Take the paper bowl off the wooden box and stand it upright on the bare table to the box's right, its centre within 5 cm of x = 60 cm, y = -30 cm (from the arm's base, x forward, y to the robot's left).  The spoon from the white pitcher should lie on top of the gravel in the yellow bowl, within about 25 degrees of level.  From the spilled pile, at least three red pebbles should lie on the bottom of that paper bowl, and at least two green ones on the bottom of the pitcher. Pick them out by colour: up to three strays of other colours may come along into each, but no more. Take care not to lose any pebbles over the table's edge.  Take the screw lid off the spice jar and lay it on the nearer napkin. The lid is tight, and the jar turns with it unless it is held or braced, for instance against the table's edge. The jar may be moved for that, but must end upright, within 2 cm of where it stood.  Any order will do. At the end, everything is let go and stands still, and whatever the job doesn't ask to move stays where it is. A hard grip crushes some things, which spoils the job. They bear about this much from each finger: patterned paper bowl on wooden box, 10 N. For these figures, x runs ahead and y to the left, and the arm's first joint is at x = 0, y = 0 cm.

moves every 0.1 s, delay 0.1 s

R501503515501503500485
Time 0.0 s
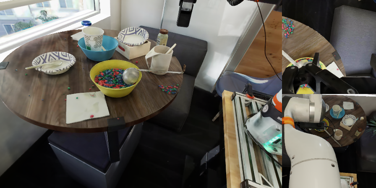C542 R523530329500597475476476406085e642454329

R503505530502506499485
R504508544503510499487
R504507538503508499500
R504507540503509499500
R504508542504509499500
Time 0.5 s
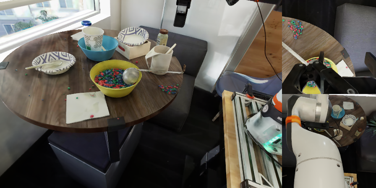C542 R524532340500597476469477408070e642454330

R504509549505511499500
R503508539504509499500
R503508540504509499500
R503508542505510499500
R504509548505511498500
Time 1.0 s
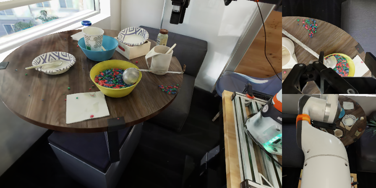C542 R526535354498598479459480411070e641453330

R504507538504509499500
R504507540504509499500
R503507543505510499500
R504508549505511498500
R503507539504509498500
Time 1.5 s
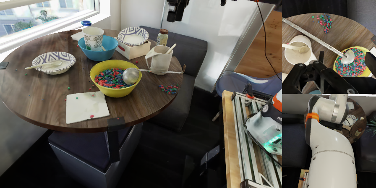C542 R527537368497598482449483415070e639453331

R503507541504509498500
R502506544504510498500
R502505550505511498500
R501503541504509498500
R500504543504509498500
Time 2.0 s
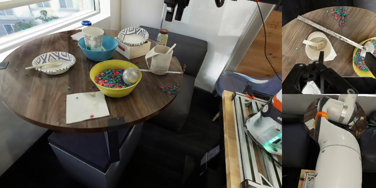C542 R530541382497599485440486421070e636453333

R500504545504510498500
R501505551505511498500
R501504542504509498500
R501504543504509498500
R501505545505510497500
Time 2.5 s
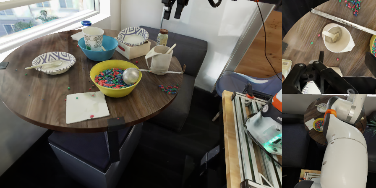C542 R531543395496599488432489427070e631453336

R502505552505511497500
R501504542504509498500
R501504544504509498500
R501505546504510497500
R502505552505511497500
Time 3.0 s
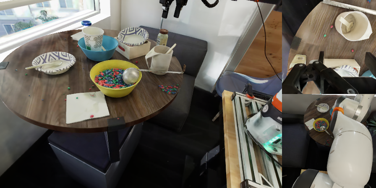C542 R532545409497600492425492435070e626453340

R501504542504509497500
R501505544504509497500
R501506546504510497500
R502507551505511497500
R503511554505512497500
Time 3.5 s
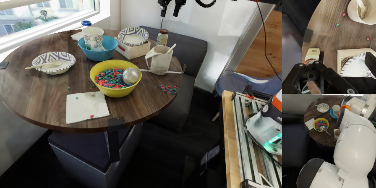C542 R534548423498600495418495443070e620455345

R503513554505511497500
R502513549504510497500
R501510540504508498500
R500511532503505498500
R499511525502503498500
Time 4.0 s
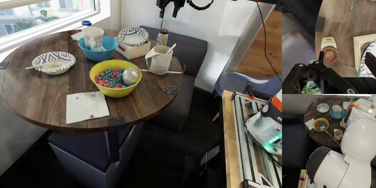C542 R535553437499600498412498452070e614457350

R500512520502502499500
R499511518
R500509516
R500507514
R500506513
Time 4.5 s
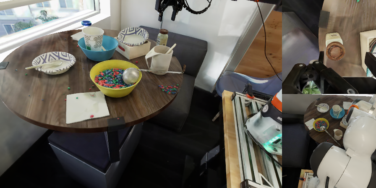C542 R536558441500600499411500453070e611458353

R499505513
R499506513
R499504512
R499502510
R499499508
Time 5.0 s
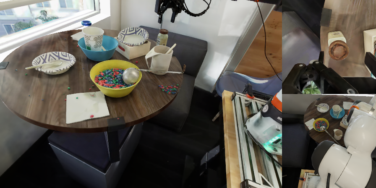C542 R536561443500600500411500454070e610459354

R498498507
R498497507
R499498506
R499500504
hold
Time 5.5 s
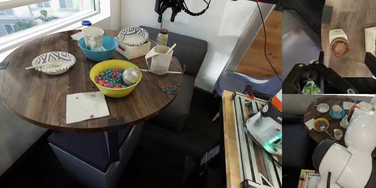C542 R536560445500600501411500454070e609459355

hold
hold
hold
hold
hold
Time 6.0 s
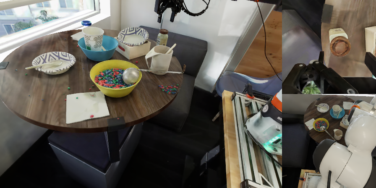C542 R535561445500600500411500453070e608460355

hold
R501508500
R502515500
R502521501
R503521501
R503520500
R503517499
R503514499
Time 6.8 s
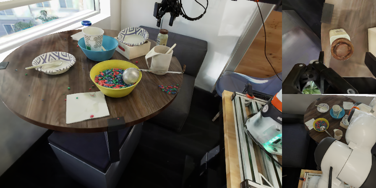C542 R535567446500600500411500453070e606461357

R503513498
R503512498
R503512498
R503510498
R503508498
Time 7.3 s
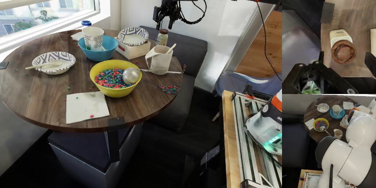C542 R535570446500600500411500453070e605461357

R503505498
R503503497
R503502497
R503502497
R503502497
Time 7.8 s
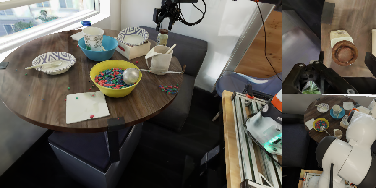C542 R536571446500600500411500454070e605462358

R503501497
R502499498
R501497498
R501496498
R501497498
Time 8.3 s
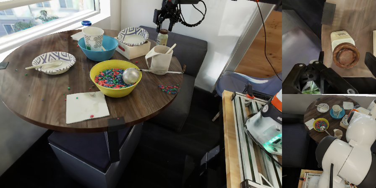C542 R536572446500600500411500454070e605461358

R501498498
hold
hold
hold
hold
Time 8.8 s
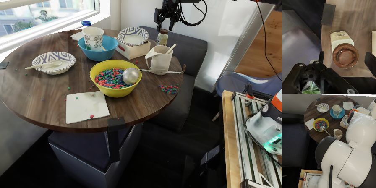C542 R536571445500600500411500454070e606461357

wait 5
R499501501500500499460
R499501501500500499460
R499501501500500499460
R499501501500500499460
R499501501500500499460
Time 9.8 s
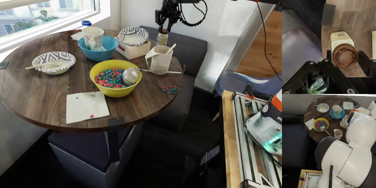C542 R536571445500600500411500454044e606461357

R499501501500500499460
R499501501500500499460
R499501501500500499460
hold
hold
hold
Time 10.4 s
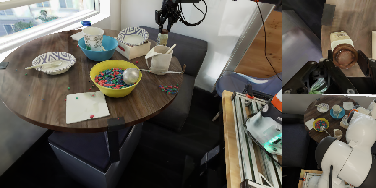C542 R536571445500600500412500453044e606461357

hold
R501491502
R502482503
R509481517
R515481531502500499490
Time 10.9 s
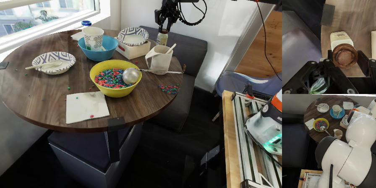C542 R536570446500600499412500453044e605462358

R520484539503500498490
R524489546503499497490
R525493548503498497490
R523494547502498497490
R517508539502498498490
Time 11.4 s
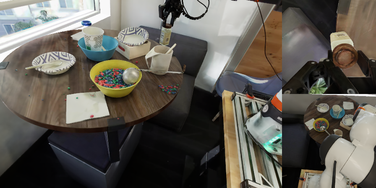C542 R543568459503600502411503454044e604464362

R512521531
R505532519
R499535512
R496532508
R495522505502499503490
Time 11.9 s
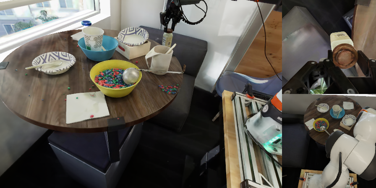C542 R547580466508600502412507453044e599468368

R495515503502499503490
R495510501501500504490
R495507500501500504490
R495505499501500505490
R496505499501500505490
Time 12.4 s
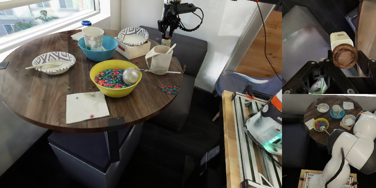C542 R546587466509600502413509452044e596471370

R496504499501500505490
R497504499501500504490
R497504499501500504490
R497501499501500504490
R497499499501500505490
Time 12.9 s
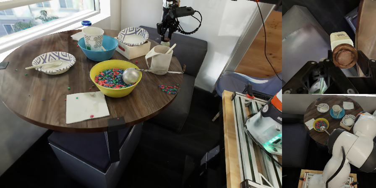C542 R545590466509600502413509452044e595473371

R498496499501500505490
R498494499501500505490
R498494499501500505490
R498494499501500505490
R500494499501500504490
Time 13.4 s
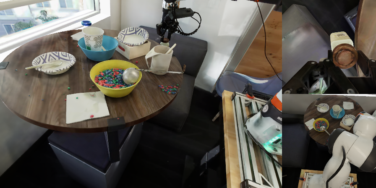C542 R544591466507600503413507452044e595473371

R502493498
R503493497
R503495497
R502497498
hold
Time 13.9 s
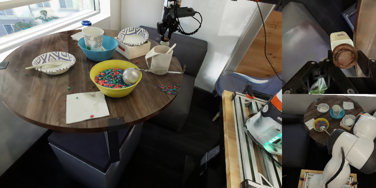C542 R545589466504600503412505452044e596471370

hold
R499502501
R499502502
R498502502
R498502502
R498502502
R498502502
R498502502
R495502500
R492502498
R490502496
R489502495500499499490
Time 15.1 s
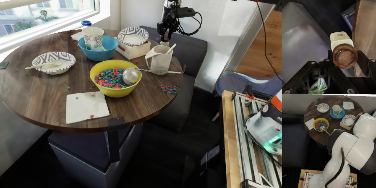C542 R544590465504600503413505451044e596471370

R489502493500497499490
R488502490500495499490
R489503489500494499490
R490504488500494499490
R491505487500494499490
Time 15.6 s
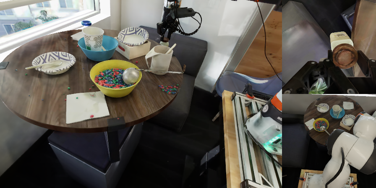C542 R544590465504600503414505449044e596471370

R491505486499494499490
R492506484499494499490
R493506483499494499490
R493506482499494499490
R494506481499495499490
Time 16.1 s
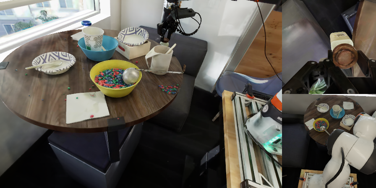C542 R544591465504600504416505445044e596471370

R494505481499495499490
R494505480499494499490
R494504480499493499490
R495503479498493499490
R495502479498492499490
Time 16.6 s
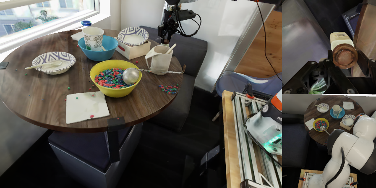C542 R545592464504600504419506442044e596471370

R495502479498492499490
R495502479498490499490
R495501479499489499490
R496501480498486499490
R497500481498484499490
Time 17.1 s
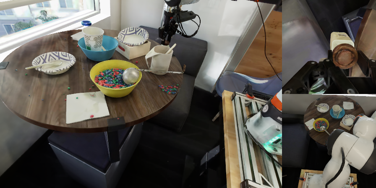C542 R546594463505600504425506434044e596471370

R498498483498482499490
R499497486498480499490
R499496487498485500490
R498495487499490500490
R498495487499495500490
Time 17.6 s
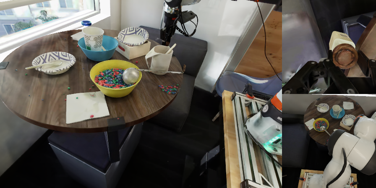C542 R546594462504600503439505421044e597471370

R498494489500497500490
R498494489
R498494489
R498494489
R497495491
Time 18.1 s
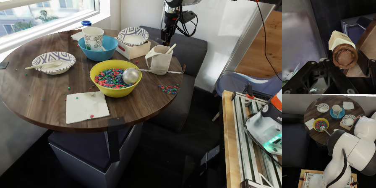C542 R547594461504600503440505420044e598470370

R496496492
R496497493
R495498493
R495498494
R495499494
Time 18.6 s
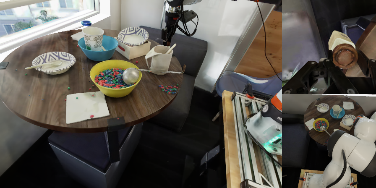C542 R547593461504600504441506420044e599469369

R495499494
R495499494
R495499494
R495499494
R495499494
R495499494
R495499494
R502489501
R510480508
R510457508
R510438506
R508427503
R506424500
R499446489499504498490
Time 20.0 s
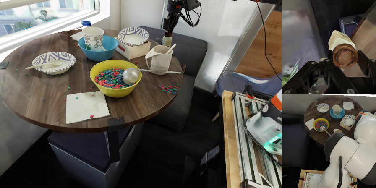C542 R546574461502600503441504419044e604465364

R491470478498506499490
R485490470498508499490
R490502478498507498490
R493506479498508498490
R496506483499508499490
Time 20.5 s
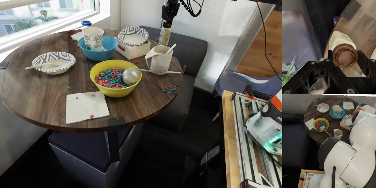C542 R539566451500600501439501421044e608461358

R496505484499508499490
R496503486499508500490
R496502489500507500490
R500505496500506500490
R502507501501506500490
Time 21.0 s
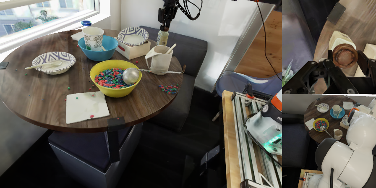C542 R536568443500600499436500423044e608460357

R504510504501505500490
R504511506501505500490
R504511506501504500490
R503511507501504500490
R503509507500504500490
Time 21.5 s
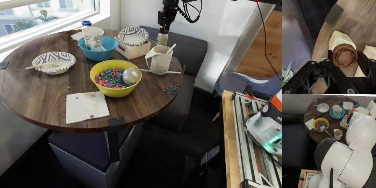C542 R536571442500600500436500424044e608460356

R502506508500504500490
R502505508500504500490
R502504509500504500490
R502504509500504500490
R502504509500504500490
R502504509500504500490
R501504508500503500490
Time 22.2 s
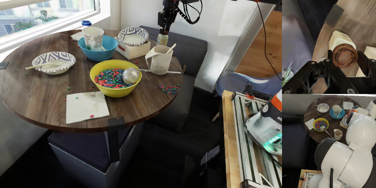C542 R537571443500600500434500425044e607460357

R500504506
R499504504
R498504502
R498504501
R499504499
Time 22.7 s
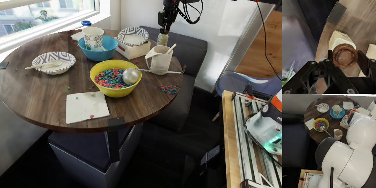C542 R537571445499600500433500426044e607461357

R500504499
R500504498
R500504498
R501504498
R501504498
R501504498
R501504498
R501504498500489499490
R501504498500479499490
R501504498500469499490
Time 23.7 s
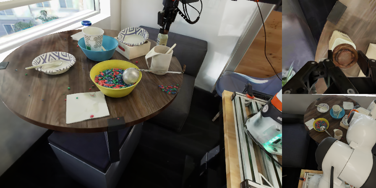C542 R536571445500600500437500422044e607461357

R501504498500464499490
R501504498499461499490
R501504498499460499490
R502504497499460499490
R503504497499460499490
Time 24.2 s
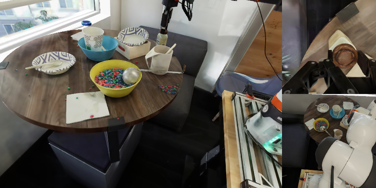C542 R536571445500600501476501403044e606461358

R503504497499460499490
R504504496498460499490
R504504496498460499490
R504504496498460499490
R504504496498460499490
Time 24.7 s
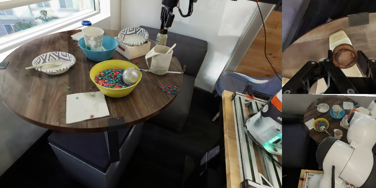C542 R536571445499600502523502403044e606461358

R504504496498460499490
R504504495498464499490
R505504495498469499490
R505504495498476499490
R505504495498481499490
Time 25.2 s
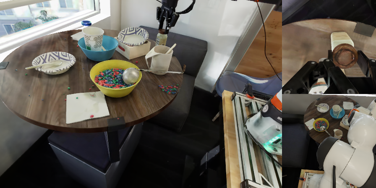C542 R536571446499600502558502419044e607461358

R505503495498487499490
R505503495498491499490
R506501496498494499490
R506500496498495499490
R506497496498496499490
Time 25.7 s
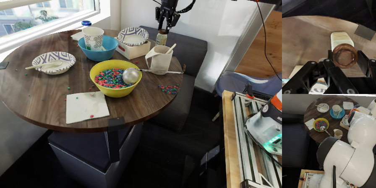C542 R535571445499600502565502424044e607461359

R506495496498496499490
R506490496498496499490
R505485496498496499490
R505478497499496499490
R504471498499496500490
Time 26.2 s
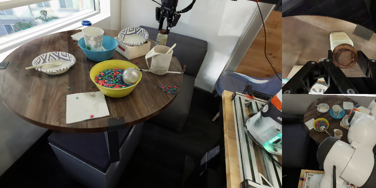C542 R536571445500600500565500424044e607461359

R504473498500496500490
R505477497500497500490
R505481497500497500490
R506483496500497500490
R506484496500497500490
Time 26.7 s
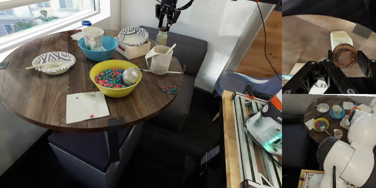C542 R535568445500600500565500424044e607461358

R506484496500497500490
R506486497500497500490
R505489498
R504494499
R503500499
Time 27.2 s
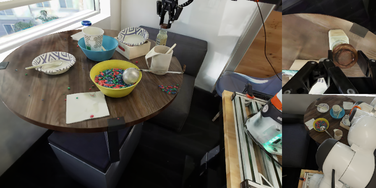C542 R536563444499600499567500426044e609460357

R502503500
R502505500
R501504500
R500503500
R499502501
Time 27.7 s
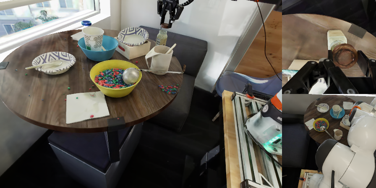C542 R537564444500600499567499426044e609460357

R499501501
R499501502
R499501502
R498501502
R491497490
R483492477
R476488466
R473488458
R475490454
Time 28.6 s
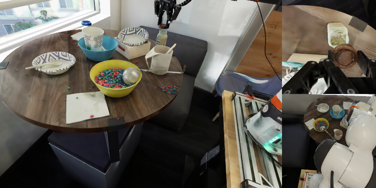C542 R531563438500600499569500427044e609460355

R478492453
R480495454
R480497455
R479498455
R486498468
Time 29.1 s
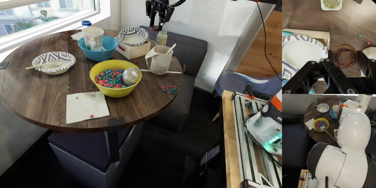C542 R520562421500600499569499427044e609458351

R485498469
R484498468
R480498462
R485497470
R484497468
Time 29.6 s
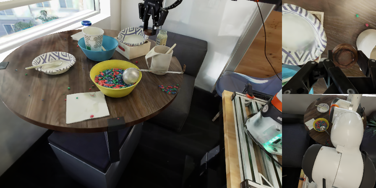C542 R513562409501600499569499427044e608458348

R483497467
R480498462
R485498471
R484498469
R482499469
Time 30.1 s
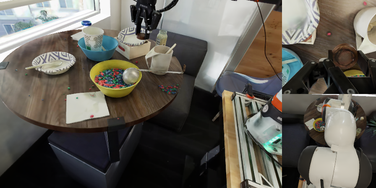C542 R506562397501600499569499427044e607458346

R478499464
R483499472
R481500471
R478501470
R474501465
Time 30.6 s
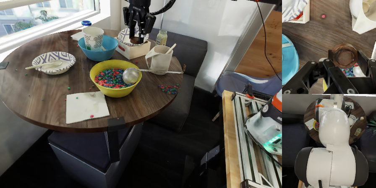C542 R500562385500600499569499427044e605458344

R477501473
R475501472
R473501472
R469501467
R474501474
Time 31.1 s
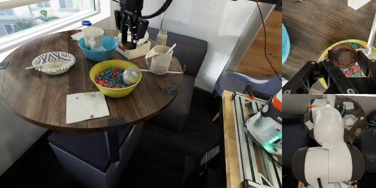C542 R493563373500600499569500427044e603459343

R473501472
R472501471
R469501465
R475501473
R475501471
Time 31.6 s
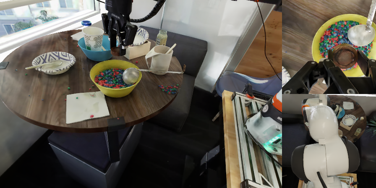C542 R484563361499600500569500427044e598461342

R474502470
R473501467
R471504463
R470506461500502498490
R472507465500502498490
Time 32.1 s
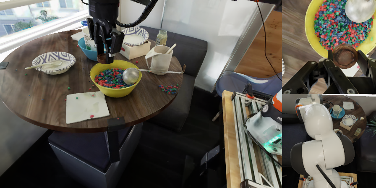C542 R476564348498600500569501427044e592464341

R472512465500502497490
R473517466500503497490
R475518469500503497490
R477527473500503498490
R479534477500502498490
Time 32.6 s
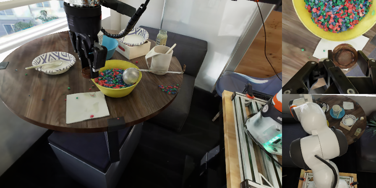C542 R468570336499600499569500427044e584469339

R481536482
R483539486
R485537490
R487533492
R488528494
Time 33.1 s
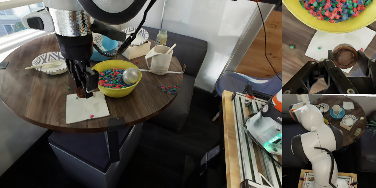C542 R465583331500600499569499428044e577474339

R489522495501503500490
R491515496501503500490
R492513497
R493511499
R493511500
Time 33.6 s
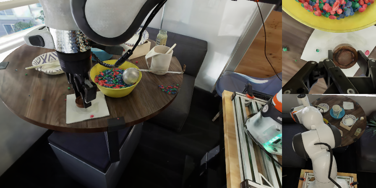C542 R464590329500600499569499427044e574477339

R493512500
R494512500
R494512500
R494509500
R494506500
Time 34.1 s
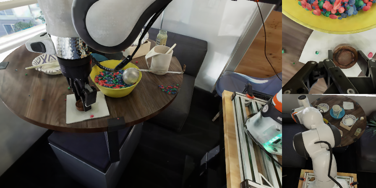C542 R464593329500600498569499427044e573479340

R494504501
R495502501
R495502501
R495502500
R496502500
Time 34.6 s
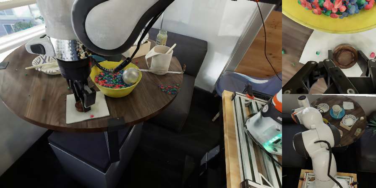C542 R463594329500600499567499426044e572479339

R498502500
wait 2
R502501501
R502501501
R502500501
R502500501
R502500501
R502500501
R502500501
hold
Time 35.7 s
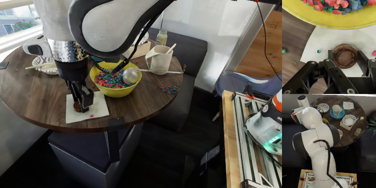C542 R462594329500600500567500426044e571480339

hold
hold
R501500500500500500516
R501500500500500500516
R501500500500500500516
R500500500500499500511
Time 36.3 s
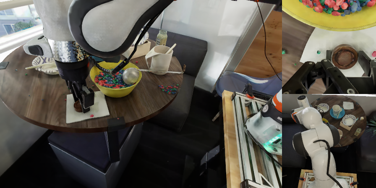C542 R462595329501600500567499426059e571480339

hold
R499498499
R499498499
R499498499
R499498499
R499498499
R499498499
R500498499
R500491499
R501484499
R503462501
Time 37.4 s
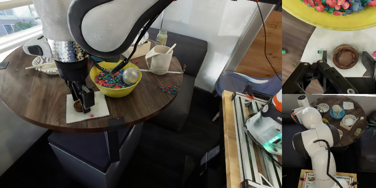C542 R461593329500600500567500426061e572479339

R506442503
R511430506
R516426508
R527437515499503498500
R535448521499505497500
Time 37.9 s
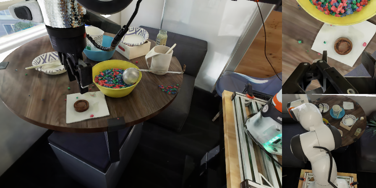C542 R463571333500600503567503426061e579473338

R542466525499506495500
R546480527499507494500
R543490523499507494500
R544495524499508494500
R544497524500508495500
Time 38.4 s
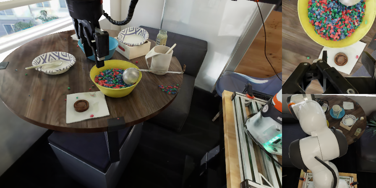C542 R475561344506600506562501422061e588466339

R546497526500509495500
R537497517499507496500
R538496518499508496500
R539496519500508496500
R543496524500509496500
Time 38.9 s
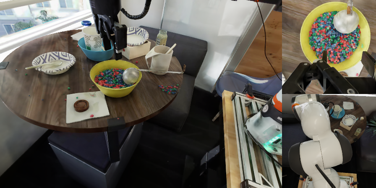C542 R486560354513599508557499418061e594462340

R535497517500508497500
R537496519500508497500
R539496520501508497500
R543496525501509496500
R535497519501508497500
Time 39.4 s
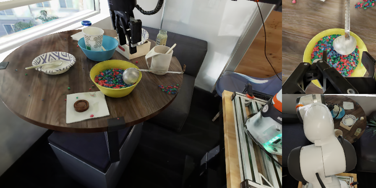C542 R497558363518598509551498414061e600460340

R536496521502508497500
R537496522502508497500
R542496527503508496500
R534497521503507497500
R535496522503507497500
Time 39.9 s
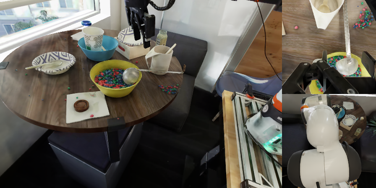C542 R509557372524597509545498411061e605458340

R537496523503508497500
R541496527503509496500
R533497521503508497500
R534498521503508497500
R534498521503507497500
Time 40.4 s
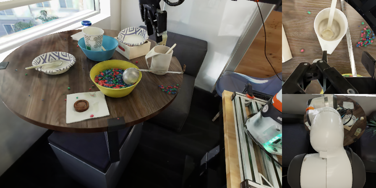C542 R519555382529595510539498408061e610456340

R536499522503507497500
R532499519503507498500
R528501516502505499500
R525503512501504500500
R522504510
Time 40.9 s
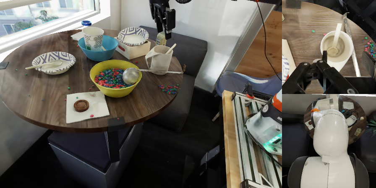C542 R528555389533594511534499406061e613455340

R519505509
R516505508
R513505507
R511504507
R510504507
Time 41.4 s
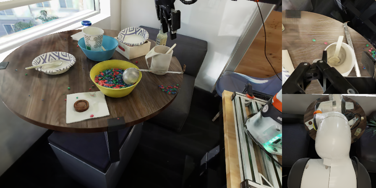C542 R533556392535593511532499405061e615455340

R510504507
R509504505
R507503504
R505503502
R503502501
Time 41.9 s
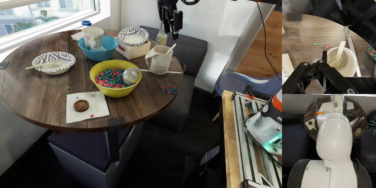C542 R535557394534593511532499405061e616455340

R503502501
R503502501
R503502501
R502501500
hold
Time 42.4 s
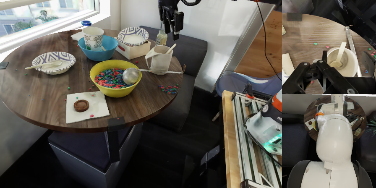C542 R536557394533594511532500405061e617454339

hold
hold
hold
hold
R503507500500503500475
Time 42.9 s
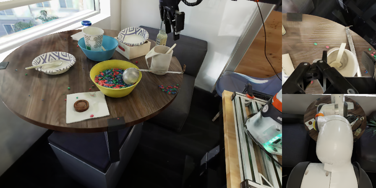C542 R536557394532594511532500405061e618454339

R507513501500505500475
R509517501500507500477
R509518501500508500487
R506513500500507500500
R503511499500506500500
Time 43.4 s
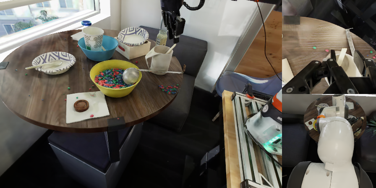C542 R539562395533594510529500404035e618454339

R501510498500505500500
R501511499500505500500
R501512499500504500500
R501512500500504500500
R500511500500504500500
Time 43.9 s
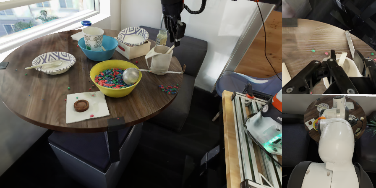C542 R541564395533594509528499404035e618454340

R499508500500504500500
R498506500501504500500
R498505500501504500500
R497504500501504500500
R498503500
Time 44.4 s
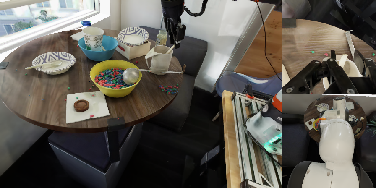C542 R541566395533594509526500404035e618454340

R498503500
R498501500
R498500500
R498499500
R498498500
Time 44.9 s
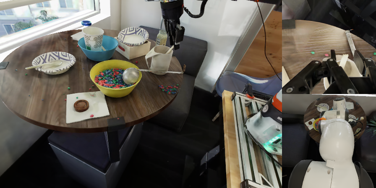C542 R541567395533594509524500403035e617454340

R498498500
R498498500
hold
hold
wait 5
R502500499499500499465
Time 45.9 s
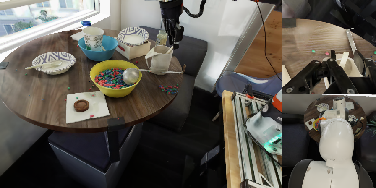C542 R540567395533594509525501403035e617455340

R502500499499500499465
R501500499499500499468
R500500499499499500478
R500500499499499500488
R500500499500499500492
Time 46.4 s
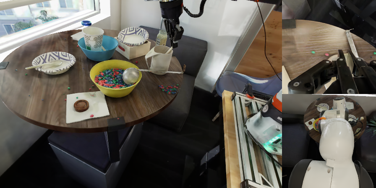C542 R541567395534594509524500403009e617455340

R500500499500499500492
R500500500500499500492
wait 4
R502490501
R503481501
R506461502
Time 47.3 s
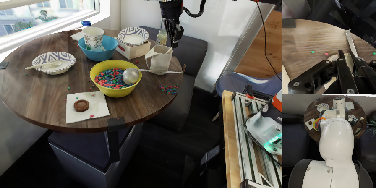C542 R540566395534594509525500403009e618454340

R509444502
R512431502
R513425501
R505439493501505505492
R496456486502509507492
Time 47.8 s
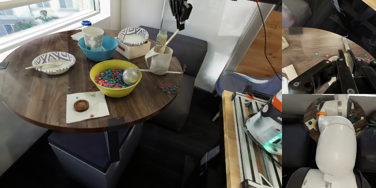C542 R543544396534594509525501403009e623453337

R485478476503515510492
R477494469504520512492
R471502464505523513492
R468506463507524514492
R469508463507525515492
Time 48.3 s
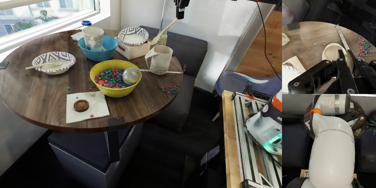C542 R534538386523597507505506400009e628453334

R470508462507525516492
R472508463507525516492
R474508464507525516492
R474511464507525516492
R474515463506526517492
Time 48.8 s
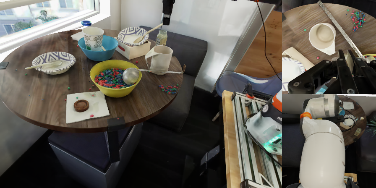C542 R521541374509599511476513404009e629453331

R474519464506525516492
R475523464506524516492
R483519473504519512492
R483521476505518512492
R481524478506519512492
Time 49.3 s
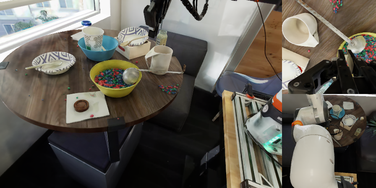C542 R511547361497599515450512414009e628453329

R483522483506516510492
R481526480506517510492
R478527480506518511492
R481523484506516510492
R479526481506516511492
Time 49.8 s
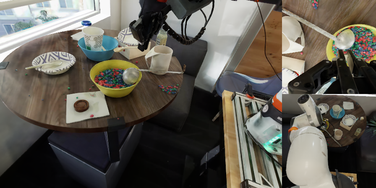C542 R504555352489597522433509426009e624453328

R477527480506518512492
R480523483505515511492
R479528481505516511492
R479528483505517512492
R481525486505515511492
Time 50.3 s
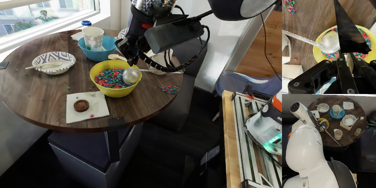C542 R497564345483594531419505441009e617454330

R484525488503510508492
R486524491501506506492
R488522494501504504492
R490520496500502503492
R492518497500501503492
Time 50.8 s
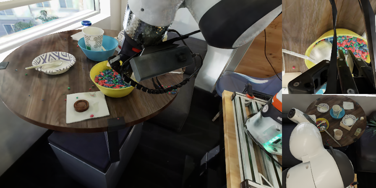C542 R494573342482592535414503449009e610456332

R493515498500501503492
R495513498501501503492
R495511498
R495511498
R495511498
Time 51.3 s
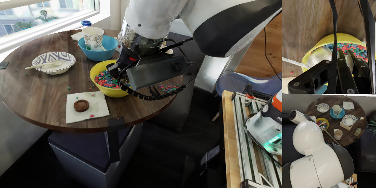C542 R493577342482592535414502450009e606457334

R496508498
R496506498
R496503498
R496502498
R496502498
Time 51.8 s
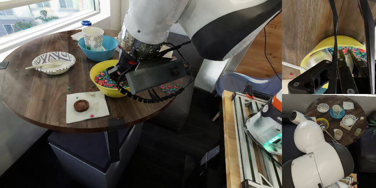C542 R493579342482592535414502450009e605457334

R496502498
R498502498
R499502499
hold
hold
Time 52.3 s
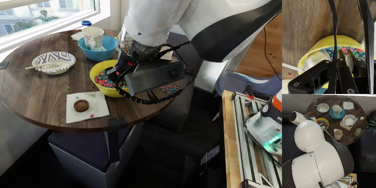C542 R492579342480591536413501450009e605458335

hold
hold
hold
hold
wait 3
R502500500500499500516
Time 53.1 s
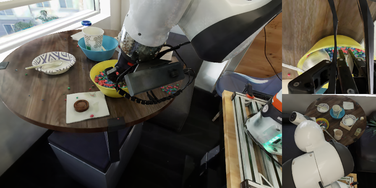C542 R492579342480591536413500450009e604458335

R502500500500499500516
R502500500500499500515
R501499501500500500506
R500497501
R500497501
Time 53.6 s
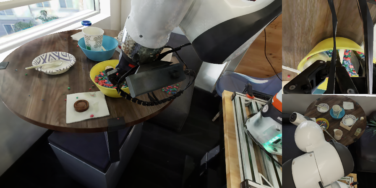C542 R492580341480591535414500449024e605458335

R500497501
R500497501
R500497501
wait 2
R501491500
R501482501
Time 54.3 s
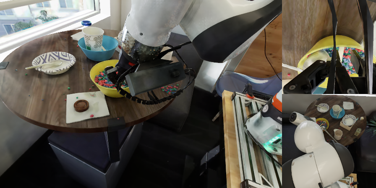C542 R492579342479591535414500450024e606457334

R502464507497499500500
R505449513495498501500
R508450526493497502500
R512458536493497503500
R514473536493497503500
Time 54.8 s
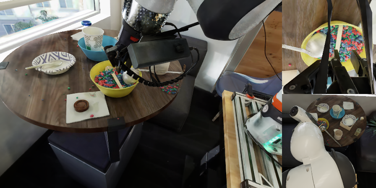C542 R492563347476592530415494448024e614455331

R515487539493497503500
R514496540492496503500
R513500538492496502500
R512502540492496502500
R511502541492497503500
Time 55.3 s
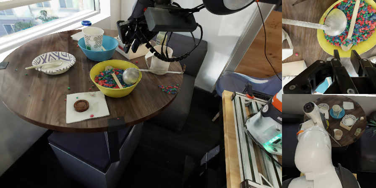C542 R496559363471593521417486446024e622453331

R511502542492497503500
R511502543492497503500
R511502543492496503500
R510502542492496503500
R509502542492496503500
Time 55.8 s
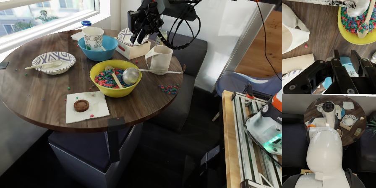C542 R501559381467594511419478446024e624453334

R507503541492496504500
R505503541492496504500
R503503542492495503500
R501504543491495502500
R500504543491495502500
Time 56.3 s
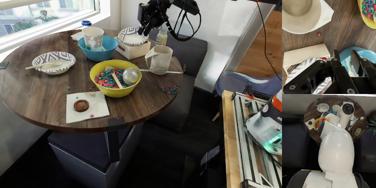C542 R507558398461592503422469445024e624453338

R498505544491495502500
R498505546491495502500
R499505547491495502500
R499505548490495502500
R499505549490496503500
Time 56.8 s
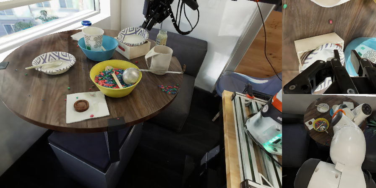C542 R511557415457590493426461446024e619455344

R498506549491496503500
R497509550491496503500
R497511547492495502500
R495513543492495502500
R493512532494496502500
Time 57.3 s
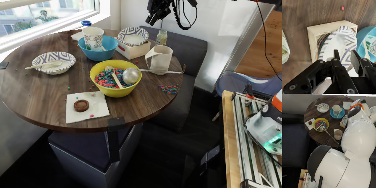C542 R515558431455588484429453447024e612458352

R492513527495497502500
R492513522495497501500
R493512519495497501500
R493512517496498501500
R494511515496498501500
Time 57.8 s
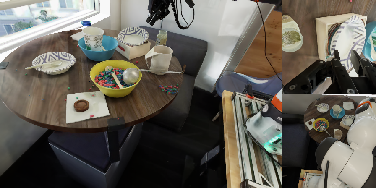C542 R515561439454587480430451447024e607461358

R494511513496498501500
R494510512496498502500
R494509512496498502500
R494509512496498502500
R494508509497498501500
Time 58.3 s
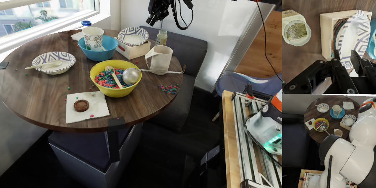C542 R516562443453586479431450448024e605463360

R493507506497498501500
R493507504497498501500
R493506502497498501500
R494506502497499501500
R494506502497499501500
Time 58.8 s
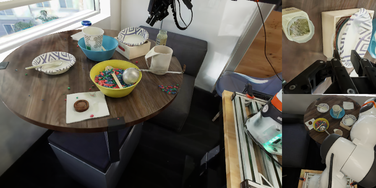C542 R516563444453586478431449448024e603464362

R495505503
R496504503
R497502502
R498500500
R498499498
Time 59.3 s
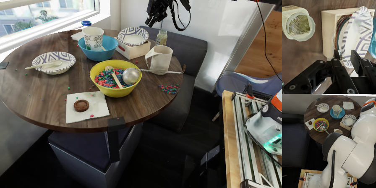C542 R514565445453585476432448448024e602465364

R499498498
R500498498
R501499498
R502499499
R501499498
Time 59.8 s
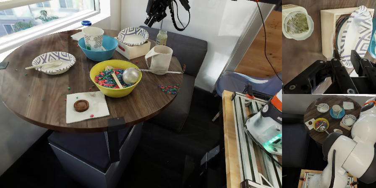C542 R514564445453585476433448448024e601466364

R501499498
R501499498
R501499498
R502499499
R502499499
R498506495501497499500
R494514492501495499500
R492520491501495499500
R491525492501496499500
R493521498501497499500
R492521500
R492519502
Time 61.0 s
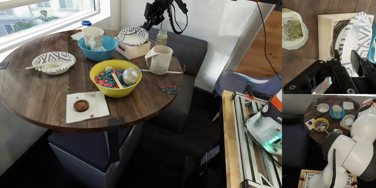C542 R512569441455585473434447446024e600466364

R491518502
R492516503
R492515503
R492515503
R492515503
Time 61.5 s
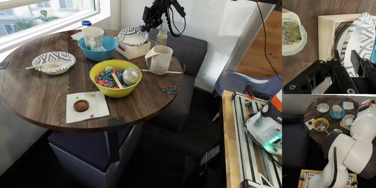C542 R510572440455585472435447446024e599467365

R492516502
R492515502
R494513503
R495511504
R496509504
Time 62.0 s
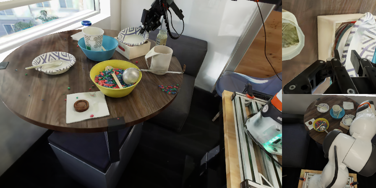C542 R509575439455585472435447446024e598468366

R496508505
R496508504
R496508504
R497507504
R498505503
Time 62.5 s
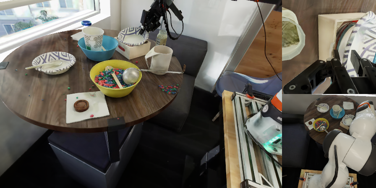C542 R508576440455585473435448445024e597469366

R499502503
R500500503
R500498503
R500498502
R499498501
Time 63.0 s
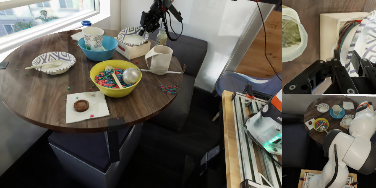C542 R508577440455585474435449444024e596469366

hold
hold
hold
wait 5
R501499499500500500490
R501500499500500500490
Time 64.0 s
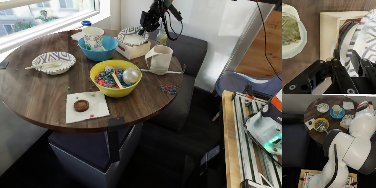C542 R508577440455585474435449444022e596469366

R500500499500500500492
R500500499
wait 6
R501500500498500502500
R501500500496500504500
R501501500495499506500
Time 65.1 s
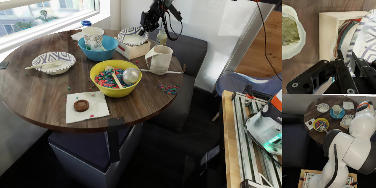C542 R507576440454584473435447445014e596469366

R502502502494499508500
R501502503495499508500
R500502503496499507500
R499501503497498505500
R498500502499498503500
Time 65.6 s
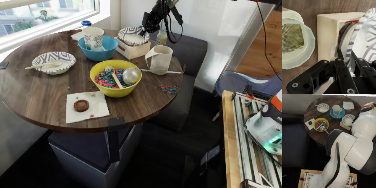C542 R508577440447578468440438449014e597470368

R497500502
R497500502
R497500501
R498501502
R499501502
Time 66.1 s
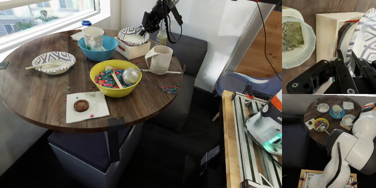C542 R508577440446578467442438448014e597471369

hold
hold
hold
hold
hold
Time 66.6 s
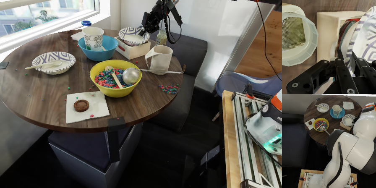C542 R508577440446578467442437448014e597471370

R501497500499500501500
R501494500498500502500
R501486500498500502500
R501479500498500502500
R500471500498500503500
R501465498498501503500
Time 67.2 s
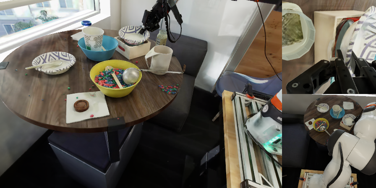C542 R507573441445576465444435449014e598471370

R502472497
R503480496
R503489496
R503494495498502499500
R503496495498502498500
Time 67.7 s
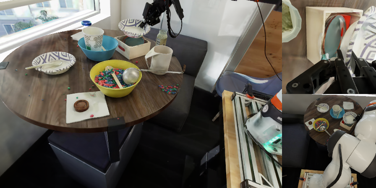C542 R507567441443574464446433449014e599469369

R503496496
R503496497
R504498497
R504500497
R504502498
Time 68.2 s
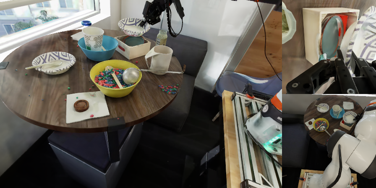C542 R507566441442573464445433451014e600469369

R503502499
R502502500
R501502500
hold
hold
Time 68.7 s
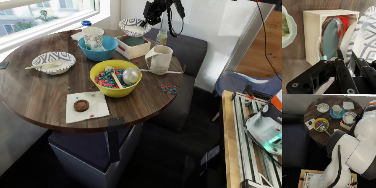C542 R508566440443574464444433451014e600468368

hold
hold
hold
R508498513
R515496524
R522495535
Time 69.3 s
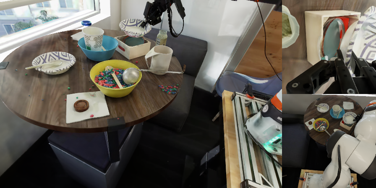C542 R510566442444575465443434450014e600468369

R524494540499501501500
R525498544498505501500
R524503546496508501500
R518506540496509501500
R515507540495511502500
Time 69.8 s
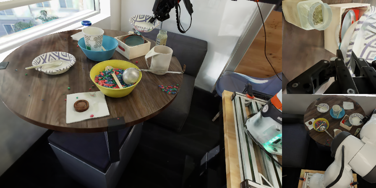C542 R522564455442575469439434456014e603469372

R513507542495513503500
R510505538495512503500
R512506542495514503500
R513508544494516503500
R508507537495513504500
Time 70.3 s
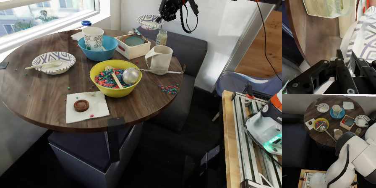C542 R530566467438574475432433469014e604472376

R504517531497510504500
R500527526498507504500
R495538519499505503500
R492543514499503503500
R491536511500501503500
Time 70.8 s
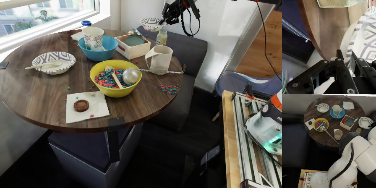C542 R535574472436574478429432479014e603475380

R489532509501500504500
R489527508502500505500
R488524508502500505500
R490521508502500505500
R490519507502500505500
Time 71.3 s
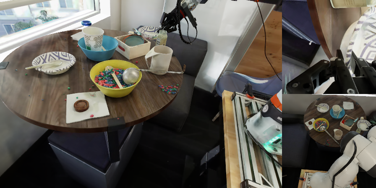C542 R534584472436574477429433480014e601478383

R491516507503500505500
R491515506503500505500
R491514505502500505500
R492515504502500505500
R492515504502501504500
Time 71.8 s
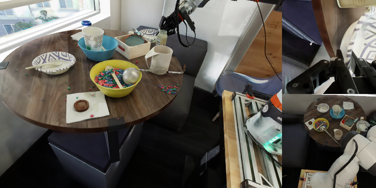C542 R533588471436574477429432479014e600480384

R493512505502501504500
R493509505502501505500
R493506505502500505500
R493506506502500505500
R494505506502500505500
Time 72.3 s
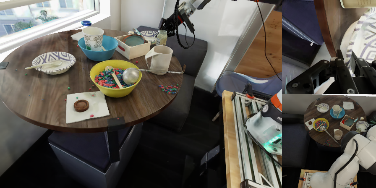C542 R533589471436574478429433479014e600481385

R494505506502500504500
R495505505501500504500
R497504504
R498502504
R498500504
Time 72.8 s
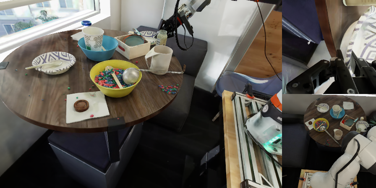C542 R532591472433571479432430479014e600482386

R498498503
R498498502
hold
hold
hold
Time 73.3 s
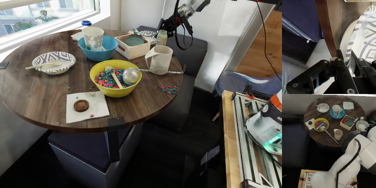C542 R531591473433571479432430478014e600482386

hold
hold
hold
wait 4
R500499499500500499510
R500499499500500499510
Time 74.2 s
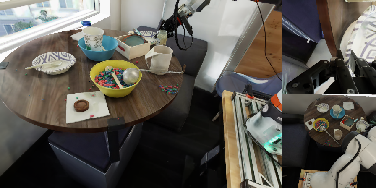C542 R531591473433571479432430478016e600482386

R500499499500500499509
hold
hold
R501500498
R501500498
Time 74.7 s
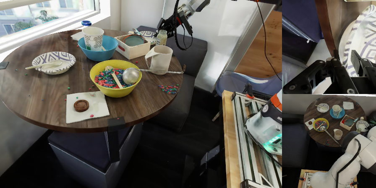C542 R531591473433571479432430478025e600482386

R502500499
R502500499
R503500499
R512489502
R522479505
R528467506
R530459505
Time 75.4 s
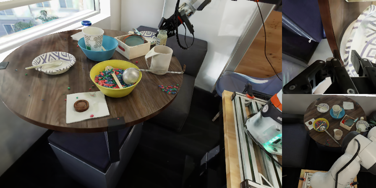C542 R535588475434573479431431478025e601480385

R525451495502500493500
R519446486504500485500
R510445473506500479500
R504445465508501477500
R501456458509496481500
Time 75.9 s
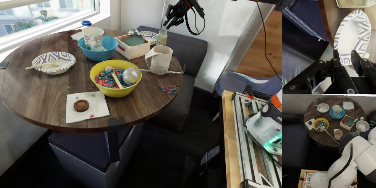C542 R542569473450585482419447474025e605471376

R503467455509492486500
R505480455508485492500
R507490457508480496500
R506496458508476498500
R504500457508473500500
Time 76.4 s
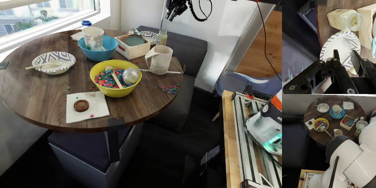C542 R542559459465592484419462456025e609462363

R502501455508471501500
R500501453508471501500
R499501452508470502500
R499500451508470502500
R499500452508470502500
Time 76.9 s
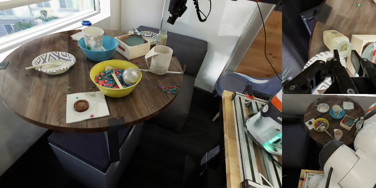C542 R542560443473594480438467429025e614459356

R499500452508470502500
R499500452509470502500
R499500453509470502500
R500500453509470502500
R500500453508470502500
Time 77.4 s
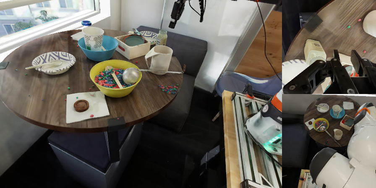C542 R541560427482596479465474410025e619456349

R500500453508470502500
R500500454508470502500
R500500454508470503500
R500500454508469503500
R500500454508469503500
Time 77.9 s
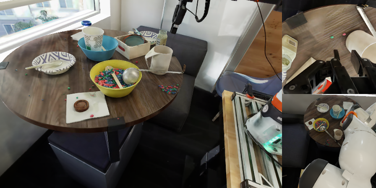C542 R540560411489598481498480402025e625454343

R500500455508469502500
R500500455508470502500
R500500456508470502500
R500500456508470503500
R500500456508469503500
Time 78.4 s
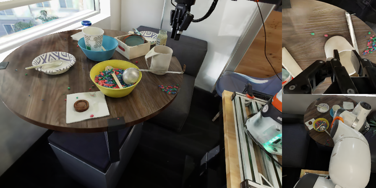C542 R540561396497599486532488406025e631453337

R500500457508469503500
R500500457508469502500
R500501459508469502500
R500502461507469502500
R500506463507469502500
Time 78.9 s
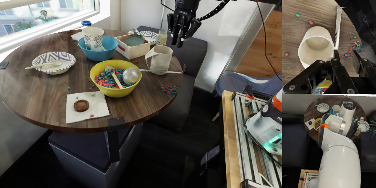C542 R539561380501600494562494422025e637453333

R500509464507470502500
R500519466505477502500
R500525469504484502500
R501525475502489502500
R501525483501493502500
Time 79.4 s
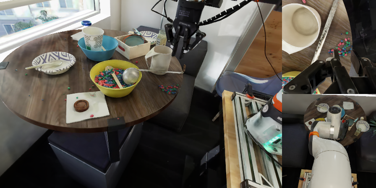C542 R539567368502600499579498438025e640453331

R500523489501495502500
R498521493501496502500
R497520494500496502500
R496517495500497502500
R496515495500497502500
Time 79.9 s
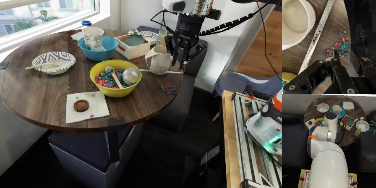C542 R539574365502600500580499440025e639453331

R496514495500497502500
R496513495
R496513495
R496511495
R496508496
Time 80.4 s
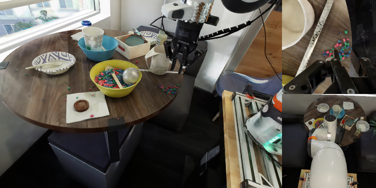C542 R539577364501600500581499441025e637453332

R496506496
R496504497
R497503497
R498503497
R499502498
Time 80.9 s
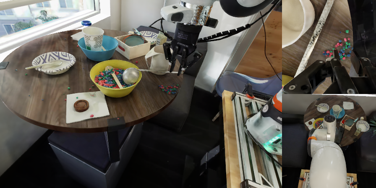C542 R539579364501600501581500442025e636453332

hold
hold
hold
hold
hold
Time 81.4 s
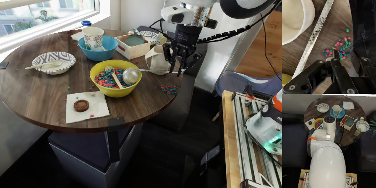C542 R539579363500600500582500443025e636453332

hold
hold
hold
R502502500500508500485
R504504500500515500485
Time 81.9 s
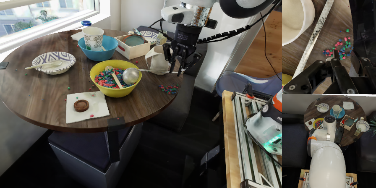C542 R539579363500600500581500442023e636453331

R506506499500522500488
R508507499501525499500
R508507498501527499500
R508507498501527500500
R508507498501528500500
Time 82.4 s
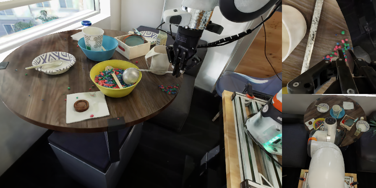C542 R541582363501600500563499422010e635453330

R509506498501528500500
R509506498501528500500
R509505498501528500500
R510505499501528501500
R510504499501528501500
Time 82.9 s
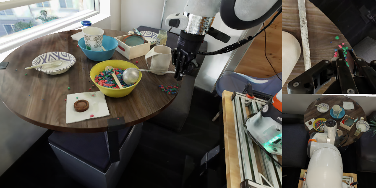C542 R543585363501600499535499406010e635453329

R510504499501528501500
R510503498501528500500
R510503498501528500500
R510503498501527500500
R508507498501520501500
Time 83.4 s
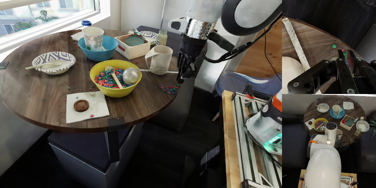C542 R546588363501600499503499400010e635453328

R506510498502513501500
R504512498502507501500
R503512498501505500500
R502512499501504500500
R500511499500503499500
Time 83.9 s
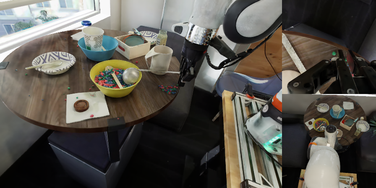C542 R548592363500600500495500400010e633453328

R500511499
R499510499
R499508499
R499507499
R499505499
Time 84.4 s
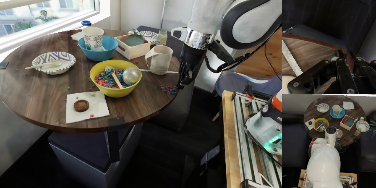C542 R548595363500600499494499400010e631453329

R499503499
R500503499
R500503499
R500503499
R500503499
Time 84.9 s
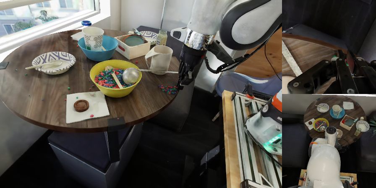C542 R547595363500600500493499400010e630453330

R500503499
R501503499
R501503499
R501503499
R501503499
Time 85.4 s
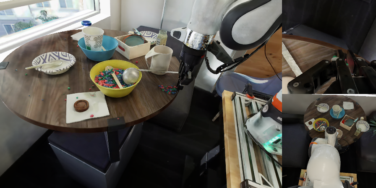C542 R547595363500600500492500400010e630453330

R501503499
R501503499
R501503499
R498501499
R494499500
R492499500
R489499500
R500500500500500500500
hold
R507499501
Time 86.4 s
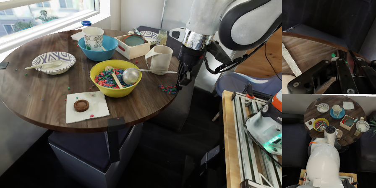C542 R546595362500600500492500400010e629453330

R507499501
R507499501e506500497
R505499501
R503498502
R501498503
R499499503
R499499503
R499500503
R499500503
R499500503
R499500503
R499500503
R499500503
R499500503
R499500503
R499500503
R499500503
R499500503
R499500503
R499500503
R499500503
R499500503500500500490
R499500503500500500490
R499500503500500500492
R499500502
hold
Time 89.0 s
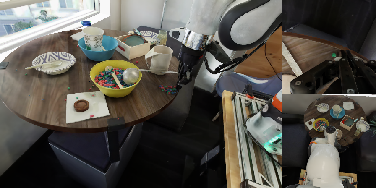C542 R546595363499600500492500400002e630453329

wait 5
R499497502
R499494502
R498482502
R497470503
R496451504
R496433504
R498441503
R502456502
R505473501
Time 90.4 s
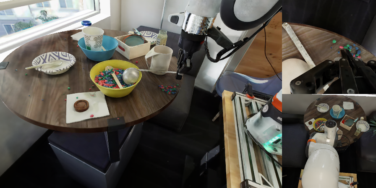C542 R543581364500600500492500400002e636453326

R507485500
R506489500
R506490500
R505490500
R503491500
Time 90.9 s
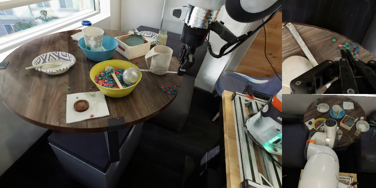C542 R544579364500600500491500400002e639454324

R502494500
R501497499
hold
R500503498
R500503498
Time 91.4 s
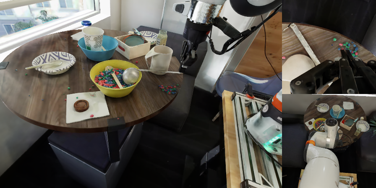C542 R545577364500600500491500400002e642454323

R499503498
R499502499
R498502500
R498501500
R498501500
R498501500
R497480506
R495459511
R492450526
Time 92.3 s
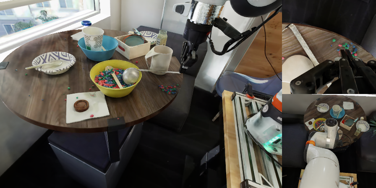C542 R544575364500600500492500400002e642454323

R490447539
R490461548
R491477554
R492489550501500497499
R490497550501500496499
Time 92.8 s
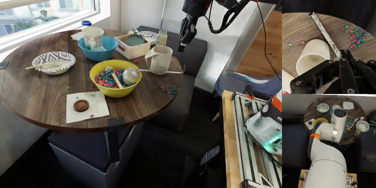C542 R540561378495600499491499400002e642454325

R488500551501499495499
R486500554501499495499
R489500541501499496499
R489500542501499496499
R489499544501499496499
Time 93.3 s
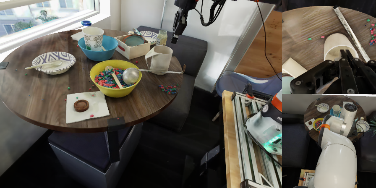C542 R537562393496600499491498400002e633453332

R488498550501500496499
R491498541501500496499
R490500542501500496499
R489500544501499496499
R488499550501499496499
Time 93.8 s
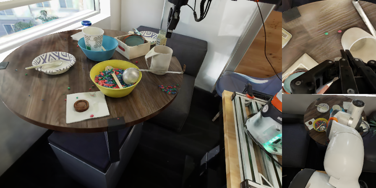C542 R533561406496600499491499400002e625453338

R491499540501499496499
R491499542501499496499
R490500543500499496499
R488499549500499497499
R491499539500499497499
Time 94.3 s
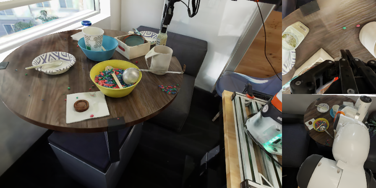C542 R530561421497600500491499400002e617455345

R489500541500500497499
R487500542
R485499547
R488500537
R487501539
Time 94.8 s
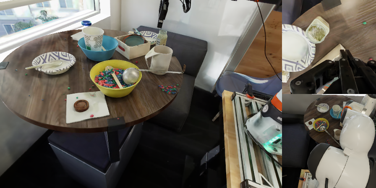C542 R527561435498600501491501400002e609459353

R486501541
R484500546
R483502550
R481505552
R482506544
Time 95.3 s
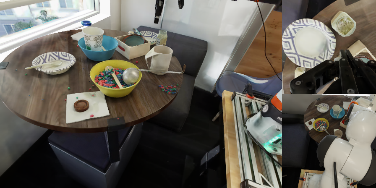C542 R524561450499600502492502400002e602465362

R482515541
R483522539
R485522532
R488530524
R490537516
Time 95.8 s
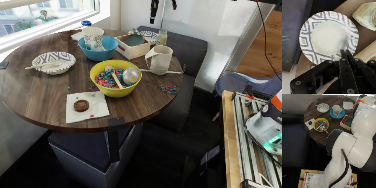C542 R520568463500600501492501400002e595473371

R492534510
R492536508
R492534506
R493531505
R494528503
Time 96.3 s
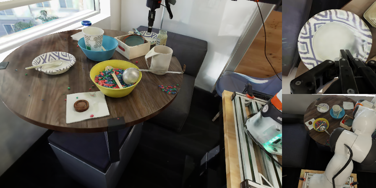C542 R520581465501600500492500400002e591478375

R495521502
R495518501
R496514500
R496513500
R496513499
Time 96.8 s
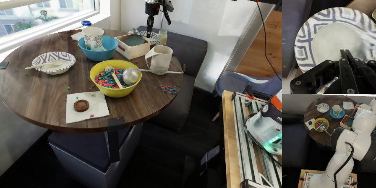C542 R519588466502600501492501400002e589481377

R496513499
R496513499
R496512498
R497509498
R497506498
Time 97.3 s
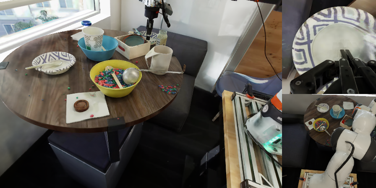C542 R519591466502600501492501400002e588482377

R496504498
R496503498
R496502498
R497502498
R498502499
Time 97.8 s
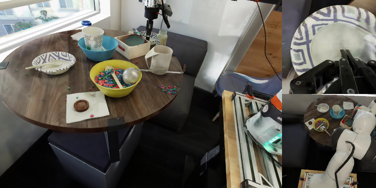C542 R519592465500600500492500400002e588483378

hold
hold
hold
hold
hold
R500499500500500500517
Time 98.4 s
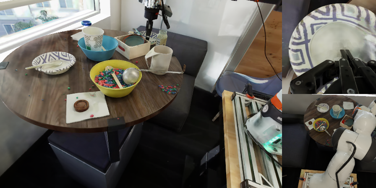C542 R518593465500600499491499400002e588483378

R500499500500500500517
R500494500500500500515
R500489500500500500505
R501468499
R501448498
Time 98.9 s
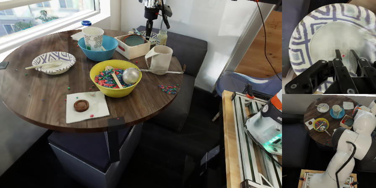C542 R518592466499600500491500400018e589481377

R503431495
R505422492
R510427481499498498500
R514436471499496497500
R517456460500492497500
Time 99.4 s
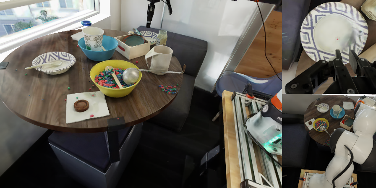C542 R517568463497600500493499400018e594474372

R520473451500489496500
R521486452501488496500
R524493450501488496500
R525496451502488496500
R526497450503488497500
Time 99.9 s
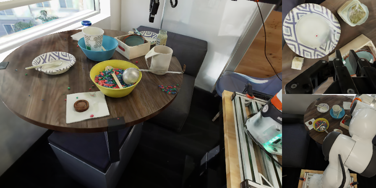C542 R520561447497600497506497400018e600466363

R523497462503491497500
R523496461503490498500
R523496459503489498500
R524497454503488498500
R521496464504491498500
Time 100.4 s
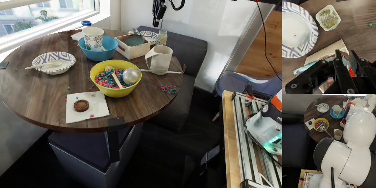C542 R524562432498600496519497402018e607460355

R521495462504491498500
R522495461504490498500
R523496456504488498500
R520496466504490498500
R521496464504490499500
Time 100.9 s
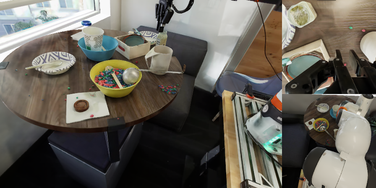C542 R527562417499600497531497405018e615456347

R521496463503490499500
R522496458503488499500
R519496467503491499500
R519495465504491500500
R519496463504490500500
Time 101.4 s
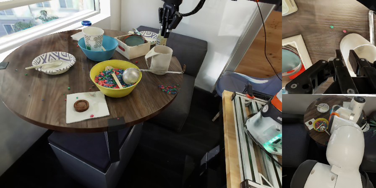C542 R531562404499600497542497409018e622454339

R520496457503488500500
R517496466503491500500
R517495465503491500500
R518495463503490500500
R519496458502488500500
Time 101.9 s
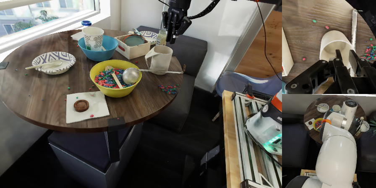C542 R535562390500600498553498415018e630453332

R515496468502491501500
R516499466502491501500
R516502464502490501500
R515505462501489501500
R514514462501492501500
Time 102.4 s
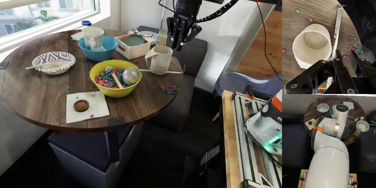C542 R539564377501600499564498423018e637453327

R512519467501495502500
R510521474501498502500
R508521482
R506519488
R504516491
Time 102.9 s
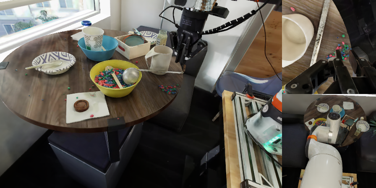C542 R543572368501600500569499427018e640454325

R502513493
R500511493
R499509494
R498509494
R498509494
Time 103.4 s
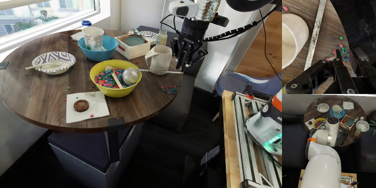C542 R544577366500600500569500427018e640454325

R498509494
R498507495
R498504495
R497502496
R497500496
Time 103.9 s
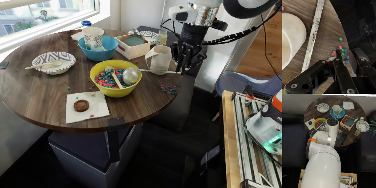C542 R544579366500600500569500428018e639453325

R497499496
R497499496
R497499497
R498499498
hold
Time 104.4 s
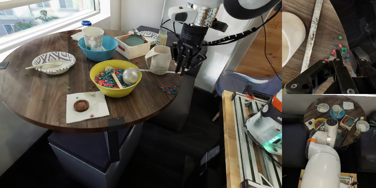C542 R543579365500600500568500426018e638453325

hold
hold
hold
R501512503500497500493
R503523504500495500493
R505530505499493500494
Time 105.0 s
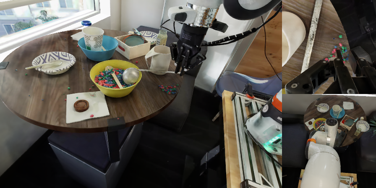C542 R543580365499600500567501426011e637453326

R506526505499494499500
R504523504499495499500
R502520503500496499500
R502518503500496500500
R503517502500496500500
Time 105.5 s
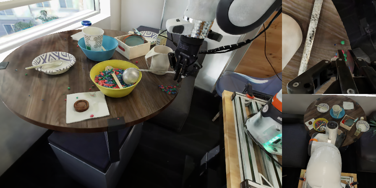C542 R544589365500600500569500428011e632453329

R503514502500496500500
R503512502500496500500
R503511502500496500500
R503511502500496500500
R503510502500497499500
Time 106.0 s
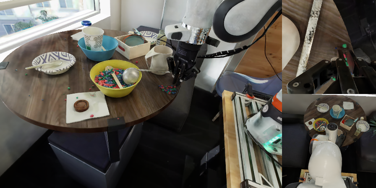C542 R544593365499600500569500428011e628453331

R503509502500497499500
R502507502500497500500
R502504503500497500500
R502503503500497500500
R503502502500497500500
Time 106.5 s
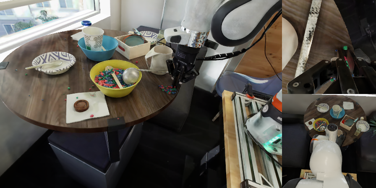C542 R544595365500600499569500428011e626453332

R502501502500497500500
R502501502500497500500
R502501502
R502501501
R502501500
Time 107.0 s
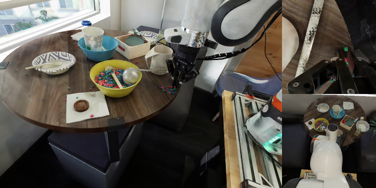C542 R544595366499600499571500430011e626453332

R502501500
R502501500
R502501500
hold
R502501500
R502501500
R502501500
R502501500
R500500499
R499499497
R498499496
R497500495
R497501495
R497501495
R497501496
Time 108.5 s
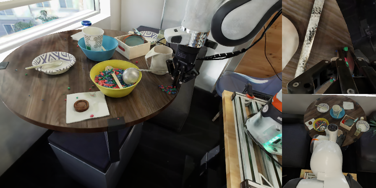C542 R544595366499600499572500430011e626453332

R497501496
R497501497
R497501497
R498501497
R498501497
R498501497
R498501497
R498501497
R498501497
R498501498
R498501498
R498501498
R498501498
R498501498500501499490
R498501498500501499490
R498501498500501499492
R499501498
R499501499
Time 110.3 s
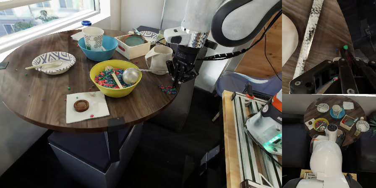C542 R543595365499600499572500430004e626453332

hold
hold
hold
hold
hold
R499498500
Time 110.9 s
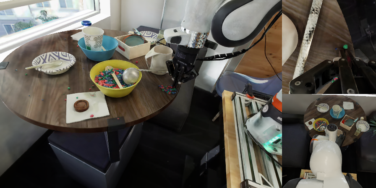C542 R543595365499600499571500430004e627453332

R499495500
R498483501
R498471501
R496451503
R494434506
R496441506
R500456505502500502497
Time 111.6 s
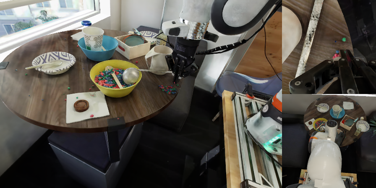C542 R541584364502600498572497430004e630453330

R503473505
R505484504
R504489504
R504489504
R503489504
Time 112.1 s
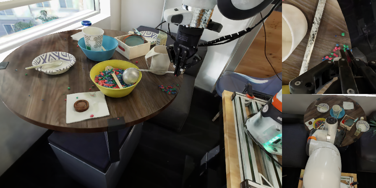C542 R541580364501600499572498430004e636453327

R503491504
R502494504
R502498503
R501501501
R501503500
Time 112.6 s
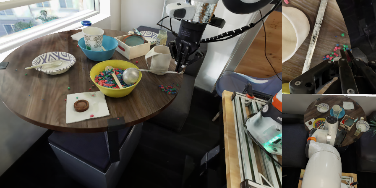C542 R542577365500600500571500430004e638453326

R501503500
R500503500
R500502500
hold
hold
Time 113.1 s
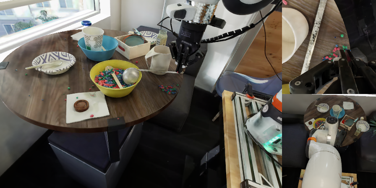C542 R542577365500600500571500430004e639453326

R498501501
R498501501
R498501501
R497479506
R496458511
R494448526500502501497
R492445539500505501497
R492460546499508500497
R492476549499510499497
R491489544498509499497
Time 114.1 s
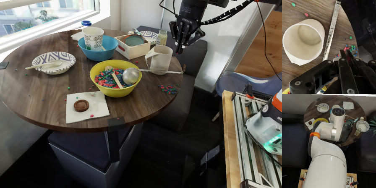C542 R540562379498600501565502424004e640454326

R488497544498510498497
R486500544498510498497
R485501547498511498497
R487500535499509498497
R486500536499509498497
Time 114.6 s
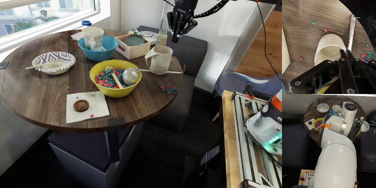C542 R538561395498600500556501417004e632453332

R485500537499510498497
R484499543499511498497
R487499534499509498497
R487500536499510498497
R486500538499511498497
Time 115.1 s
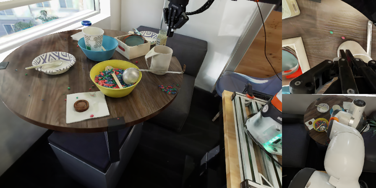C542 R535561409498600501547502412004e624453338

R485499543498512498497
R487499534498509498497
R486500535498509498497
R485500537498510498497
R484500542498512498497
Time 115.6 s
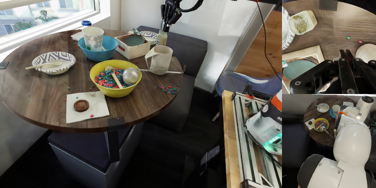C542 R533561423498600501536502407004e617455346

R486500533498510499497
R485501535498510499497
R483501536498511499497
R482500541498512499497
R483500532497509499497
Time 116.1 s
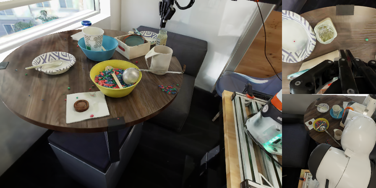C542 R531561437499600502525502403004e610459353

R483501534497510500497
R481501536497511500497
R479500541497512501497
R481500530496510501497
R479503532496511501497
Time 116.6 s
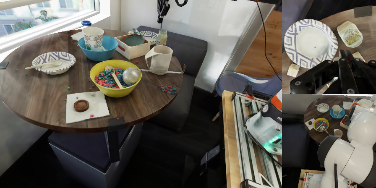C542 R529561452501600503514503401004e604464361

R478505534496513501497
R478505532496512501497
R478513534496511502497
R478521534497511502497
R479522528497509502497
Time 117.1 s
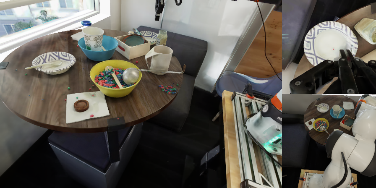C542 R527564465501600503501503400004e597471370

R480531519497506501497
R481538512497504502497
R482535506497503502497
R483537503497503503497
R484535501498502503497
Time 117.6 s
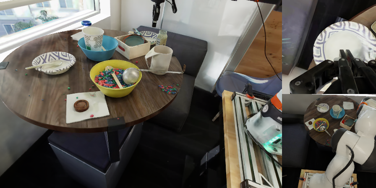C542 R526576471503600501498501400004e592478376

R485532499498502503497
R485529498498502503497
R485522496498502504497
R486518496498502504497
R486515495499501504497
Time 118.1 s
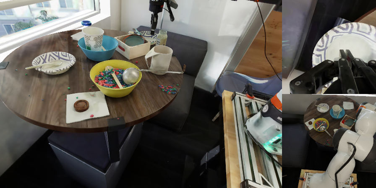C542 R525586472503600501497501400004e590482379

R487513494498501504497
R487513494498501504497
R488513493498501504497
R488513493498501504497
R488513492498501504497
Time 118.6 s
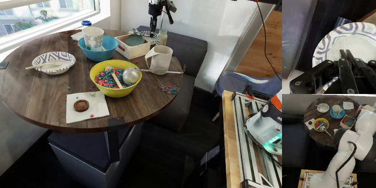C542 R525590473503600501497501400004e589484380

R488510492498501504497
R488507492498501504497
R488504492498501504497
R488503491498501504497
R490502493498501503497
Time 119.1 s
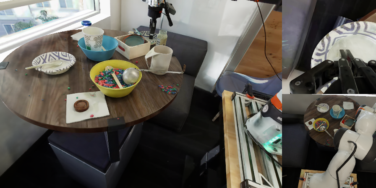C542 R523592472501600501496501400004e589485380

R494502495
R498501498
hold
hold
hold
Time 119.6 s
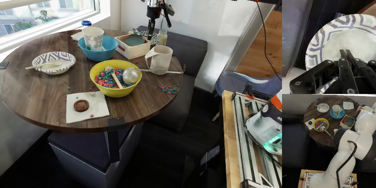C542 R522592471499600499495499400004e588485380

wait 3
R500499500500499500515
R500499500500499500515
R500494500500499500514
R500490500500499500505
R500470500
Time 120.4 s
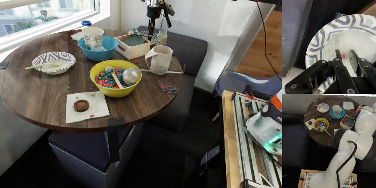C542 R522592471499600499495499400019e589484380

R501451499
R502433496
R504424492
R507427482499502498500
R510435474499504497500
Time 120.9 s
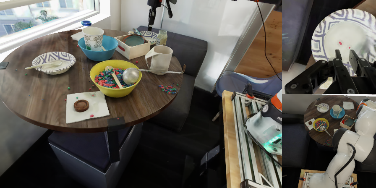C542 R520573471497600500496500400019e592479376

R512453462500511497500
R513469453500516496500
R515482455500516495500
R518490453500517495500
R520494452501518495500
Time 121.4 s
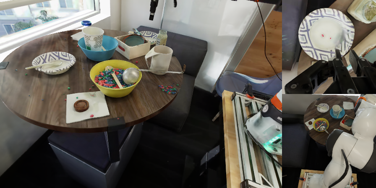C542 R520561457496600498482497402019e597470368

R521496453502519496500
R521496450502519496500
R522495449503519497500
R522495449503519497500
R522495449503519497500
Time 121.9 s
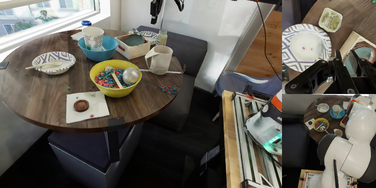C542 R522561440498600497461496408019e604463358

R521495448503520498500
R521495449503519498500
R520495449503519498500
R520495449503519498500
R519495450503519498500
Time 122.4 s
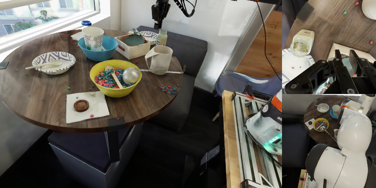C542 R525561422498600497441497419019e612457348

R518495450503519498500
R518495450503519498500
R518495452503519498500
R518495452503519498500
R517495453504520499500
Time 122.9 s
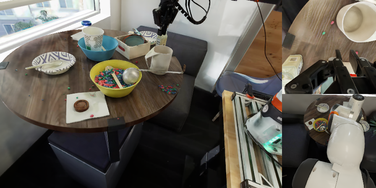C542 R527560403499600496425497434019e621454340

R517496454504519499500
R517496454504520499500
R517497453503520499500
R516497458503519499500
R515502458503519499500
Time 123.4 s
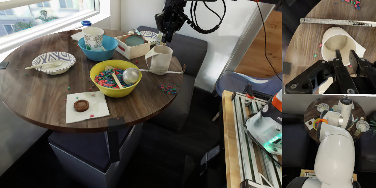C542 R530560385500600497412498453019e629453333

R514507458503519500500
R513509464502517500500
R511518470501512500500
R509523476501508501500
R507524481500505501500
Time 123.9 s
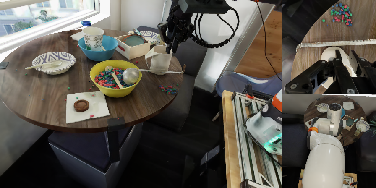C542 R533566373500600500406500467019e634453328

R506524486500503500500
R504521489
R502518492
R500516493
R499514494
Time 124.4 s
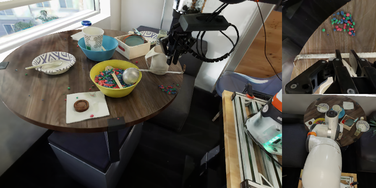C542 R534574369500600500405500467019e633453328

R499512495
R499511495
R499510495
R499510495
R499507495
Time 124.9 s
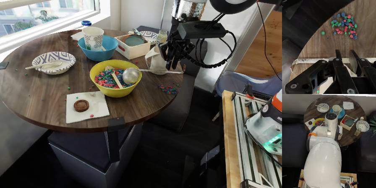C542 R534578369500600500405500468019e631453329

R499504496
R499502496
R499500496
R499500497
R499500498
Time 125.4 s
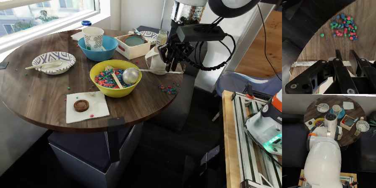C542 R534579368500600500405500469019e630453329

hold
hold
hold
hold
R501513500500502500493
R502523499500503500493
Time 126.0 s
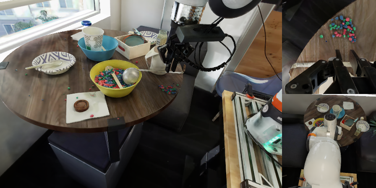C542 R534579367500600500405500470018e629453330

R502530498500504500494
R502524499
R501522499
R500518500
R500516500
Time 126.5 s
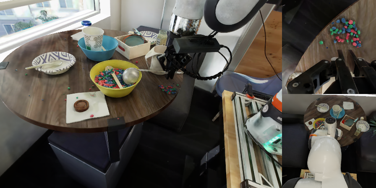C542 R535588367500600499404500474012e625453332

R500515500
R500511501
R500510501
R500510501
R500510501
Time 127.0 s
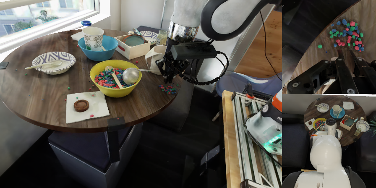C542 R534593367500600498403499474012e621454334

R501509501
R501508501
R501505501
R501503502
R501502502
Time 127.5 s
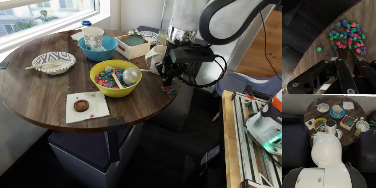C542 R534595367500600498403499474012e619454335

R501502502
R501502502
R501502502
R501501502
R502501502
R502501502
R502501501
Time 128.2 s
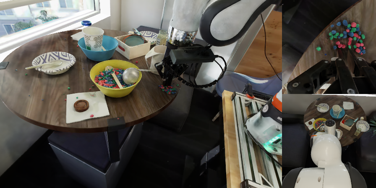C542 R534595367500600500404500473012e619454335

R502501501
R502501501
R502501501
R503500498
R504499495
R504499495
R505499492
R506500489
R506500489
R505501490
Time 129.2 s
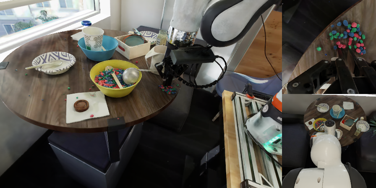C542 R534595366499600500404500473012e620454335

R505502492
R504502493
R504502493
R504502493
R504502493
R504502493
R504502493
R504502493
R504502493
R504502493
R504502493
R504502493
R504502493
R504502493
R504500493
R504499493
R504499493
R504499493
R504499493
R504500493
R504501493
R503501494
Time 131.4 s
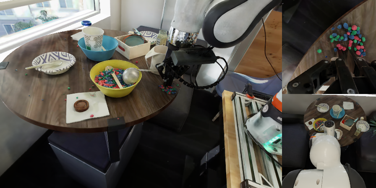C542 R535595365499600501404500473012e620454334

R503501495
R502501496
R502501496
R501501497
R501501497
R501501497
R501501497
R501501497
R501501497
R501501498
R501501499
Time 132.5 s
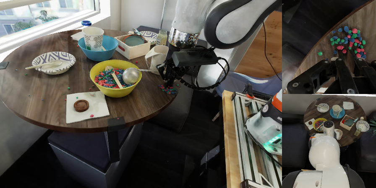C542 R535595364500600501404500473012e621454334

hold
hold
hold
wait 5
R501501499499500500488
R501501499499500500488
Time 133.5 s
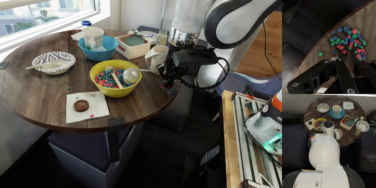C542 R536595364500600501404500473010e621454334

R500500499499500500491
R499498500
R499498501
R499498501
R499498501
R499498501
R499498501
R499498501
R498495501
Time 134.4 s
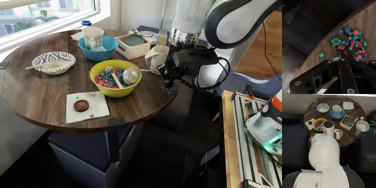C542 R536595364500600500404500474004e621454333

R498492501
R497480502
R496468503
R492449506
R489433508
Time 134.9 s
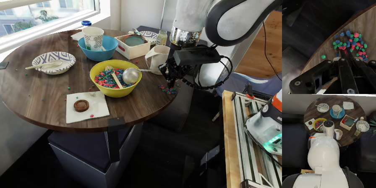C542 R537591363502600499403502474004e624453332

R490443508501499503496
R492459507501499503496
R494477506501499503496
R495488506
R494492506
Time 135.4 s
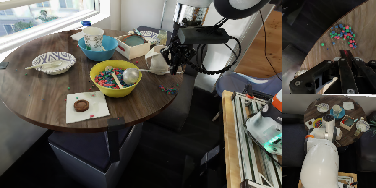C542 R536579363501600499403501475004e632453328

R494493506
R494493505
R495493504
R496495503
R498497502
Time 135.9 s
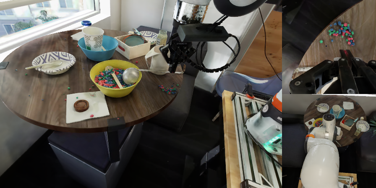C542 R535577365499600499404499473004e633453328

hold
hold
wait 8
R500478506
R499456512
R497450524501496500496
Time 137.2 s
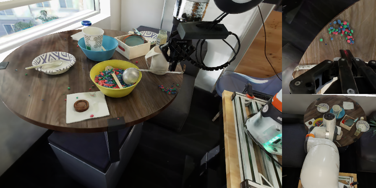C542 R535574366500600499404500473004e634453327

R495454534501493501496
R496467537501492500496
R495483543501489499496
R494493548501486499496
R492500551502484498496
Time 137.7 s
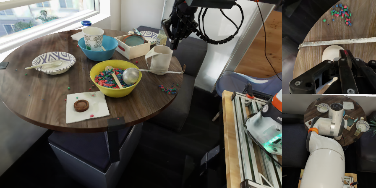C542 R533559377497600499407497463004e636453327

R491504554502483497496
R490506556502483497496
R489507557502483497496
R490507546502486497496
R490506546502486497496
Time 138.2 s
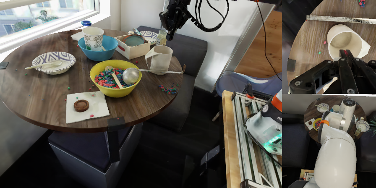C542 R532559395497600498416497446004e629453334

R490506547502485497496
R490505553502484497496
R492505545502488497496
R492506547502487497496
R491507548503486497496
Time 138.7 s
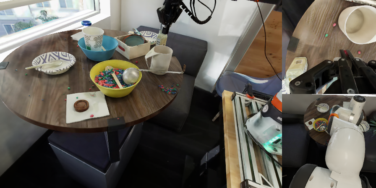C542 R530559409497600498426496432004e622454340

R490506553503484497496
R491507544502488497496
R491507546502487497496
R490507548502486497496
R489507552501485498496
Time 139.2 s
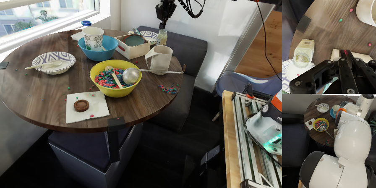C542 R528559424498600499439498421004e615456347

R490507544501488498496
R489508545501488498496
R487508546500487499496
R485507550500485499496
R487508543500488499496
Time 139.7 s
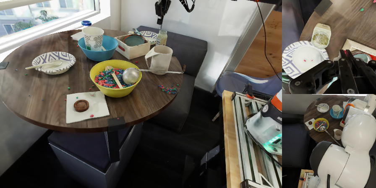C542 R527559439499600500454499411004e608460355

R487509545500487499496
R486511546500485499496
R486511547500485499496
R485518549500485499496
R485525550500485499496
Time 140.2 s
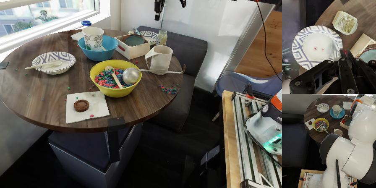C542 R525559454499600500471499404004e601466364

R485527544500487499496
R486537535500492499496
R487545526500496499496
R488544517
R488546513
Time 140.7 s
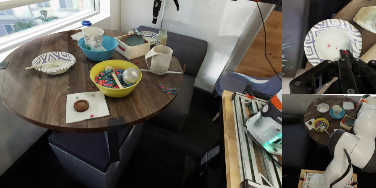C542 R525570465501600498481498402004e595473373

R488545510
R489542508
R490538506
R492531505
R493527504
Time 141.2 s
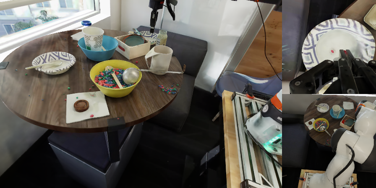C542 R523582466501600498481498402004e592478376

R493524503
R493522502
R494521501
R494521501
R495520501
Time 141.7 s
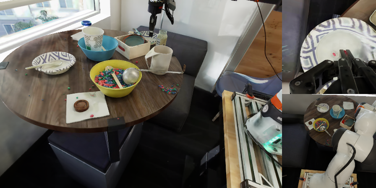C542 R523586467501600498481498402004e591480378

R495521501
R495518501
R495515501
R495512500
R495511500
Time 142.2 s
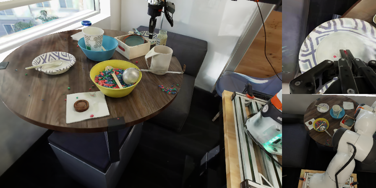C542 R523589467501600498481498402004e590481378

R496509500
R497507500
R499503500
hold
hold
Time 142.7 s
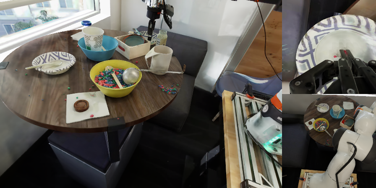C542 R522592467500600499482499402004e590482379

hold
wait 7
R500498499500500500516
R500498499500500500516
R500493499500500500515
R500489499500500500505
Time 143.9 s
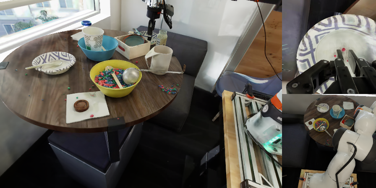C542 R521591467500600500482500402020e590481378

R501469498
R502451497
R503437494
R504429492
R505435482500497498500
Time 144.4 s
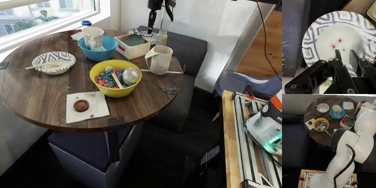C542 R521575466498600500482499402020e593476375

R506444473500494498500
R507463462500487497500
R509479454501481496500
R512492461501481496500
R514500459501480496500
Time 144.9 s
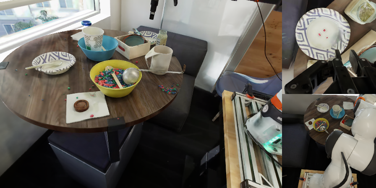C542 R519559454497600499494498400020e599468367

R515503458502480497500
R514504459502480497500
R513503456503479498500
R512501455503478498500
R512501457504479498500
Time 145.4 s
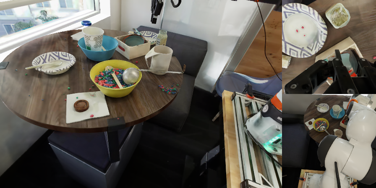C542 R521560438498600497515497401020e604462358

R513501456504478499500
R513501455504478499500
R513501458504479499500
R512500458504479499500
R512500457503478499500
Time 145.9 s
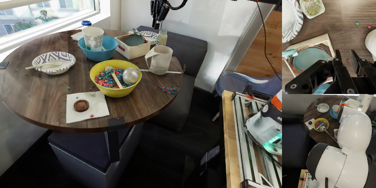C542 R522560420499600497538498407020e611458349

R511500460503479499500
R511500459503478500500
R510500458504478500500
R509500460504479500500
R509500458503479500500
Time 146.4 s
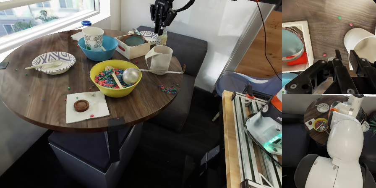C542 R524560403500600497558498419020e617455342

R509500458503478500500
R508500461503479501500
R507499460503479501500
R507499458502479501500
R506499460502479501500
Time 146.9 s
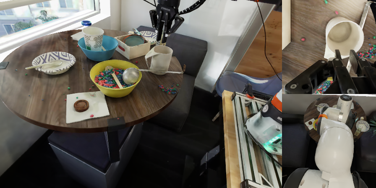C542 R525561386501600498576498435020e624453335

R506499458502479502500
R505499457501478502500
R504498460501480502500
R503502459500479502500
R503505458500478503500
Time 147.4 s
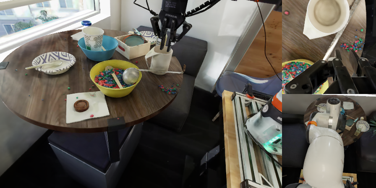C542 R527561370502600500589498454020e630453330

R502506464499480503500
R502515468499485502500
R501521473499491502500
R500523477499494502500
R498524483499496502500
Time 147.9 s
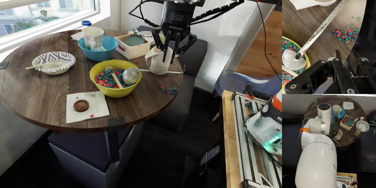C542 R529567358501600500595499469020e633453327

R497522488499497502500
R495520492
R494518494
R493515495
R493513495
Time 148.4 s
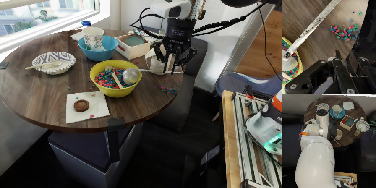C542 R530574355501600500596500471020e631453328

R493511495
R493511494
R493511494
R493509495
R493506496
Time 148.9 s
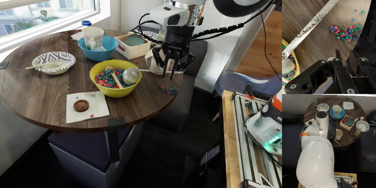C542 R530577354500600500596500472020e630453328

R493504496
R493502497
R493501497
R494501497
R495501499
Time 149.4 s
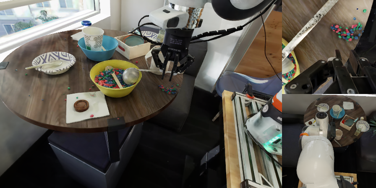C542 R529578353500600500596500472020e629453329

R496500500
R497499501
R497499501
R498498501
hold
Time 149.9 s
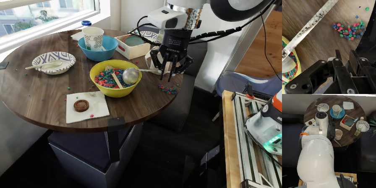C542 R528578353499600500596501472020e628453329

hold
hold
hold
hold
hold
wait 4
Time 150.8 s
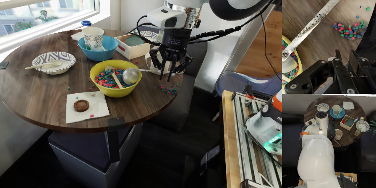C542 R528578353499600499596500472020e627453329

hold
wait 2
R501513501501500500493
R502523501501500500493
R502531501501500500495
R502528501
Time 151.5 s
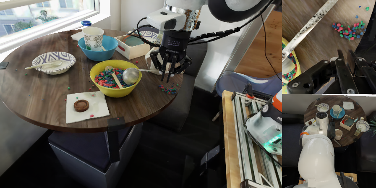C542 R528581353500600499596499471012e626453330

R501527501
R500523502
R500521502
R500519502
R500515502
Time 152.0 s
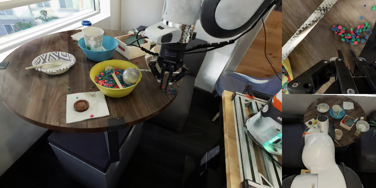C542 R528589352501600498596498471013e620454333

R500514502502499501500
R500513502503499502500
R500513503503499502500
R501513503503499502500
R502512503503499501500
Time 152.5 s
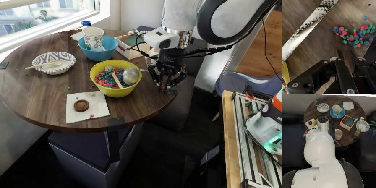C542 R528592352501600497596498471013e618454334

R502509503503499501500
R501506503503499501500
R501504503503499502500
R500503503503498502500
R500503503503498502500
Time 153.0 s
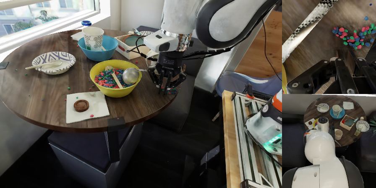C542 R528594352501600498596498471013e616454334

R502503502503499501500
R502503501
R501502500
hold
hold
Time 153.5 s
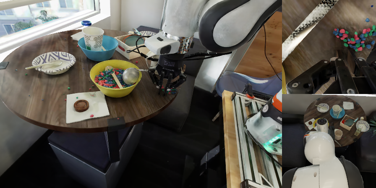C542 R528595353500600500596500472013e616454334

hold
hold
hold
hold
hold
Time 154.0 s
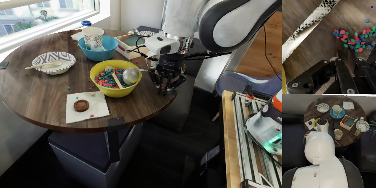C542 R528595353500600500596500471013e616454334

hold
R500498503
R500497505
R500497508
R501498510
R501498510
R501498510
R502498511
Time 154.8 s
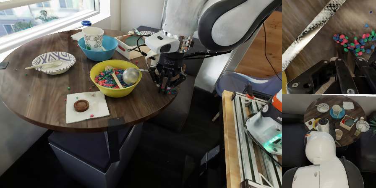C542 R529595355500600501595500470013e616454335

R501498510
R501499508
R501500506
R500500504
R500500504
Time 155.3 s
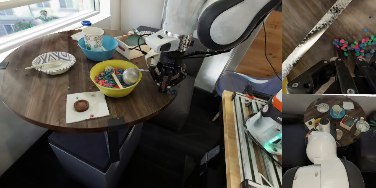C542 R529595357500600501595500469013e616454335

R500500504
R500500504
R500500504
R500500503
hold
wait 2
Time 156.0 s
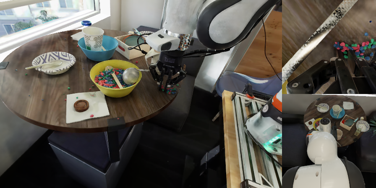C542 R529595358500600501596500472013e616454335

R499500498
R499500498
R499500498
R499500498
hold
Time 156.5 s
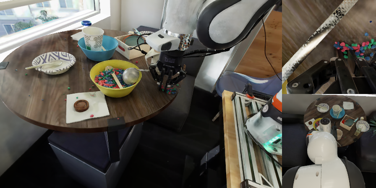C542 R529595358500600501596500472013e616454335

hold
hold
R500500499499500500487
R500500499499500500487
R500500499499500500490
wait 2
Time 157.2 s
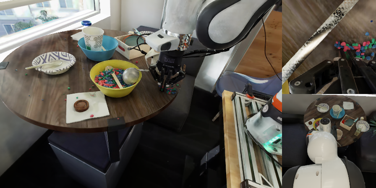C542 R529595358500600500596500472005e616454335

hold
hold
hold
hold
hold
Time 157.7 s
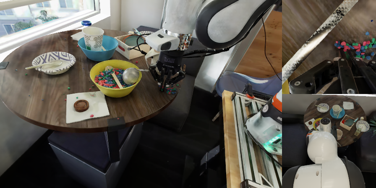C542 R529595358500600500596500472005e616454335

R500497500
R500494500
R499482501
R498470502
R498452503
R498437504
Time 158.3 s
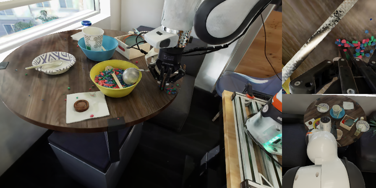C542 R528590358501600498596498472005e619454334

R500447503
R503464502
R505483501
R506494501
R505499501
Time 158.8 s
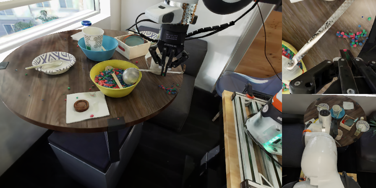C542 R527577358500600499596500472005e626453331

R505499502
R505499501
R504499501
R503498501
R502498501
hold
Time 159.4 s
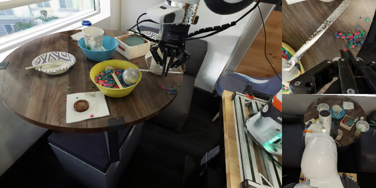C542 R528577358500600499596499472005e627453330

hold
hold
R498501501
R498501501
R498501501
R498501501
R498501501
R498501501
R499501501
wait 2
R499481507
R500461514
R500450526
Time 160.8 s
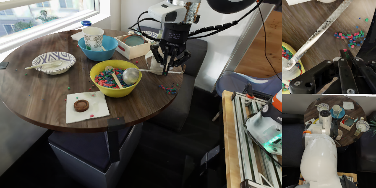C542 R528575360499600499596501472005e629453330

R503446536
R505459544
R506474548
R505487539
R504494539501499497496
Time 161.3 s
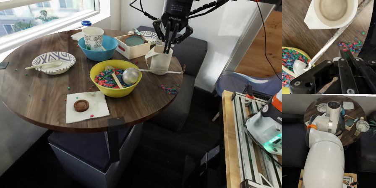C542 R528561374497600499596503471005e632453330

R503498541501499496496
R502499539501499496496
R501505539500499496496
R500510537500499496496
R500518528500499496496
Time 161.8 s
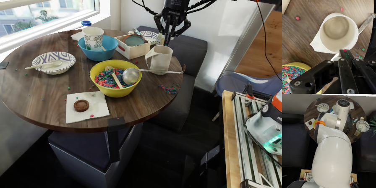C542 R530562387497600499596503471005e629453333

R498523520501499497496
R497526512
R497525507
R499523505
R500516504
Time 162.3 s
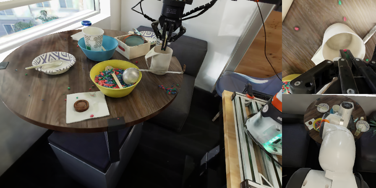C542 R529571391498600498596501471005e623453337

R501513503
R501511503
R502510502
R502511502
R502511502
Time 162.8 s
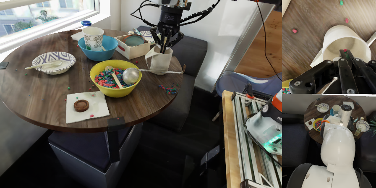C542 R529575391498600498596501471005e620454339

R501512502
R501510502
R501507502
R501504502
R501502502
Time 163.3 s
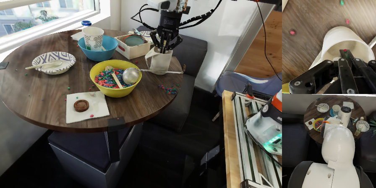C542 R529578391499600498596501471005e619454340

R501501502
hold
hold
hold
hold
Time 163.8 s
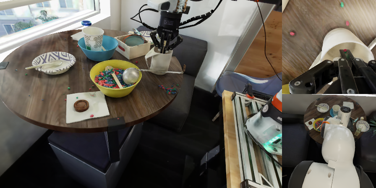C542 R529578392500600500596500472005e619454340

hold
hold
hold
R499498499500501500514
R500497499500501500510
R500486499500501500509
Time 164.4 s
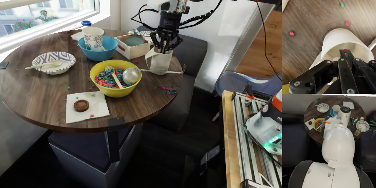C542 R529578392500600500596500472015e619454339

R500474500
R500457499
R502443499
R503452498
R504466498
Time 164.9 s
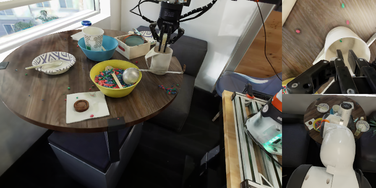C542 R528567392498600500596502473014e622454338

R506483497
R505493497
R505496498
R505496498
R503496499
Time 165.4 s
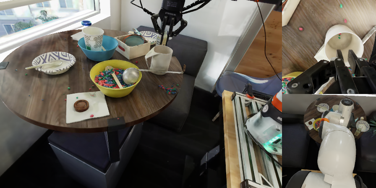C542 R529564392499600500596501472014e625453336

R502496500
R501496500
R501497500
hold
hold
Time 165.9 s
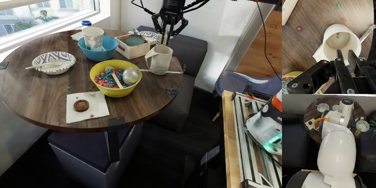C542 R529563392500600500596500472014e625453336

hold
hold
hold
R502488485500500500540
R504475470500500500540
R506463457500500500540
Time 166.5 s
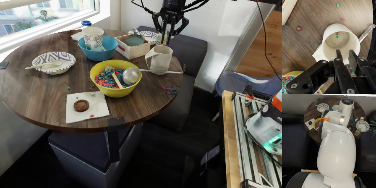C542 R530561390501600499596499471027e628453334

R506455448500500501540
R506466460500500501540
R504480474500500502540
R503495487499500502531
R501504493498500501522
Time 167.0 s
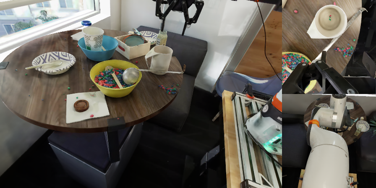C542 R531548378500600502596500472073e636453328

R500507494498500501512
R499506494
R497504495
R496502496
R495501497
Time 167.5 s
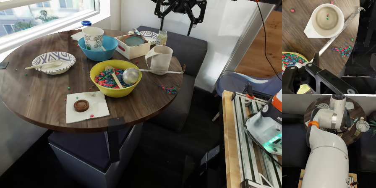C542 R532550377501600501596499472085e636453328

R496500498
R498500499
hold
hold
hold
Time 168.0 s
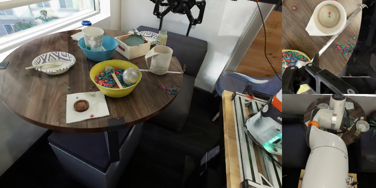C542 R531550377500600500596500471085e636453328

hold
hold
hold
hold
hold
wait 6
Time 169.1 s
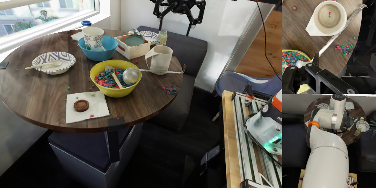C542 R531550377499600500596501472085e637453328

hold
hold
hold
hold
hold
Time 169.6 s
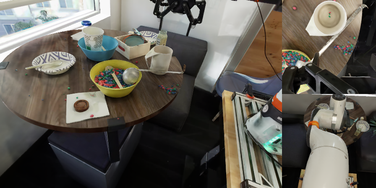C542 R531550377499600500596501472085e637453328

done
